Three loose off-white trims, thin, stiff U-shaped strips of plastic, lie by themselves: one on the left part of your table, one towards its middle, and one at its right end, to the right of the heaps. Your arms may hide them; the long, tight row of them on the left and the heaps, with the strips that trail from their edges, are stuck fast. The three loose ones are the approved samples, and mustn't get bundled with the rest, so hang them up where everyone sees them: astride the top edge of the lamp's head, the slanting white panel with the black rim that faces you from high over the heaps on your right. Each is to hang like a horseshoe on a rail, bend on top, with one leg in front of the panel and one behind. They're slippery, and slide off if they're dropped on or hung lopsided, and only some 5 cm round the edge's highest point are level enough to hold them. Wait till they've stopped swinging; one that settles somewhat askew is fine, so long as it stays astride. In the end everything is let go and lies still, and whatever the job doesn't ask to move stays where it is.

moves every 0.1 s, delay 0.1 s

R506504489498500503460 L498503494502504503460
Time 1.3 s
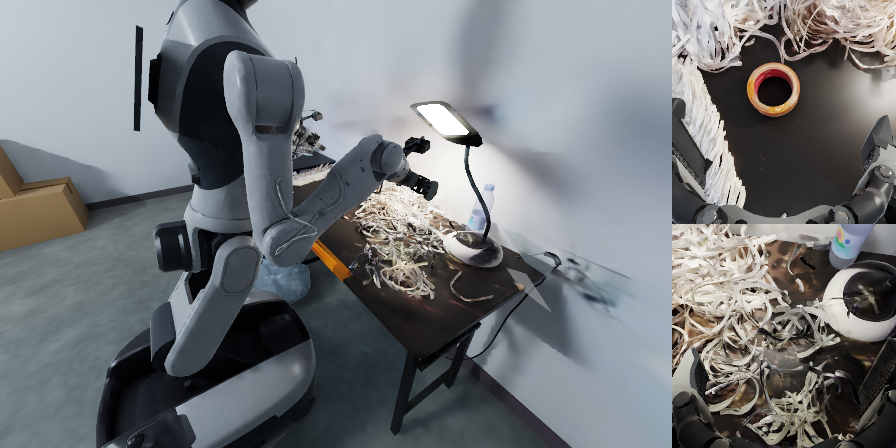C530 R567588446563558552565497424121e471583370 L485587572576560525531500405121e394579498

R512509478496499505460 L497506488504508506460
R525517459492499508460 L494512478507514512460
R531525446488499512460 L492516470510520517460e466489523
R535532439487500513460 L491519464511525519460e459483532
R534536441487500513465e539483473 L488523461512529520465
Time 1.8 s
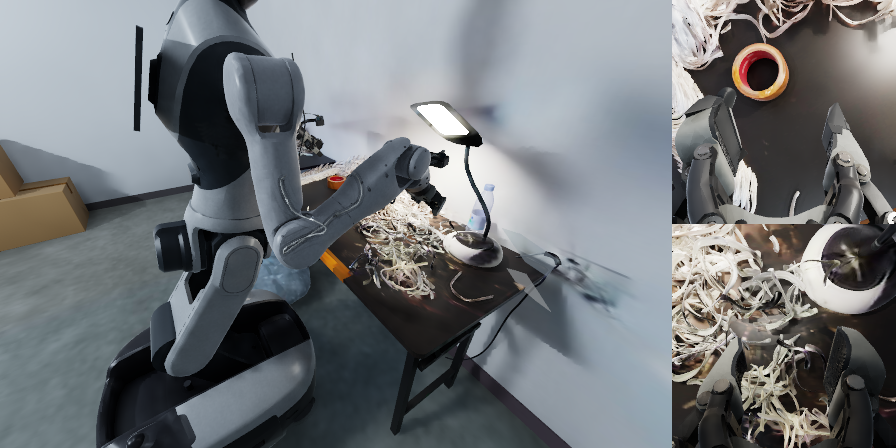C530 R576599426549575544568499427048e481581365 L482593560566574513501517401047e386575505

R530544444487500514480e538480472 L488524460510531519481
R527547446486499513492 L489524460508531518493e478475539
R520545457488499512500 L489524461507532516500e481470545
R516541467490499511500e528483491 L487526461506534516500
R511529479494499508500e522484491 L488527461504534514500
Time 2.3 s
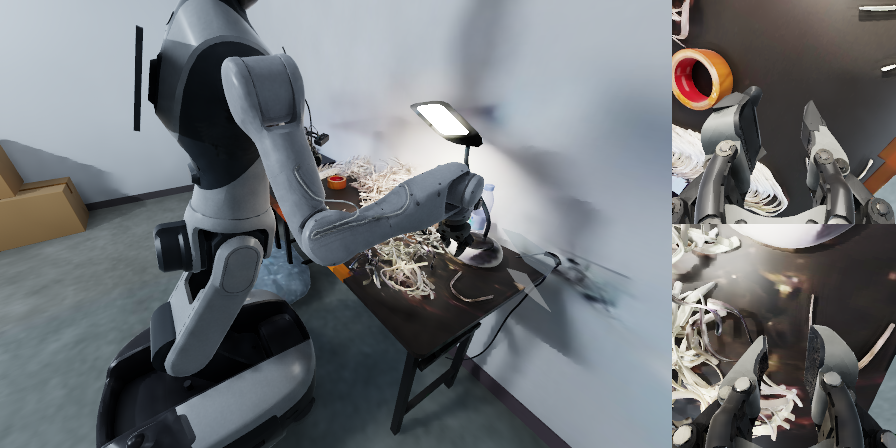C530 R587622404528592528570500428029e495574357 L476606539542590493441521423029e377562525

R508519482495499504500 L489526462502534513500e506459552
R505508492 L488527462500535511500e515438567
R502503498 L485529467500536511500
Re505493491 L485528470499534510500
Re505491489 L485528469498534509500e553452535
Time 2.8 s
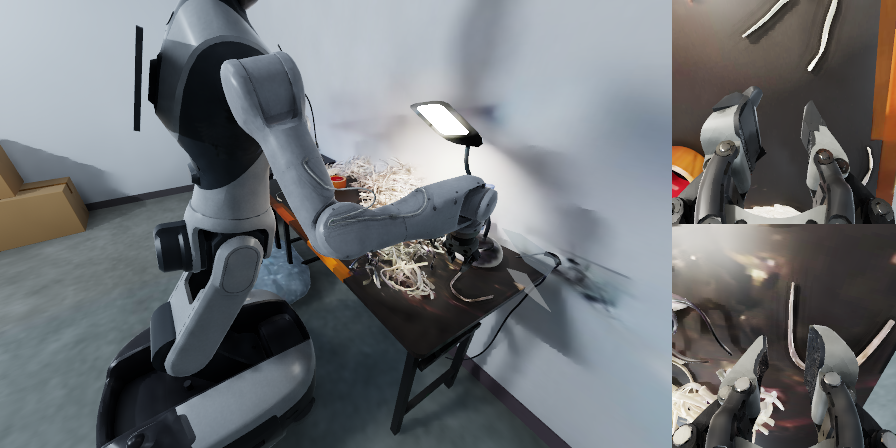C530 R589627400525594525570500429029e501570355 L472619516515595472404507474029e388541548

R501500496 L486526474498531507500e554458526
L486524479498528506500e550468517
L490517487499520505500e538480509
Re504492491 L495510494500511503500
Re504492491 L499504498499505500500
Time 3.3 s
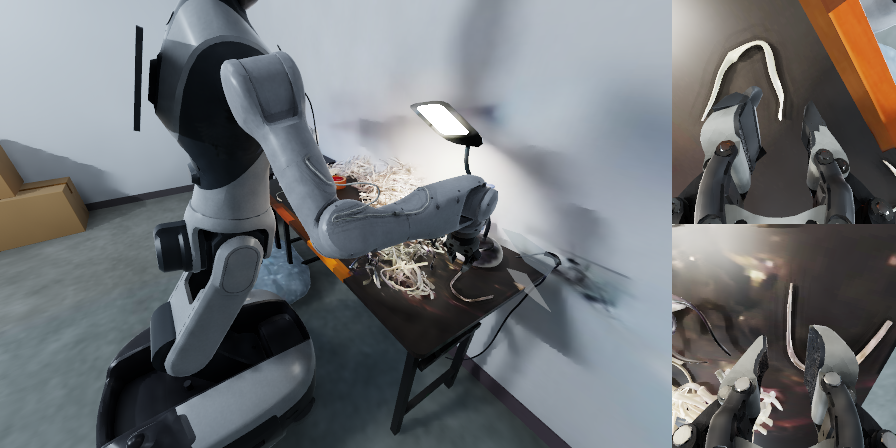C530 R589627400525594525570500429029e502568353 L468627508498594466400500506029e404530555

R500500497
hold
hold
hold
hold
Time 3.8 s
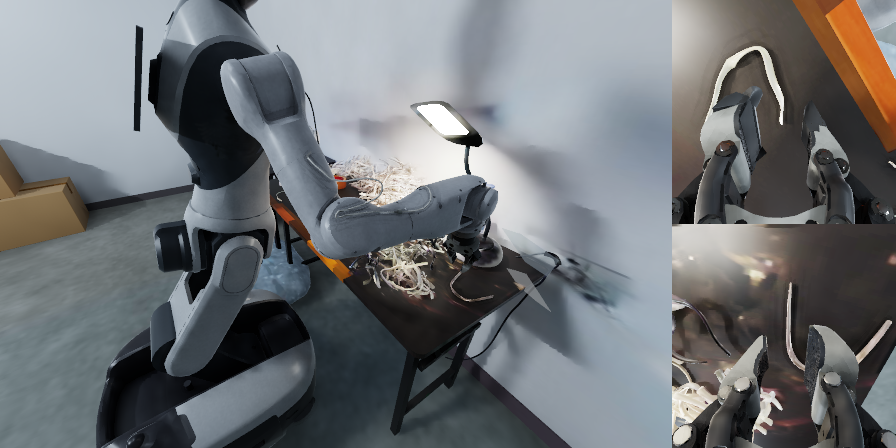C530 R589627399525594524570500429029e503567352 L468628508498594465400500508029e405530555

hold
hold
hold
R499506499497500504500 L502509505501501501500
R498512498493500508500 L504518511501503501500
R499514499491500509500 L504522511500504501500
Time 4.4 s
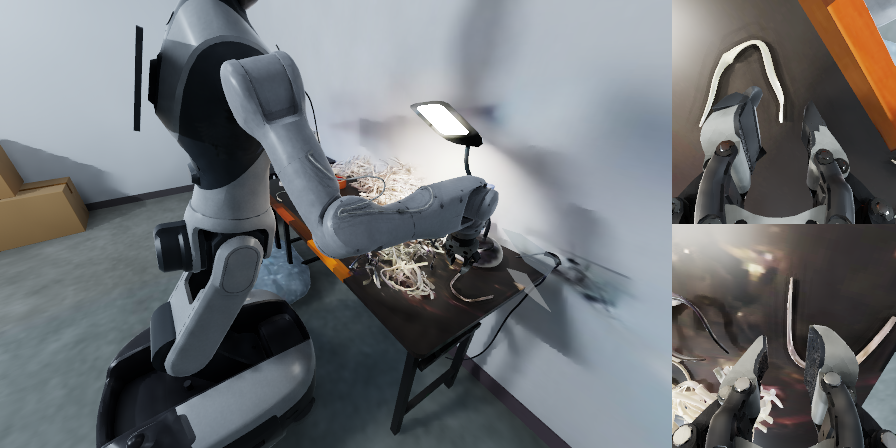C530 R588630398519596519570500429029e505566354 L468631510496594466400500510029e407530555

R500515500490500510500e524491518 L503523509e520497499
R499517500490500510500e524489519 L501519504e519494500
R501516497491500509500 L499513503
R502514499495500505500 L500508500
R502513503 L501506498
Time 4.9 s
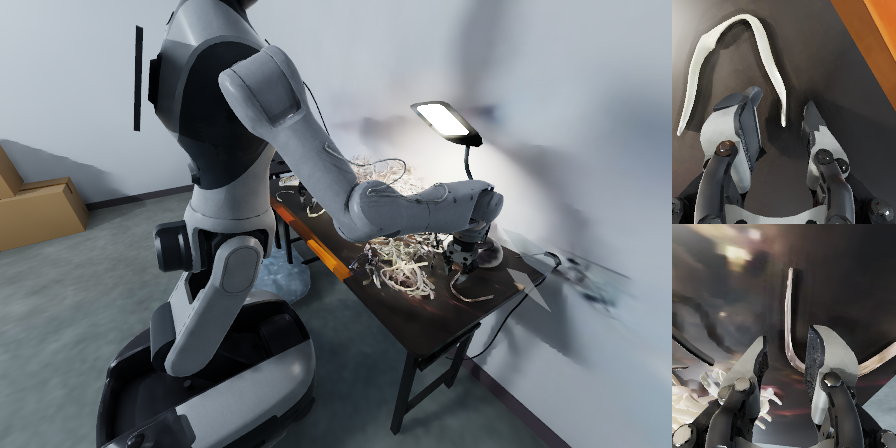C530 R587639397503600504570500429029e514563362 L469640513495594466401499511029e413530554

R501510502 L500503498e512491501
R500507501e505495497 L500501498e513488501
R499506500e504495496
R500500500 L500500500
R500500500500500500500 L500500500
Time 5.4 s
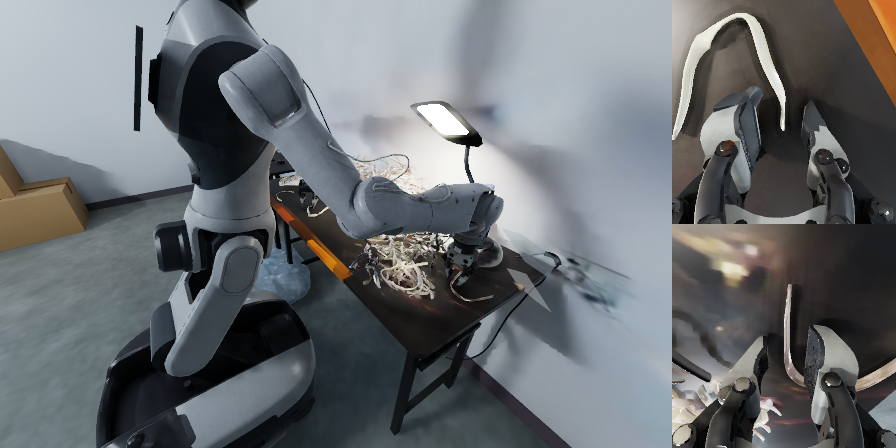C530 R588640397504600505570500428029e515562363 L469641513495594466401499511029e416528554

R499500502
R499498501
R501497501
hold
hold
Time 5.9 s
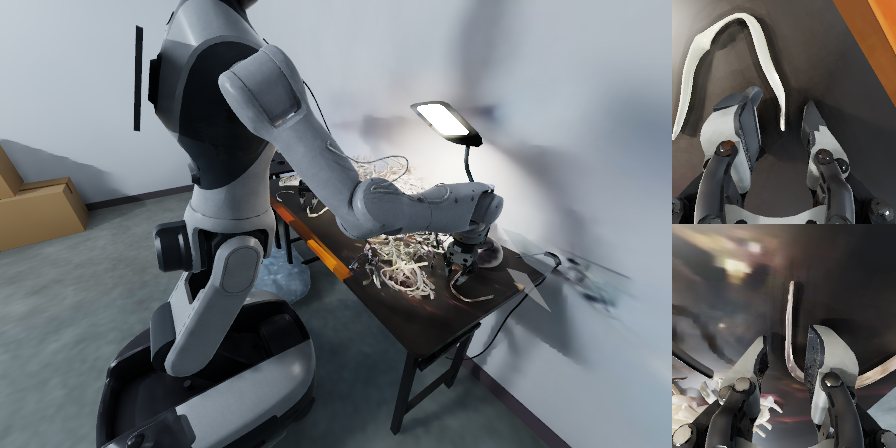C530 R588640398504600504570500429029e515563363 L469640513495594466401499511029e416528554

R501500500500500500472 L500500500500500500471
R500501500500500500472 L500500500500500500471
R500501500500500500484 L500500500500500500484
Le505495500
R499491502502500498500 L499491501e502488503
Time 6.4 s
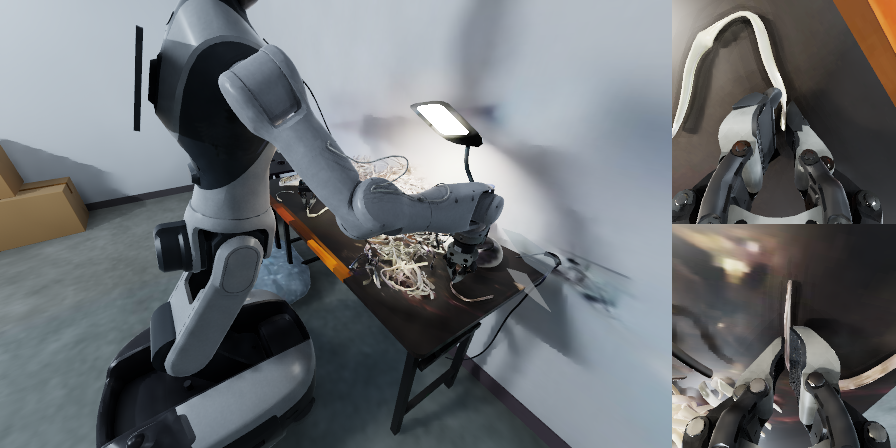C530 R588639398504600505570501428003e514562361 L468640513495594466401499511003e416526555

R498482504504500496500 L498482503
R498481501504500495498e495491474 L498480504
R498484500503500496499e498488475 L498484504
R499492495 L499491501e501488502
R499498497 L501496500e505491501
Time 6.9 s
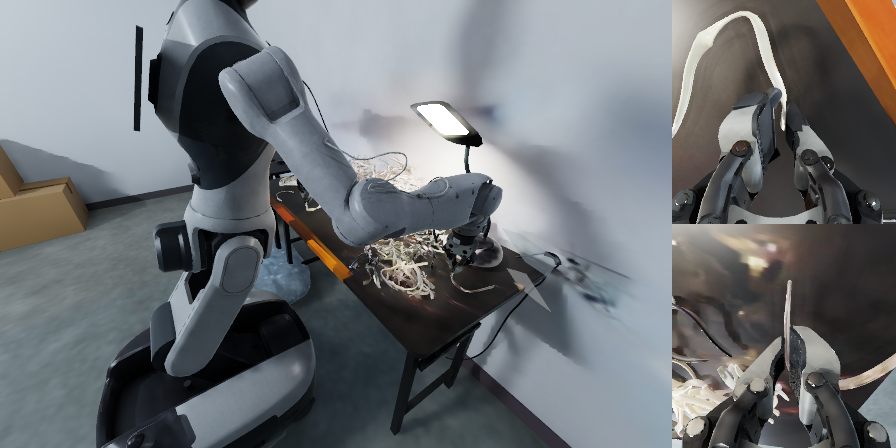C530 R588631399510599511569500428003e513560355 L468633514495594466401499511003e415522556

R498502499
hold
hold
hold
hold
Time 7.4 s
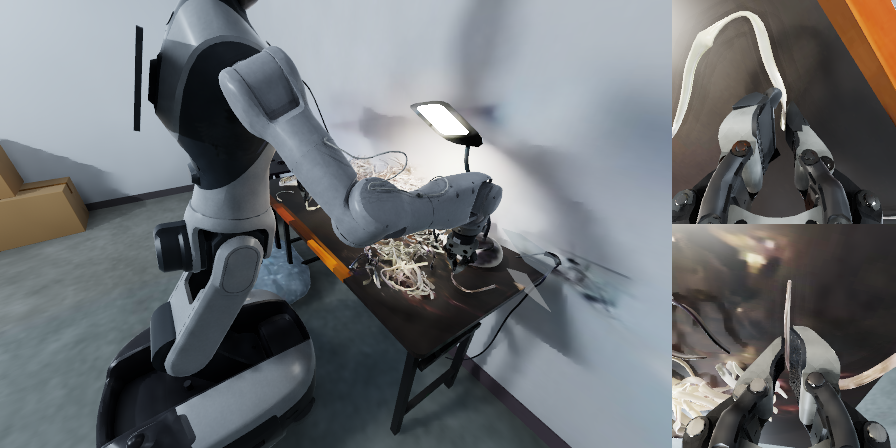C530 R587632399510599510570500428003e512560353 L468633514495594466401499511003e414520556

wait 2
R501496502505502498499 L505492502498495497498
R501492503509504496499 L509483503496491495498
R501485503517508493499 L515471508493485492498
R501480504523510491499 L520463508491481489498
R501476501526513490499e467496464 L522461509489480488498
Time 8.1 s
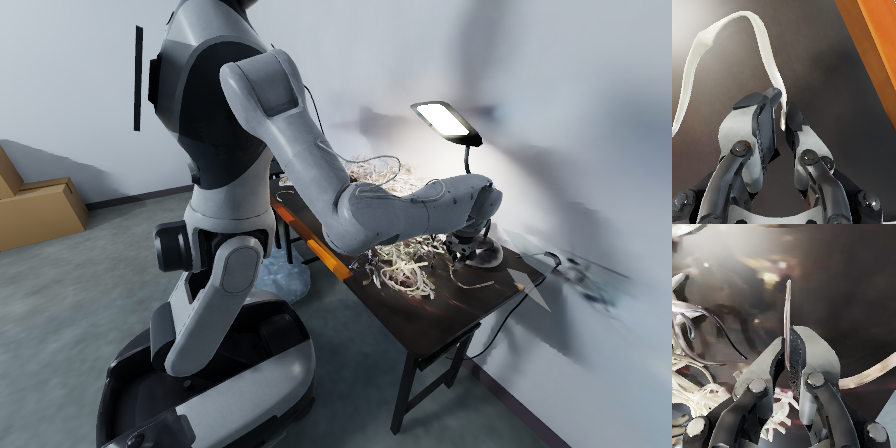C530 R588626403522592533563513423003e505560346 L474622515513590458401510491003e406517557

R500475503529514490499e461500470 L521461507488481488498e467489500
R498474503529515492499 L521462507487482488498
R497472505531515493499 L520462506487482489498
R497469508532516496499 L520463506486483489498
R497467509532517499499 L521462504485484488498
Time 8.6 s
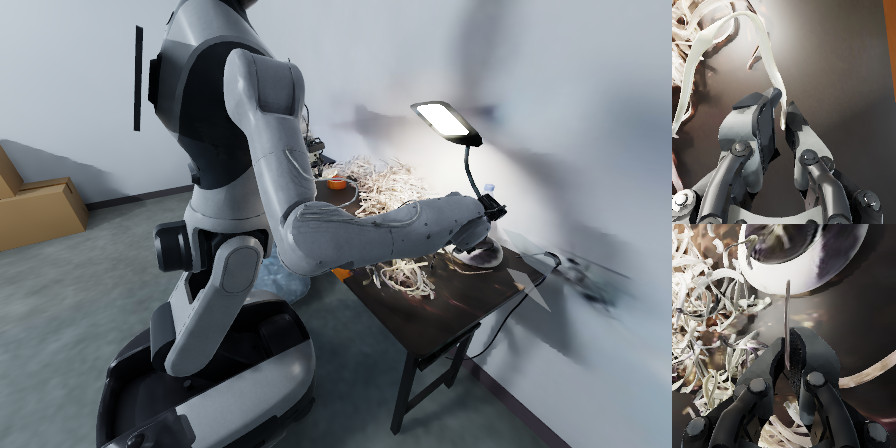C530 R589610407548558566545548425003e487565338 L485602518546571447413524456003e391513557

R498462512532517502499 L521464505484484489498
R497459513532517504499 L520465503483485489498
R497455515532517507499 L520465503482486489498
R496454516532517511499 L520465502481487490498
R495452517531516512499 L522465502481488489498
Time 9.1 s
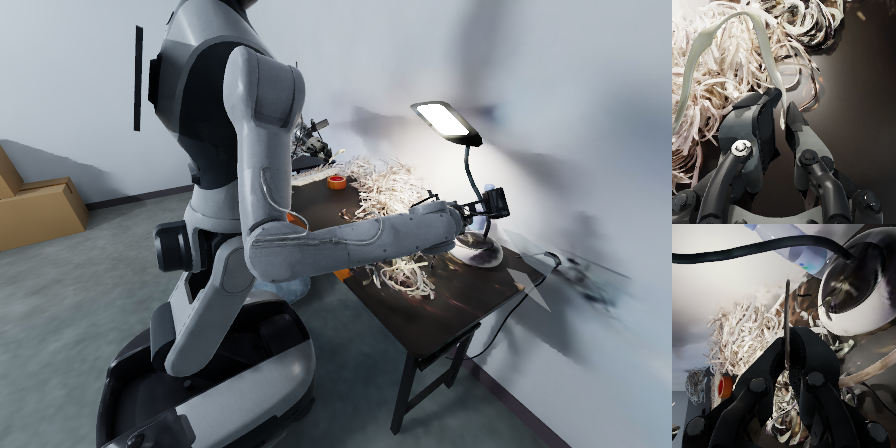C530 R588589414566524571517588455003e471575350 L497583519573541445434520427003e385513556

R495450519530516513499e476522548 L522465502481489489498
R494449520530516514499e478520556 L522466501481490490498e502511500
R493447521531516513499 L523465500480491489498e505513500
R491450520530516513499 L524464499479492488498
R490451521531516514499 L525465498479493489498
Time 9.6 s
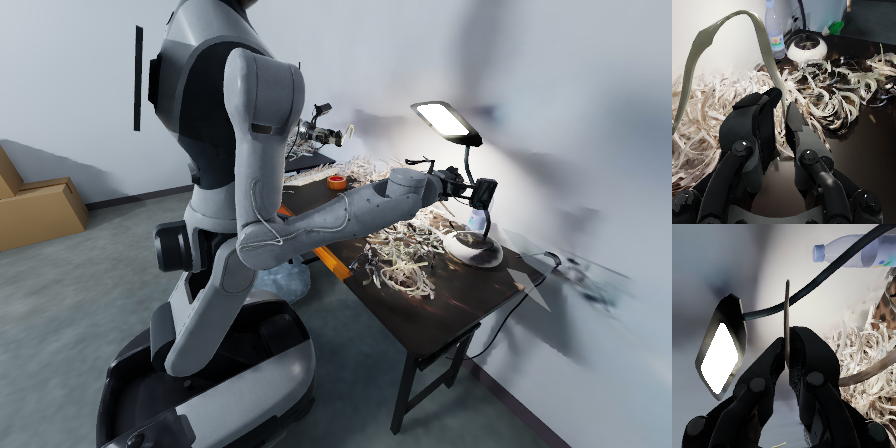C530 R585564423583510555481598510002e459583376 L511562519588501453453499412003e388518556

R489451523532516513499 L526463497479494489498
R493468515520509506499e489496546 L515479498488497493498e511509500
R496486508507502501499e497499507 L504496499497499498498e503504500
Re502502488 L500502502e499501500
Re502502486 Le499500500
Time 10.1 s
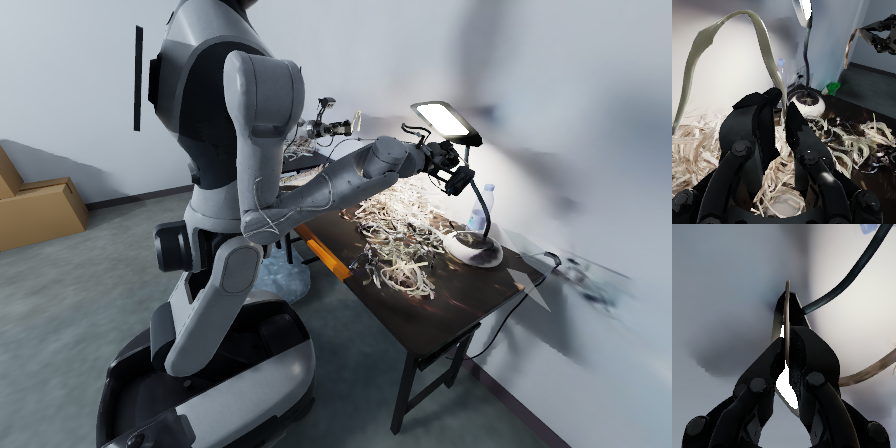C530 R582554428588507547475591534002e455583393 L516555518590488457456490411003e392521556

Re502502486 Le499500500
Re502501485 Le499500500
R495483508513507505499 L511483499491498495498
R495483508513507506499e495497519 L511483499491498495498e510506500
R496488509508501502499e502500499 L505494497497500498498e505503500
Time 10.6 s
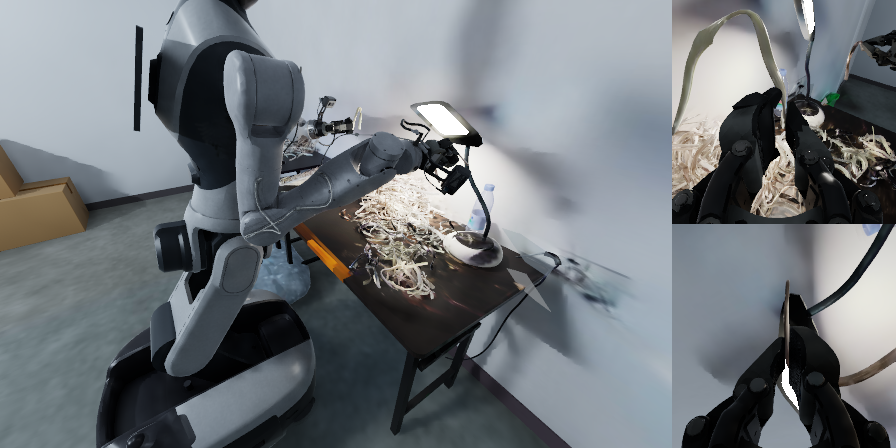C530 R581550430590506542474585545002e455584392 L519550518590480460457485411003e394522556

Re505503482 Le500500500
Re504503481 Le500500500
Re505502481 Le500500500
R494486509512507506499 L510486499493499496498
R494486509513507505499e496498516 L510486499493499496498e509505500
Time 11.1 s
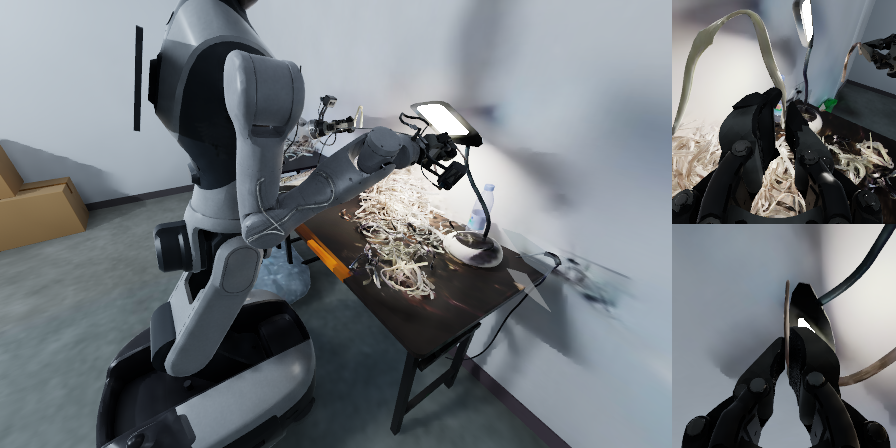C530 R580548431592506538473581553002e456584390 L521547518589476462457481411003e395523556

R495487509508501501499e503501495 L504494497497500498498e504503500
Re507504480 Le500500500
Re507503480 Le500500500
R494486509513506505499 L510487499493499496498
R494486509513506505499e500498513 L510487499493499496498e510505499
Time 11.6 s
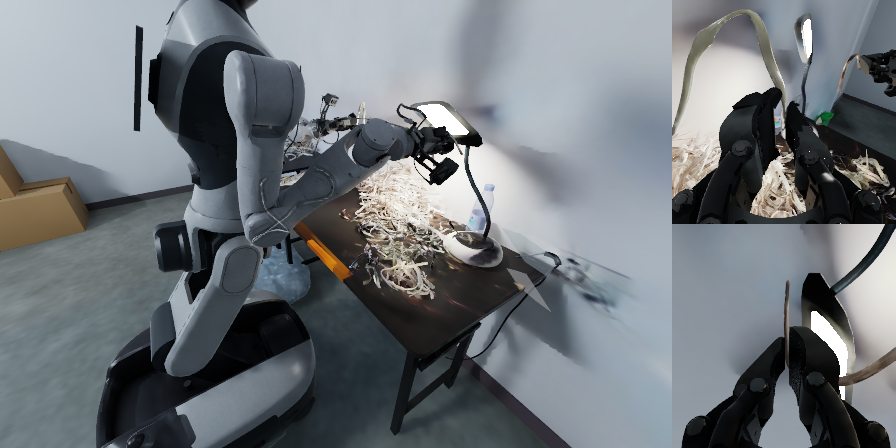C530 R579545432594506533474575560002e456584392 L523545518589471465458477412003e398524556

R495489509508501502499e506502495 L504495497e504502500
Re510504480 Le499500500
R493486510513506504499 L504495500497499499498
R493488509513506505499e503499509 L504494500497499499498e504502500
R494493510507500502499e509502493 L502497499e502501500
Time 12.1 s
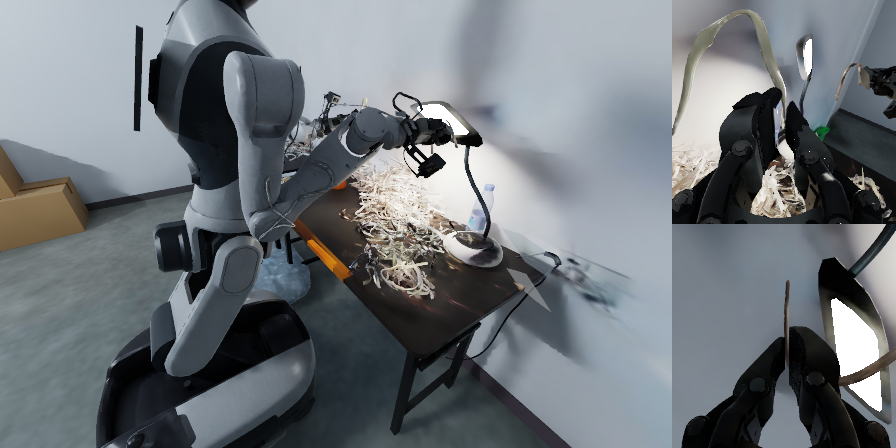C530 R577539436596505528476562575002e456583397 L525542518589468467458474413003e400525556

R492486510514505505499 L504494499497500498498
R492488511514505505499e508499509 L504494499497500498498e505503499
R488480519519504505499e509498514 L501498498
R492490511512504504499e511501502 Le500500500
R495496511505499502499e512503493 Le500500500
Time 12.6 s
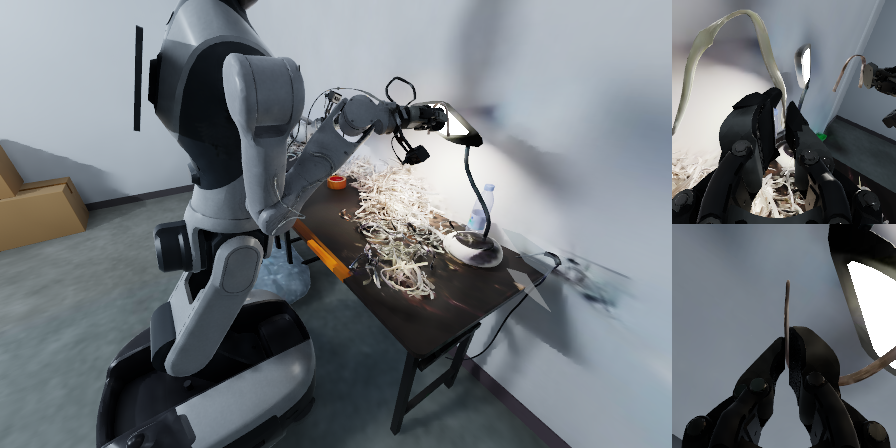C530 R574531439598504519481542589002e458582403 L526541517588465468457473414003e402526556

R492493512512503504499
R488485516520506505499
R486484523521503505499e512495517
R490492517515502505499e520501502
R492494514509500503499
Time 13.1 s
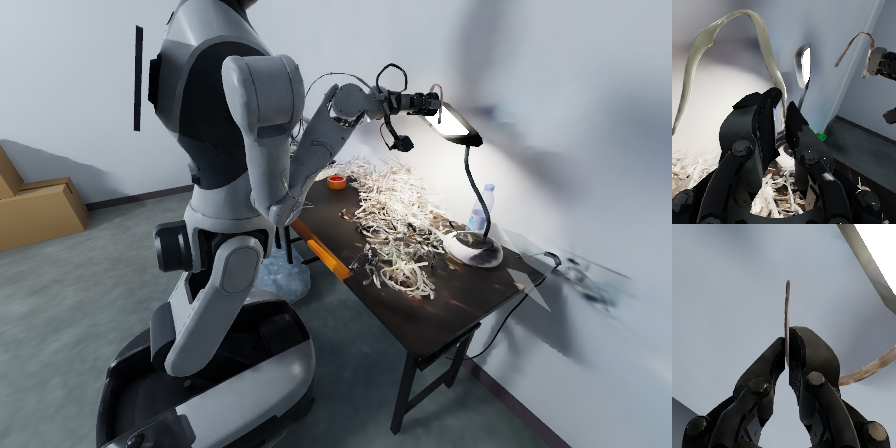C530 R569523444599504510489516598002e461580409 L526541517588465468457473414003e402526556

R496500509504499502499
R498505507502498503499e508502495
R499507505501498503499e508503493
R498506505
R498507505
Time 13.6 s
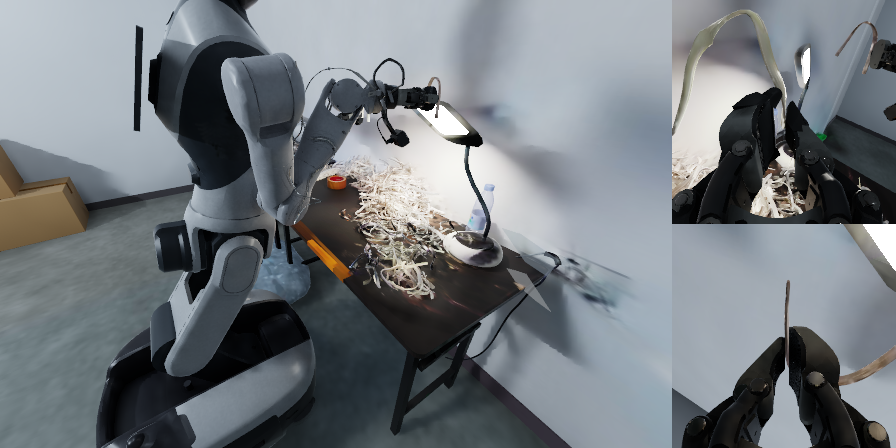C530 R569522445599504510490514599002e464580409 L526541517588465468457473414003e402526556

R498507505
R499505503
R500503502
R500502501
hold
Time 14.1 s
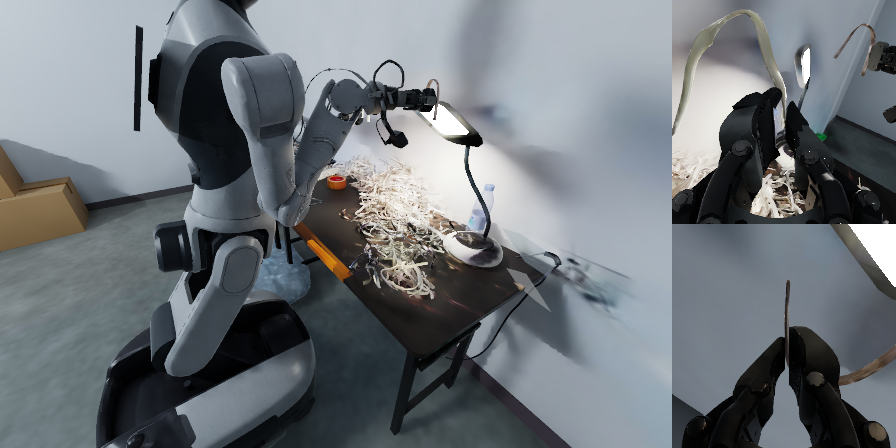C530 R569523446599506512488513598002e466580410 L526541517588465468457473414003e402526556

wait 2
R504493510500502498499
R508487520500504496499
R514481532501506495499e534491518
R518480538502507495499e541487521
R522486538500506495499
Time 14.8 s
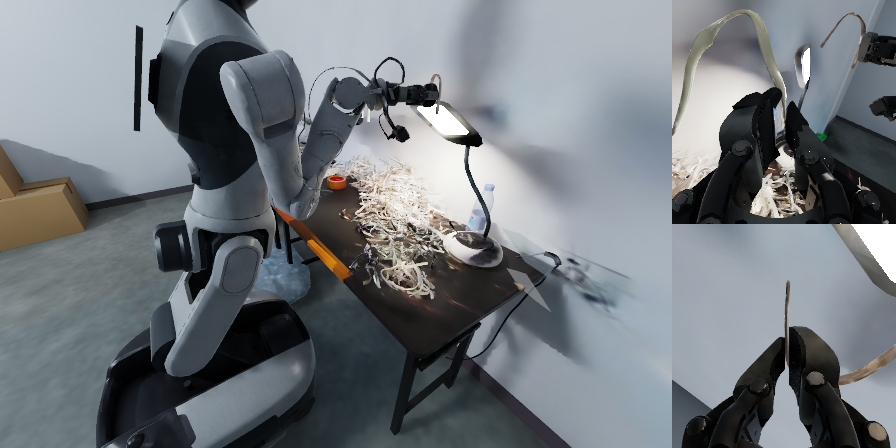C530 R574518456600501503497512599002e474577415 L526541517588465468457473414003e402526556

R524497536499506498499
R520512527499508501499e523487513
R514521519500509502499e521490507
R505525509499509502499
R499528503499509503499
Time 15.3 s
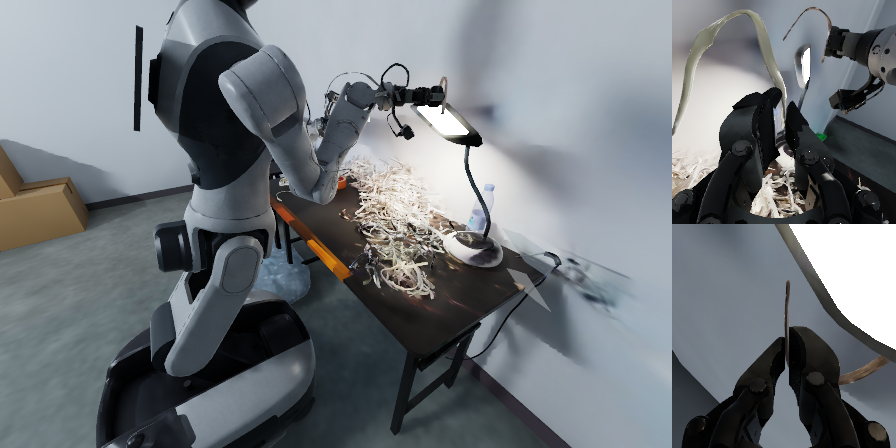C530 R582526467599502486514511598002e484572422 L526541517588465468457473414003e402526556

R497526501500507504499e498499503
R497525501500506504499e499499501
R499510500499503501499
R500502502
hold
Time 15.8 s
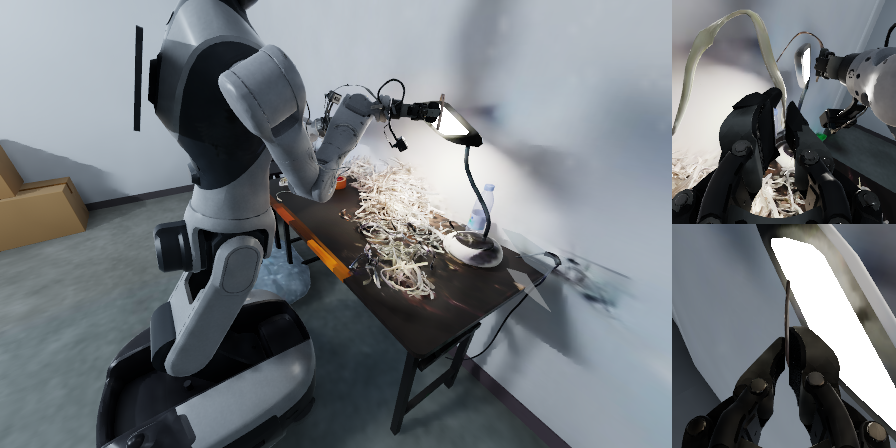C530 R581534468598506479520513597002e483571423 L526541517588465468457473414003e402526556

hold
R499503499501499499499
R499508497
R499511496
R499510497500499500499
R499507499
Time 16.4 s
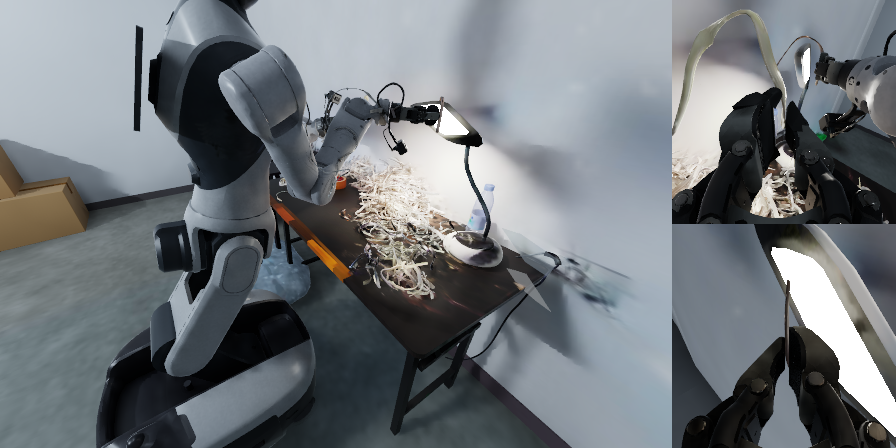C530 R580537467598505481518511598002e483573421 L526541517588465468457473414003e402526556

R500506499
R500504500
R500503500
hold
hold
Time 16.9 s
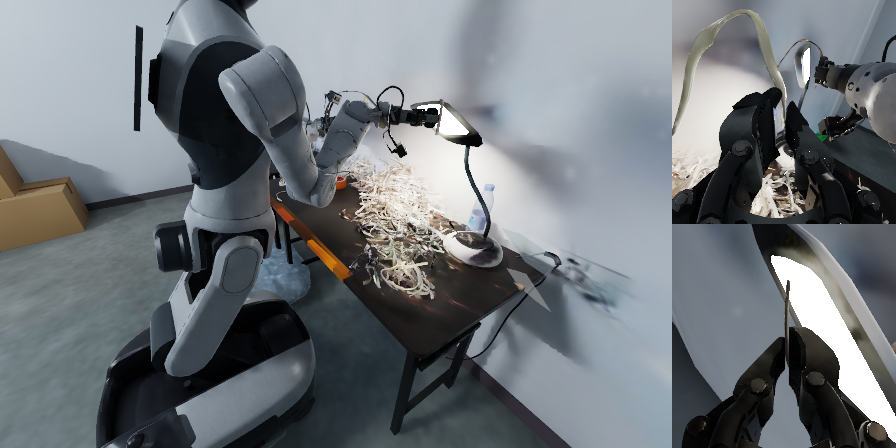C530 R580538467598505481518511598002e483574419 L526541517588465468457473414003e402526556

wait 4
R500502500
R499503500
R499503500
R500503500
R500502499
R500502499
R500502499
R500502500
R500502500
R501502500
R501502500
hold
R500501500500501501515
R500501500500501501515
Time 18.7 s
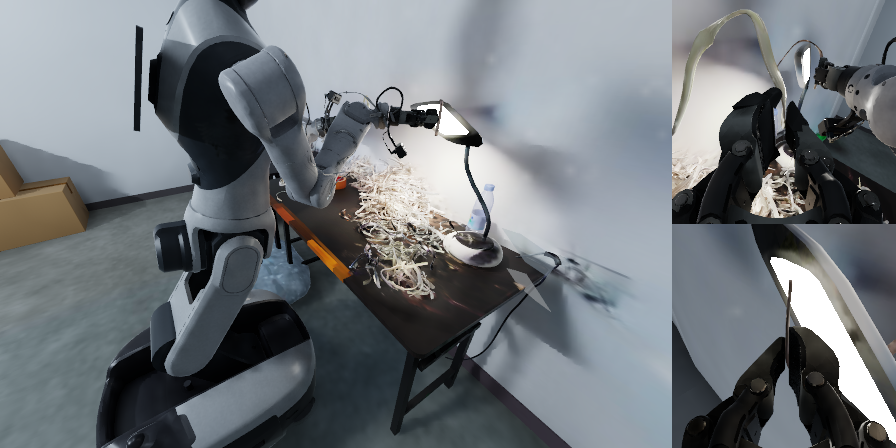C530 R580540467598506481518511598005e482574419 L526541517588465468457473414003e402526556

R500498500501500500511
R500495500
R500496500
R500497500
R500497500
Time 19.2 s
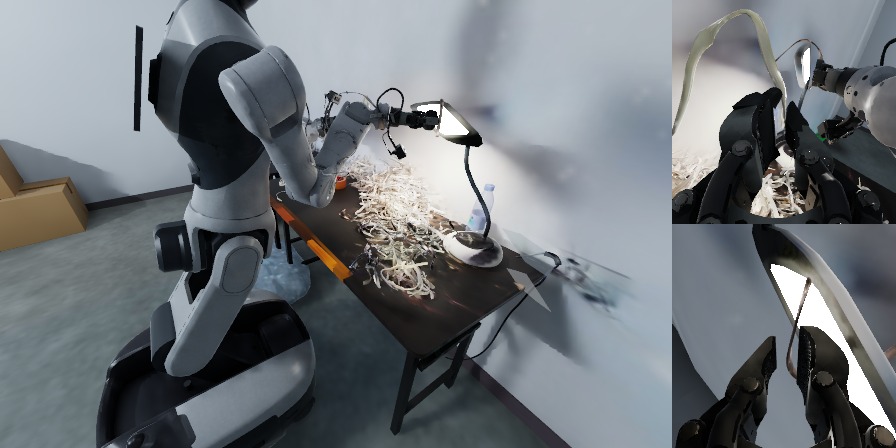C530 R580540467598506481518511598016e482574420 L526541517588465468457473414003e402526556

R500498500
hold
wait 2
R493499502
R486499504
R475502504
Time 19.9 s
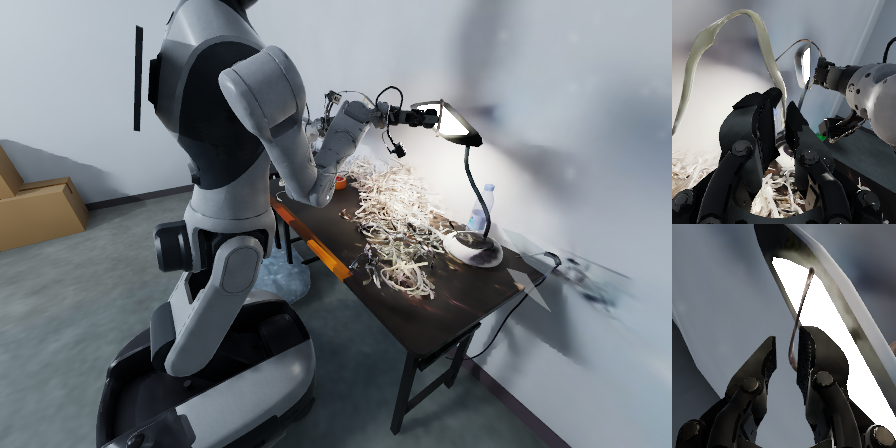C530 R578538467598505481519510598016e480575418 L526541517588465468457473414003e402526556

R468504502500498501500
R472517480500492503500 L509497492499499500498
R480528457499487506500 L518494483498498500498
R495540440498487505500 L532488465496498499498
R506544437499488504500 L542485456495497499498
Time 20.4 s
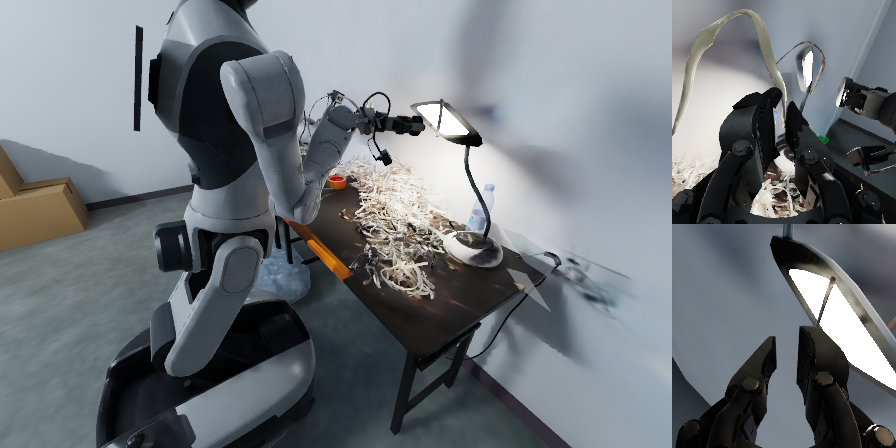C530 R567547455599512497502509600016e471581400 L533539512589465472461471413003e409530554

R514546435497490504500e484507411 L547484449495497500498
R517544436497490503500e477495417 L549485450495497500498e550529475
R515543443498492504500 L547487452495498499498e547530470
R512537449497494503500 L544491458495498499498
R508525464497495502500 L541496462
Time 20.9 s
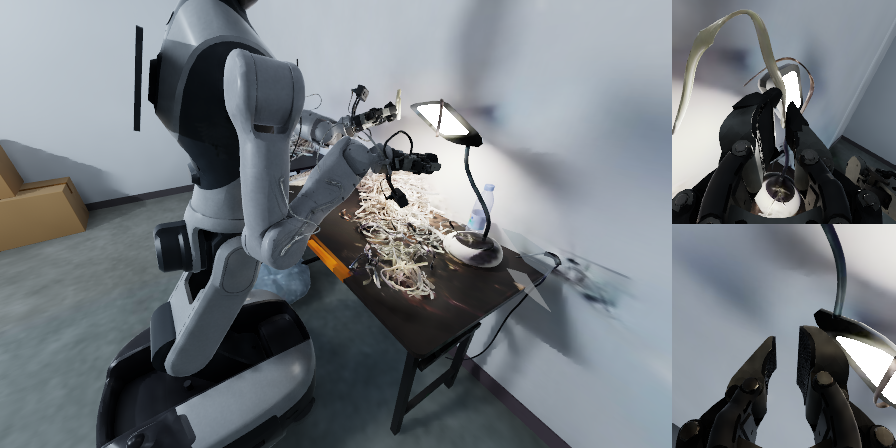C530 R575567428597518515483508598016e465582365 L557533488590462480466464413003e433540543

R506518474497497501500 L539498464
R503509488e492496492 L537500468e533511465
R500506495e495499499 L535500470e529511464
R499504499 L526502478
R499503499 L518501484
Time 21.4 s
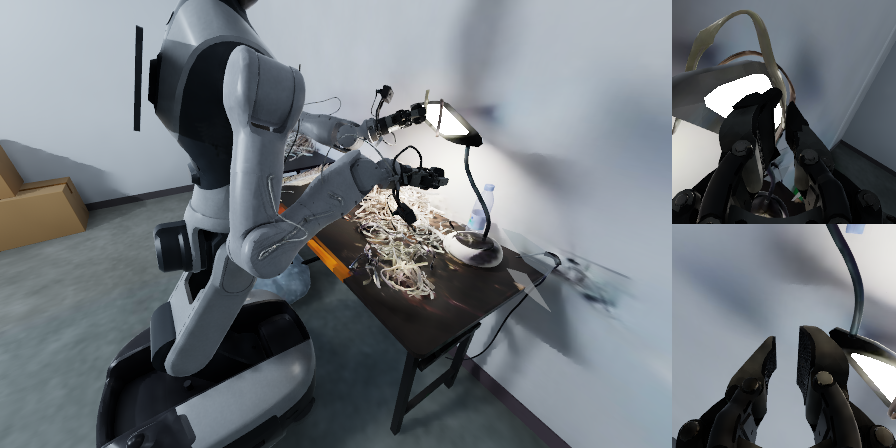C530 R576571422597518517481510598016e462579356 L574532473590462480466464413003e448544529

R500503499 L509501493
R500503499 L504499497
hold
hold
hold
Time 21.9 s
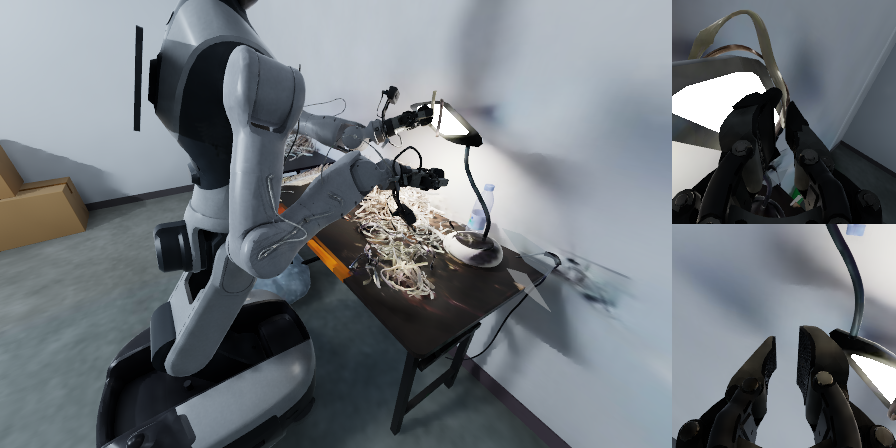C530 R576572422597519517481511598016e462579355 L576533471590462480466463413003e452545524

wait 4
L502503499
L505506497499501501498
L506508496
L506509496
L503508498499501501498
L501507499
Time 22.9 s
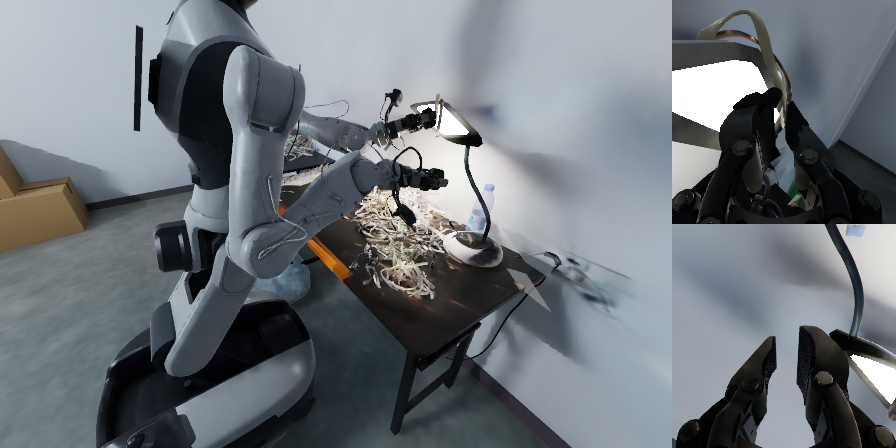C530 R576572422597519517481511598016e462579355 L579535469590462479465462415003e453545522

L500507500
L500507500
L499504499
L499503500
L499502500
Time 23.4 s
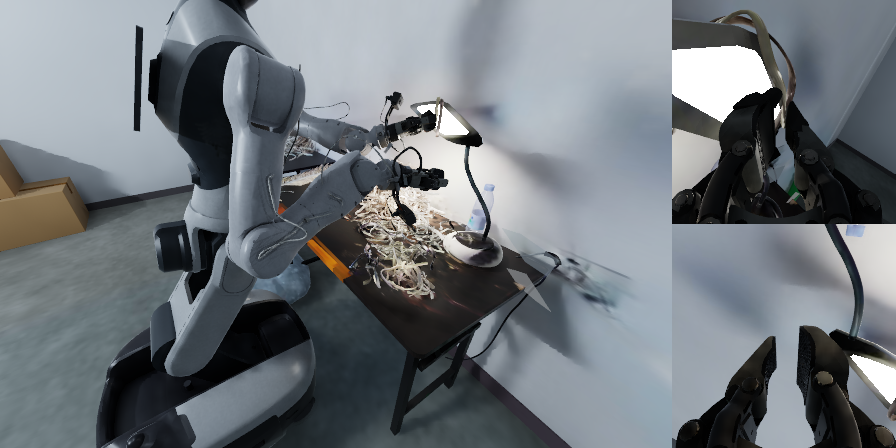C530 R576572422597519517481511598016e462579355 L579537469590463479465462415003e453546521

L500502500
L500502500
L499502500
L499502500
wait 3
L500501500500500500514
L500501500500500500510
L500500500500500500507
L501498500
L501498501
hold
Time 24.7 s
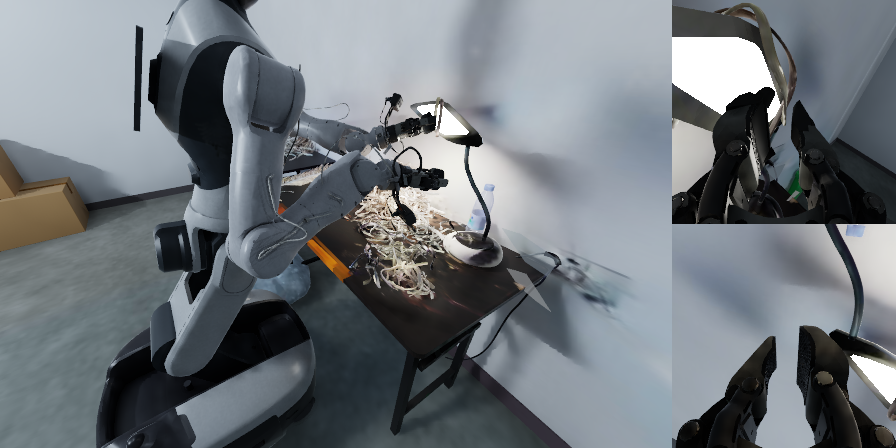C530 R576572422597519517481511598016e462579355 L579538469591463479465461415012e453546521

L500498499
hold
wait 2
L492502502
L484506504
L476511507
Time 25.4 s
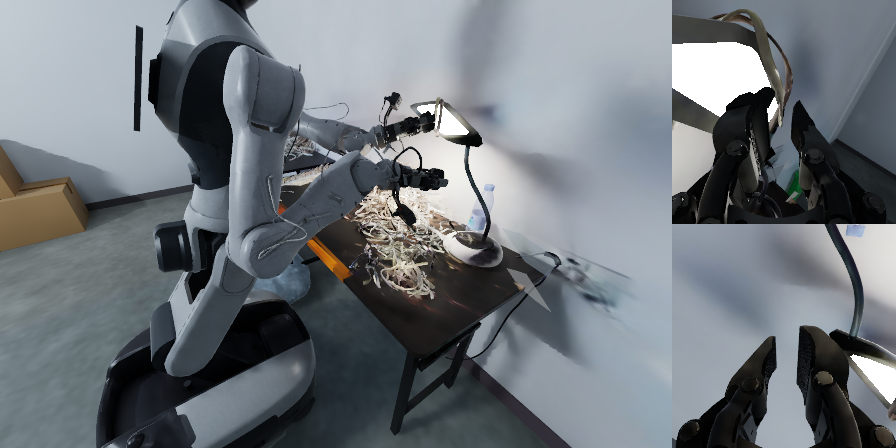C530 R576572422597519517481511598016e462579355 L576538470590462479464462415012e450547524

L471513507
L456511515499500502500
L443509522497501504500
L440517532488504514500e433508538
L443525538480506523500e424504535
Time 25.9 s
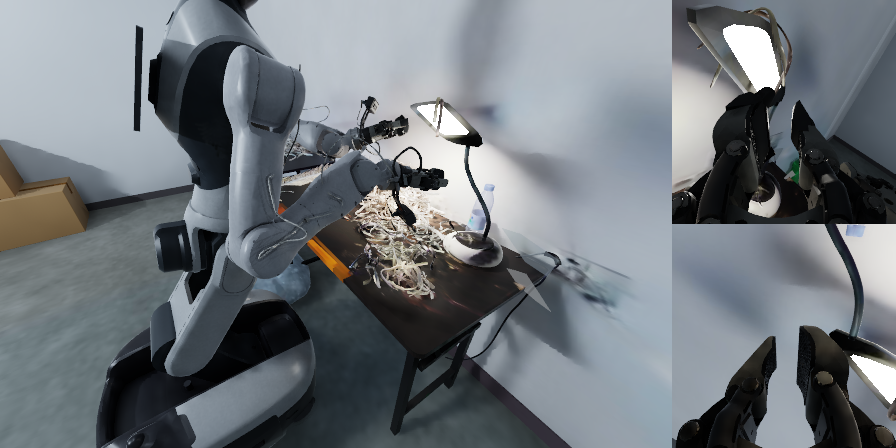C530 R576572422597519517481511598016e462579355 L553544478593470479466452419012e431548537

L446527542476505526500
L449527540476503527500
L451528538477501528500
L452528537477499528500
L453528537478496528500e445473508
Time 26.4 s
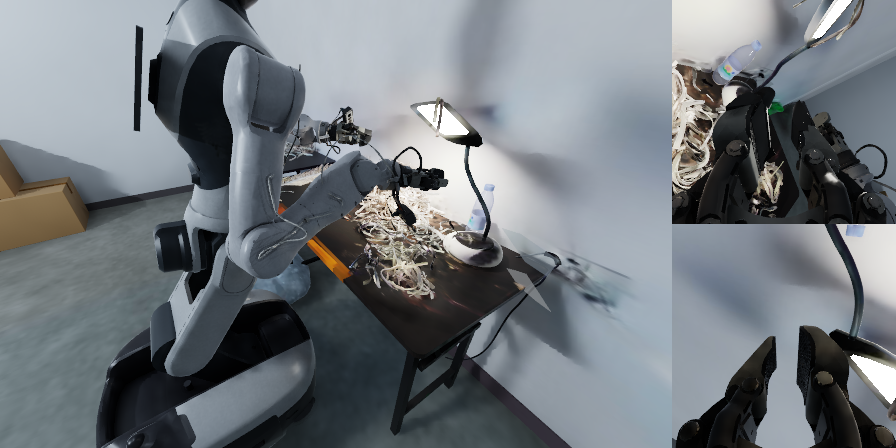C530 R576572422597519517481511598016e462579355 L525560500597514480504410456012e396539550

L454529536479494529500e450471504
L455529535480491529500
L455528535481489528500
L456529533482487528500
L457530534484486529500
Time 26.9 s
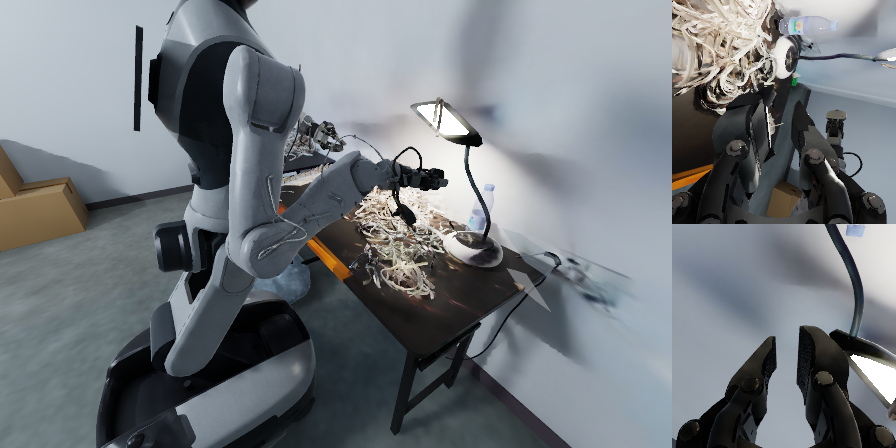C530 R576572422597519517481511598016e462579355 L504575516583553483552415492012e379525552

L458529533486483528500
L459529535487481527500
L459530532488479526500
L460531534490477526500
L459532532492476526500
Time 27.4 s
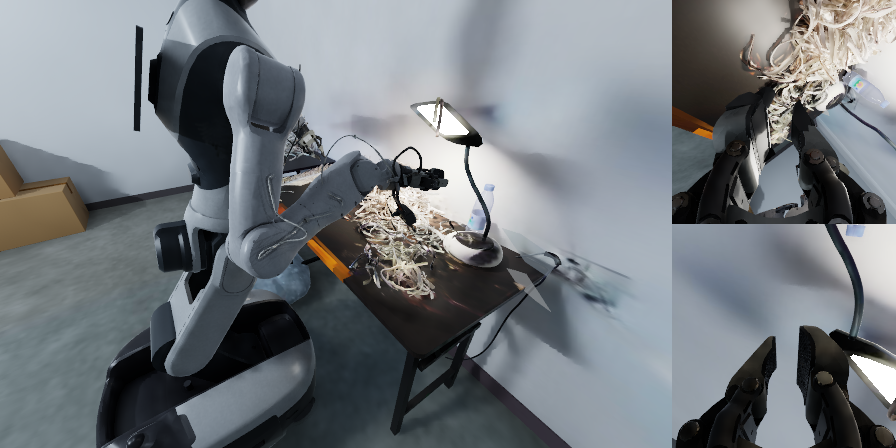C530 R576572422597519517481511598016e462579355 L482591532552585490582454534012e374518552

L460532532494475525500
L460534529495474524500
L459536528497473524500
L459537528499472523500e510522500
L459538527501472523500e512525499
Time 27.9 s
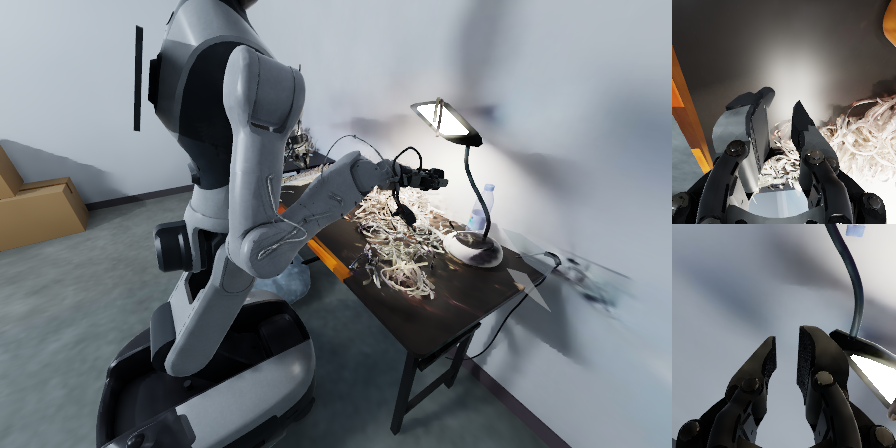C530 R576572422597519517481511598016e462579355 L460609548512599501566491575012e377522552

L461537524502473520500
L465535522504475517500
L470529518504480514500
L475525513503484512500
L483517509502488508500
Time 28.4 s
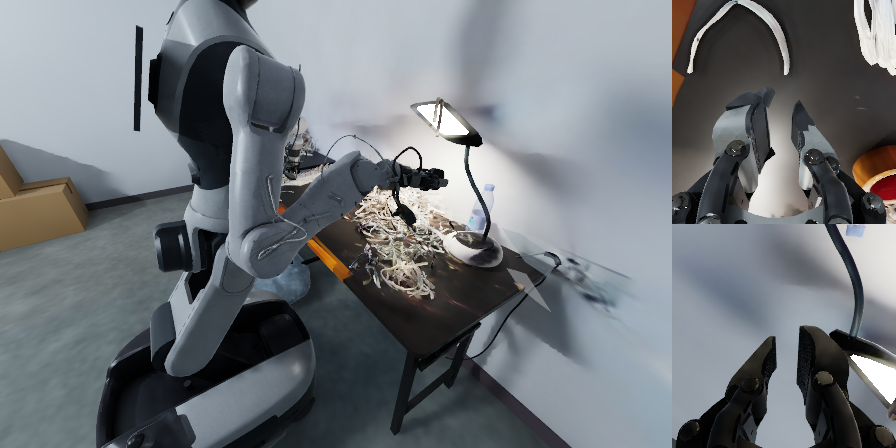C530 R576572422597519517481511598016e462579355 L444624560481598507530499595012e382531551

L488512505501492506500
L493506502501496503500e505498502
L497503500e503495503
hold
hold
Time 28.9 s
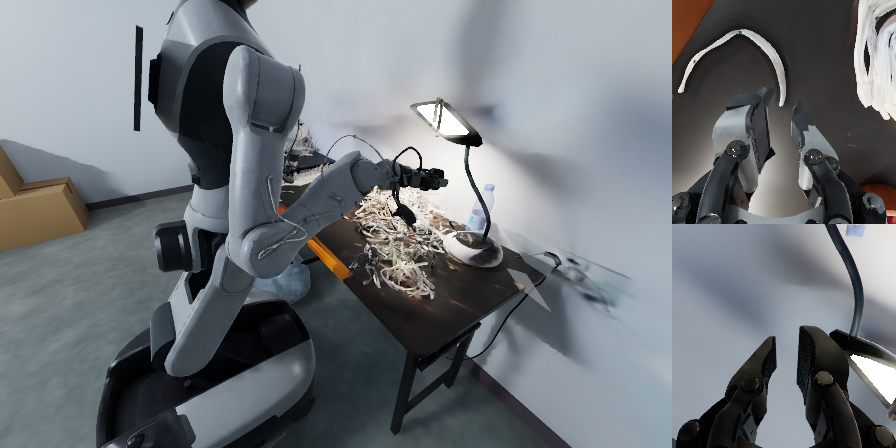C530 R576572422597519517481511598016e462579355 L441627561476597506523499597012e384533552

hold
hold
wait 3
L501510499500502503516
L502521498501503506516
L503526496501503506510
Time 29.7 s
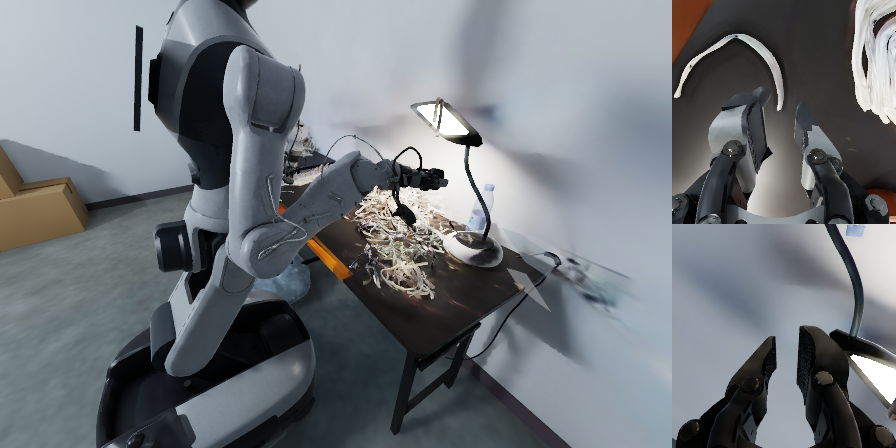C530 R576572422597519517481511598016e462579355 L441631561472596508525499597026e387535551

L502526496500502505500
L501520498500501503500e515506500
L501515499e511499502
L501508501
L501506499
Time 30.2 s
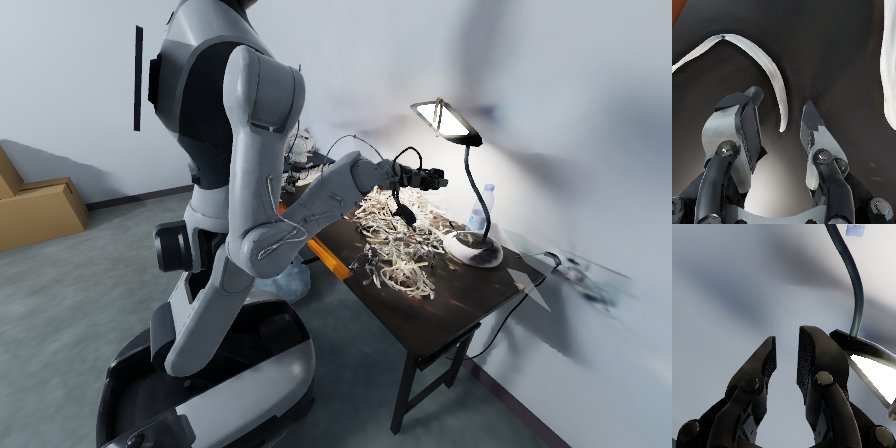C530 R576572422597519517481511598016e462579355 L441640561468594509527500596027e393540551

L501503499
hold
hold
hold
L500501500500500500473
L500502500500500500473
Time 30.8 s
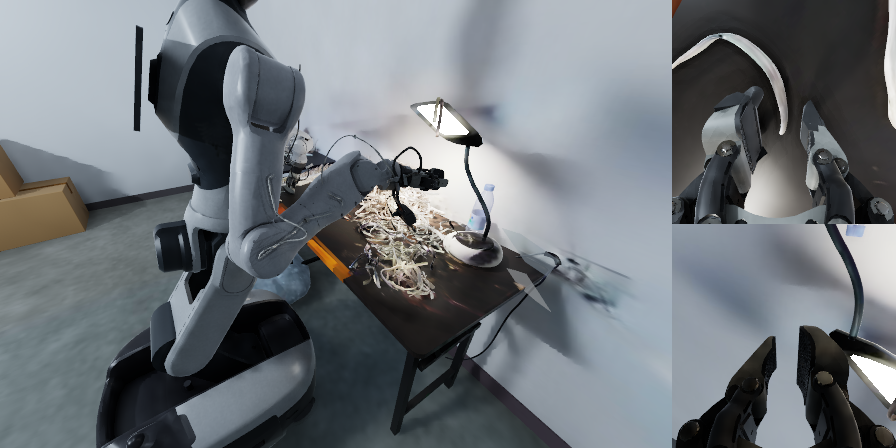C530 R576572422597519517481511598016e462579355 L441641561468594509527500596016e394540551

L500502499500500500485
L500501499500500500495
L501492498500500500495
L501482497500501500495
L502479499e498484507
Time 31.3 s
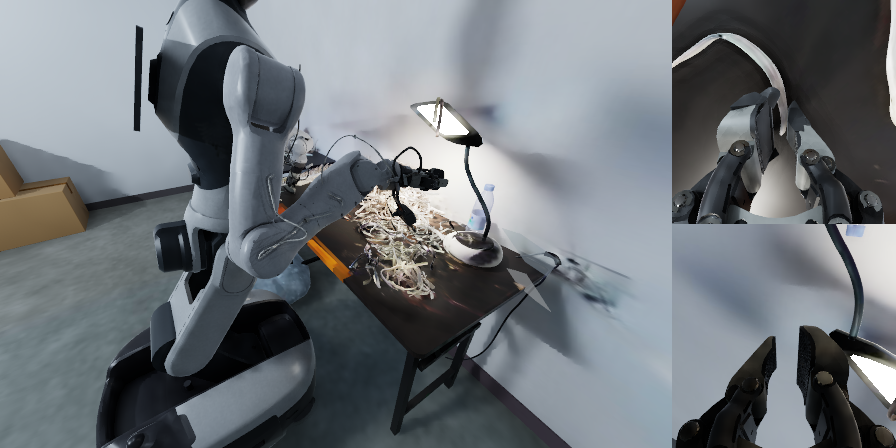C530 R576572422597519517481511598016e462579355 L441638560468594509528501596005e394539551

L503482500e500484507
L501490501
L500496501
hold
hold
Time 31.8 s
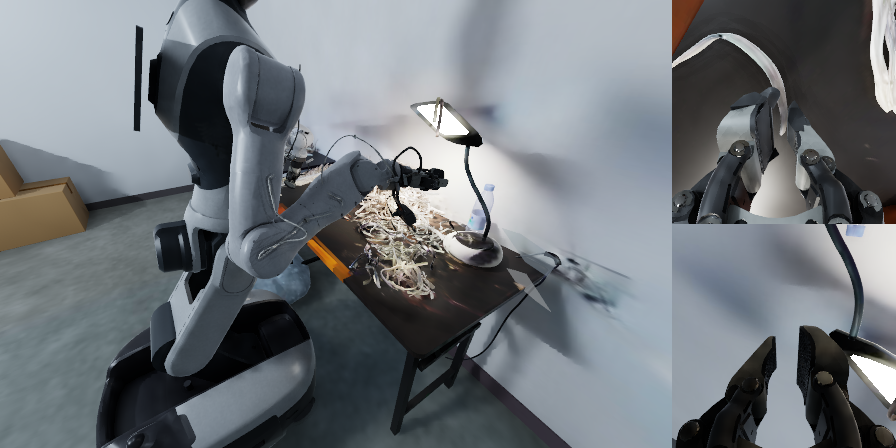C530 R576572422597519517481511598016e462579355 L442634560469595509528500596005e392534553

hold
L504492498498504497495
L509486495496508494495
L518474492493516489495
L525465488491523485495
L530458487491526481495
L532456485492528479495
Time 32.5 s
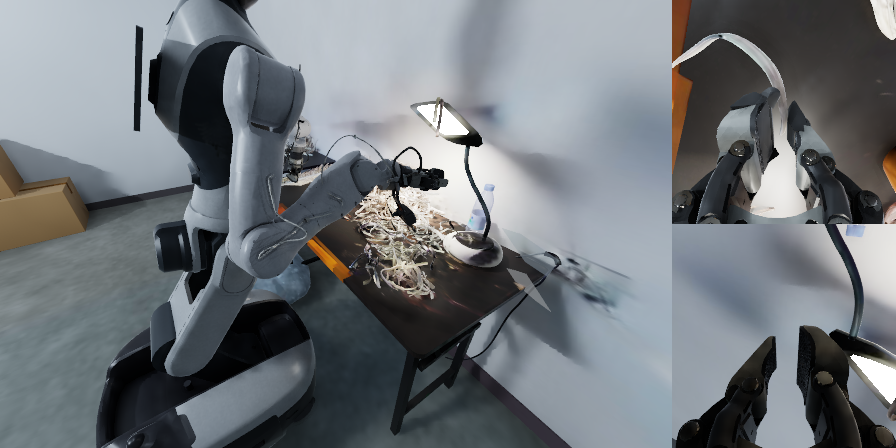C530 R576572422597519517481511598016e462579355 L454618553496600501563502578005e383524553

L531455485494528478495
L531456484496528477495
L531457484498527476495
L531459483500527475495
L530461483503526474495
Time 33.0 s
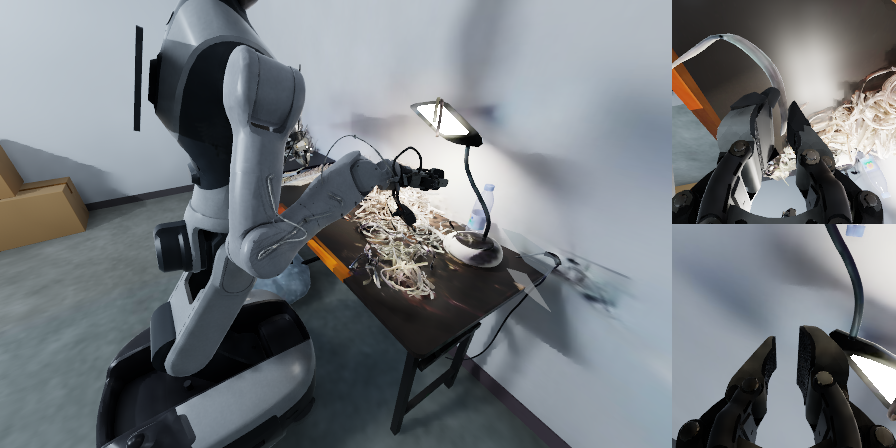C530 R576572422597519517481511598016e462579355 L470598545533594489587474542005e374514552

L529462482504525474495
L529463480506523473495
L530464481508522472495
L530465479510521473495
L530467479512519472495
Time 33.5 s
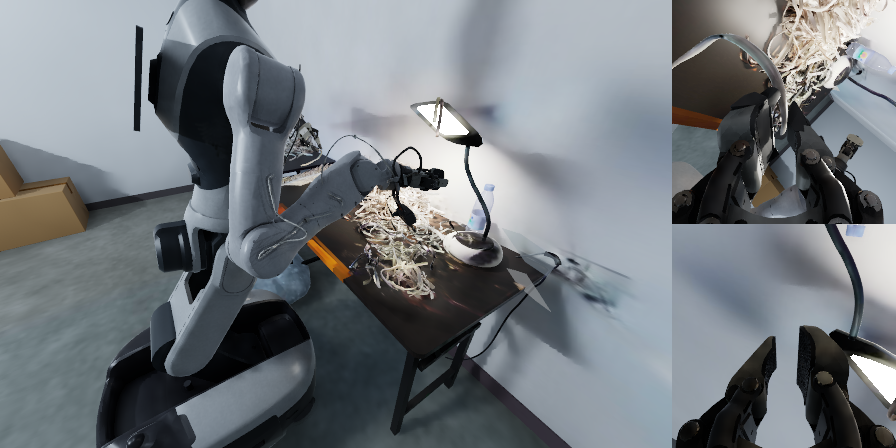C530 R576572422597519517481511598016e462579355 L489575534573565477566425495005e369509550

L531467476513517471495
L532469475514515472495
L534469474516513471495
L535469474517511470495
L536470472518509471495
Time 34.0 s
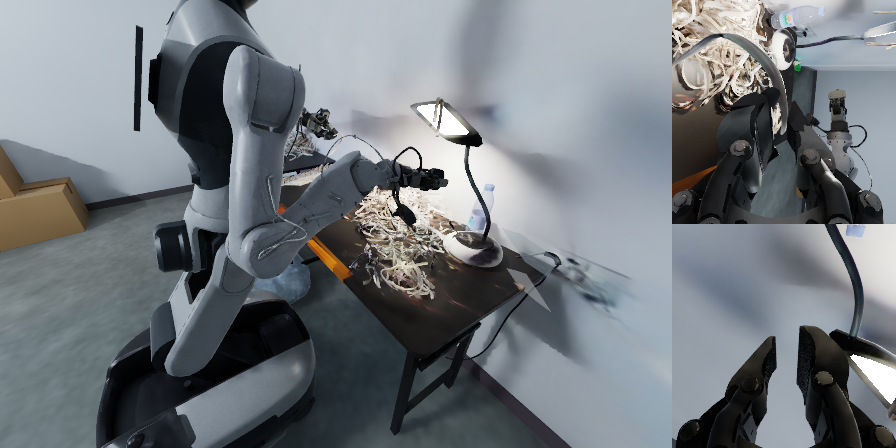C530 R576572422597519517481511598016e462579355 L505559523591530471517410461005e374515551

L538470473519507471495
L540470471520504471495
L541470471520502471495
L542469469521500471495e544548494
L544470469522497471495e548549488
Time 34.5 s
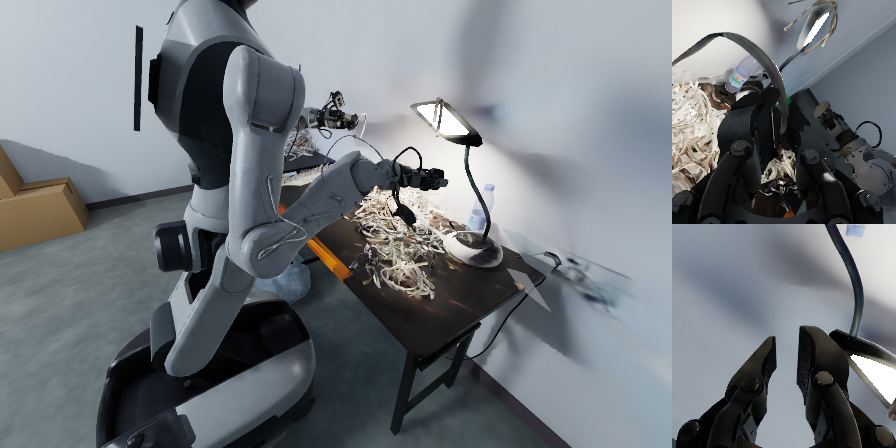C530 R576572422597519517481511598016e462579355 L526543510595491469471437428005e393532552

L547471466520495472495
L550473463521494473495
L552481459514495481496
L552489457508497490496
L546495459504499495496e551519467
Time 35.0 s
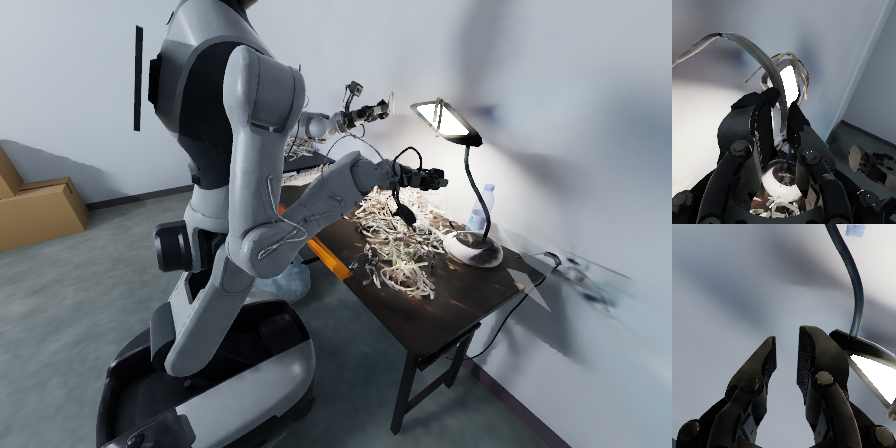C530 R576572422597519517481511598016e462579355 L551532491589464471461476411005e420549542

L541497463e543516466
L538501469
L536500470
L527500476
L519500482
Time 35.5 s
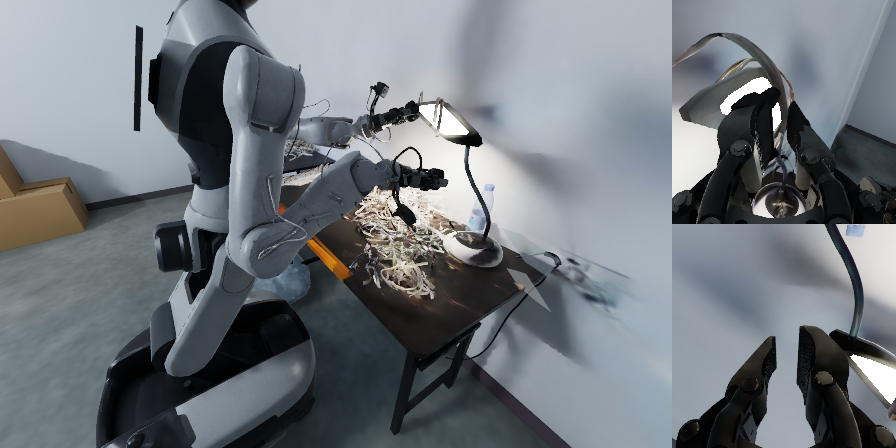C530 R576572422597519517481511598016e462579355 L570531474588463470461477411005e440553529

L510500493
L504499497
Le499504497
hold
hold
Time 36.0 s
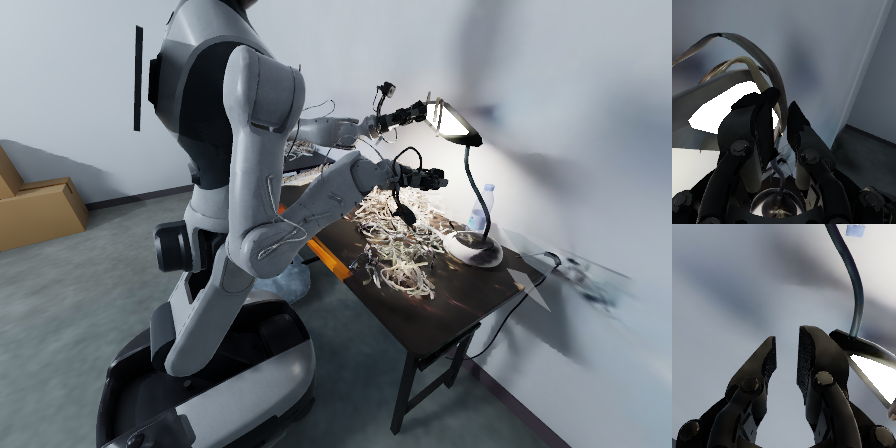C530 R576572422597519517481511598016e462579355 L571531473588463470461478411005e443553525

hold
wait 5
L503503498
L506506496
L508507495
L508507494501499500496
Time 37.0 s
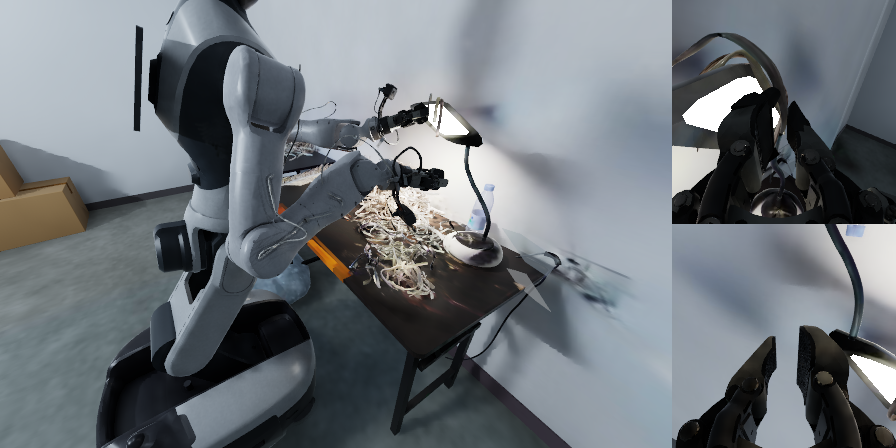C530 R576572422597519517481511598016e462579355 L574533472588463471461477411005e445554523

L506506496
L503505497
L501505499
L500505499
L500503499
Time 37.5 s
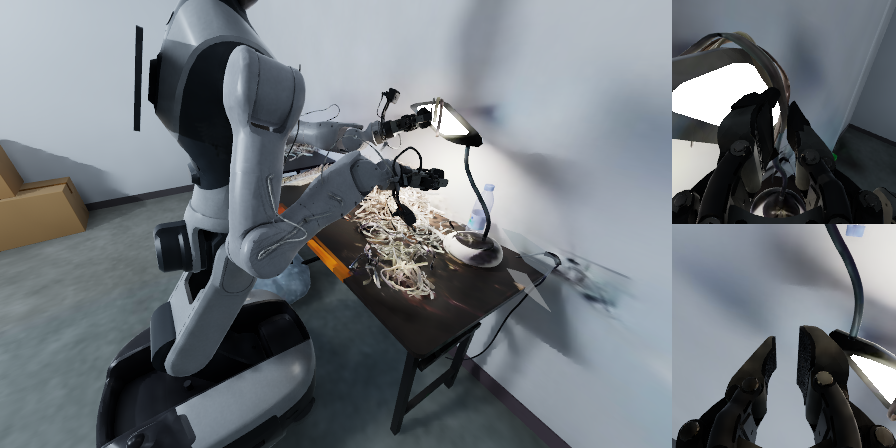C530 R576572422597519517481511598016e462579355 L575536471588463471462478410005e446554521

hold
hold
hold
L499501499500500500514
L500501500500500500512
L500501500500500500509
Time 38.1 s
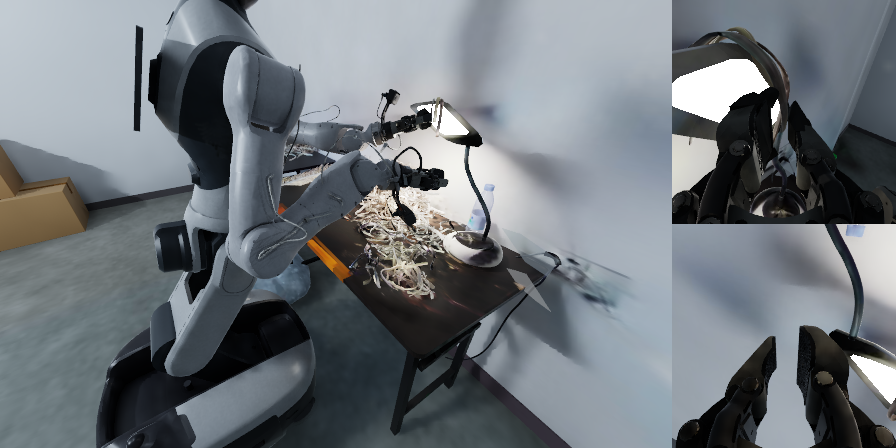C530 R576572422597519517481511598016e462579355 L575537471588463471462478410015e446554521

hold
hold
hold
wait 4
L497500500
L494501499
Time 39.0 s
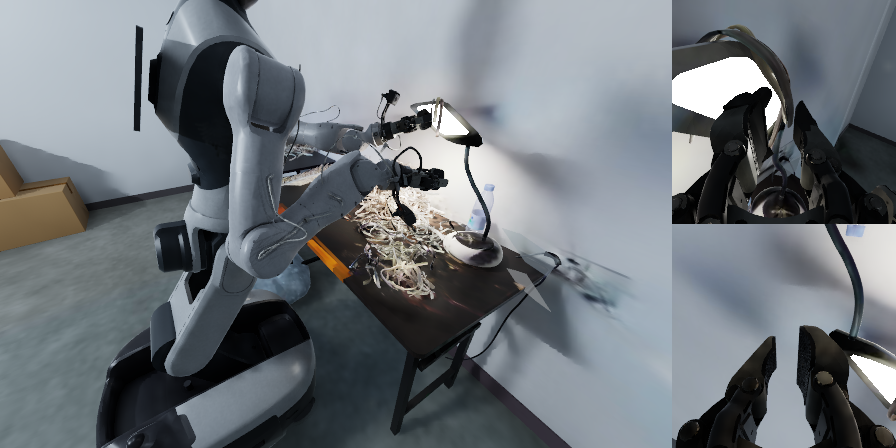C530 R576572422597519517481511598016e462579355 L575536470588463471461478410016e445555521

L488505503
L482509506
L474511509
L468511510
L463507511
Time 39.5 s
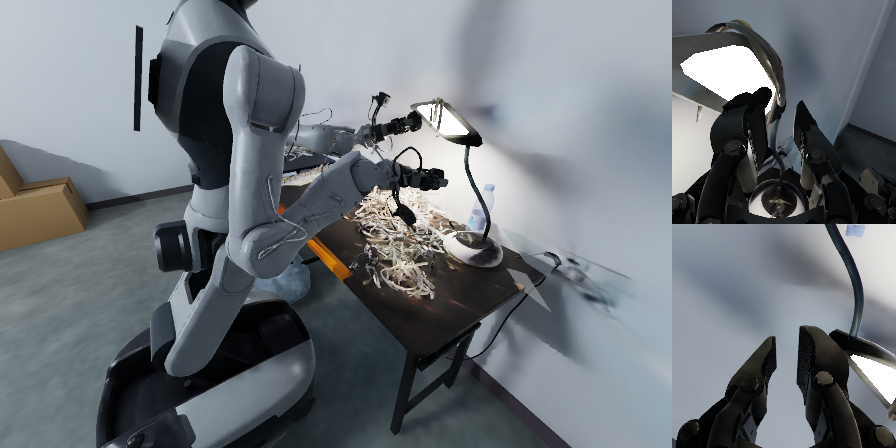C530 R576572422597519517481511598016e462579355 L564539473588463471461478410016e437557526

L461502511
L470500508e471506511
L479501505e479506506
L490501504
L497502503
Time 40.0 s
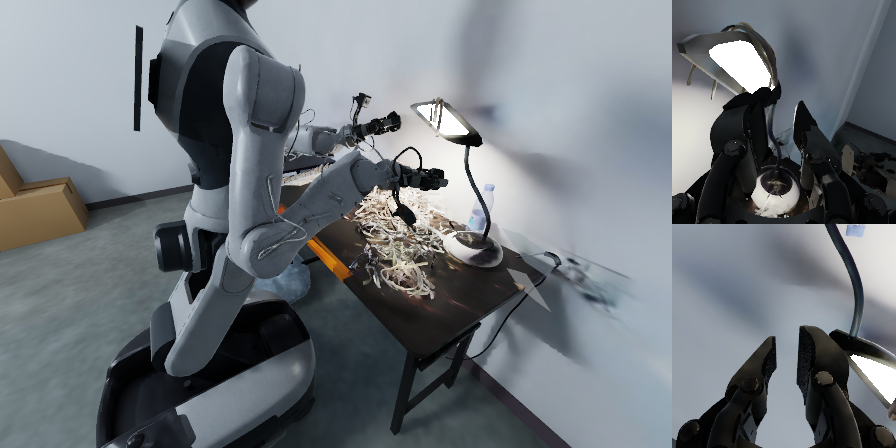C530 R576572422597519517481511598016e462579355 L551539476588463471461478410016e426559532

L500501502
L500501502
L500501502
hold
hold
hold
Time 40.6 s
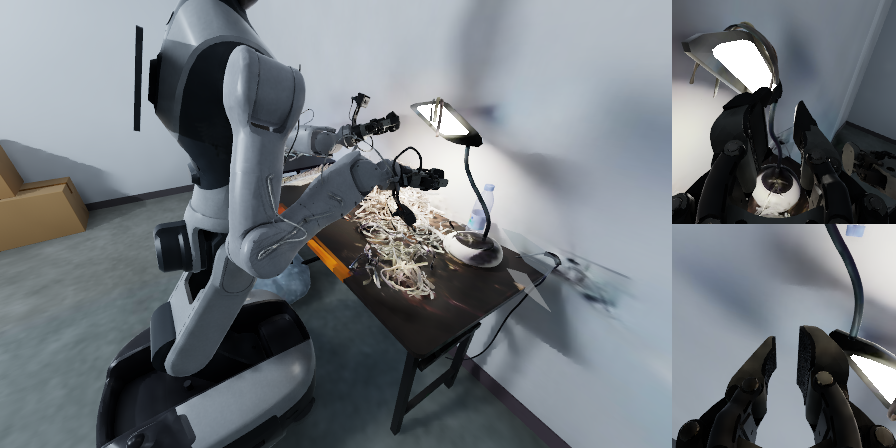C530 R576572422597519517481511598016e462579355 L551539476588463471462478410016e425559532

hold
hold
hold
hold
hold
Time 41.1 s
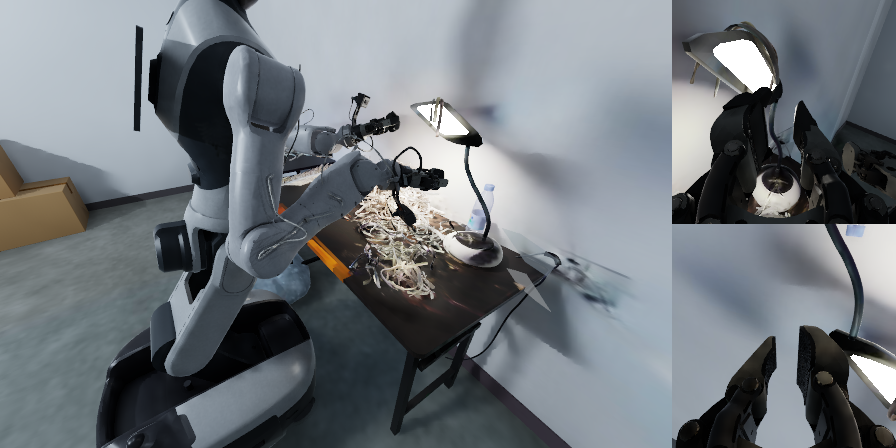C530 R576572422597519517481511598016e462579355 L551539476588463471462478410016e425559532

hold
hold
hold
hold
hold
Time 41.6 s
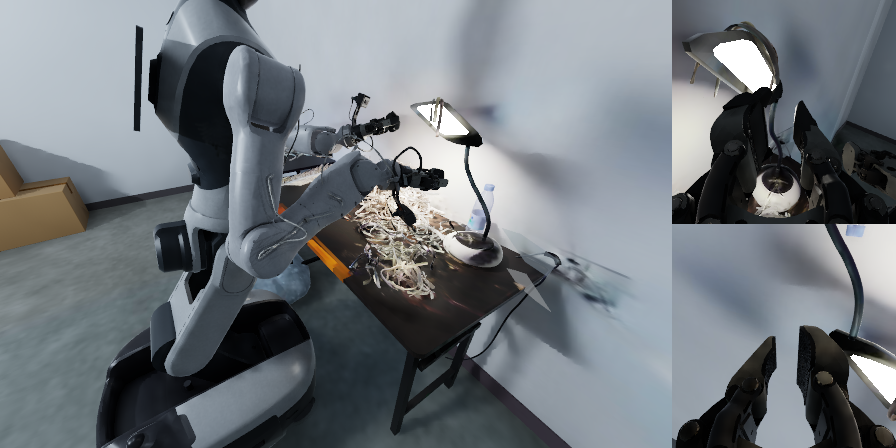C530 R576572422597519517481511598016e462579355 L551539476588463471462478410016e425559532

done
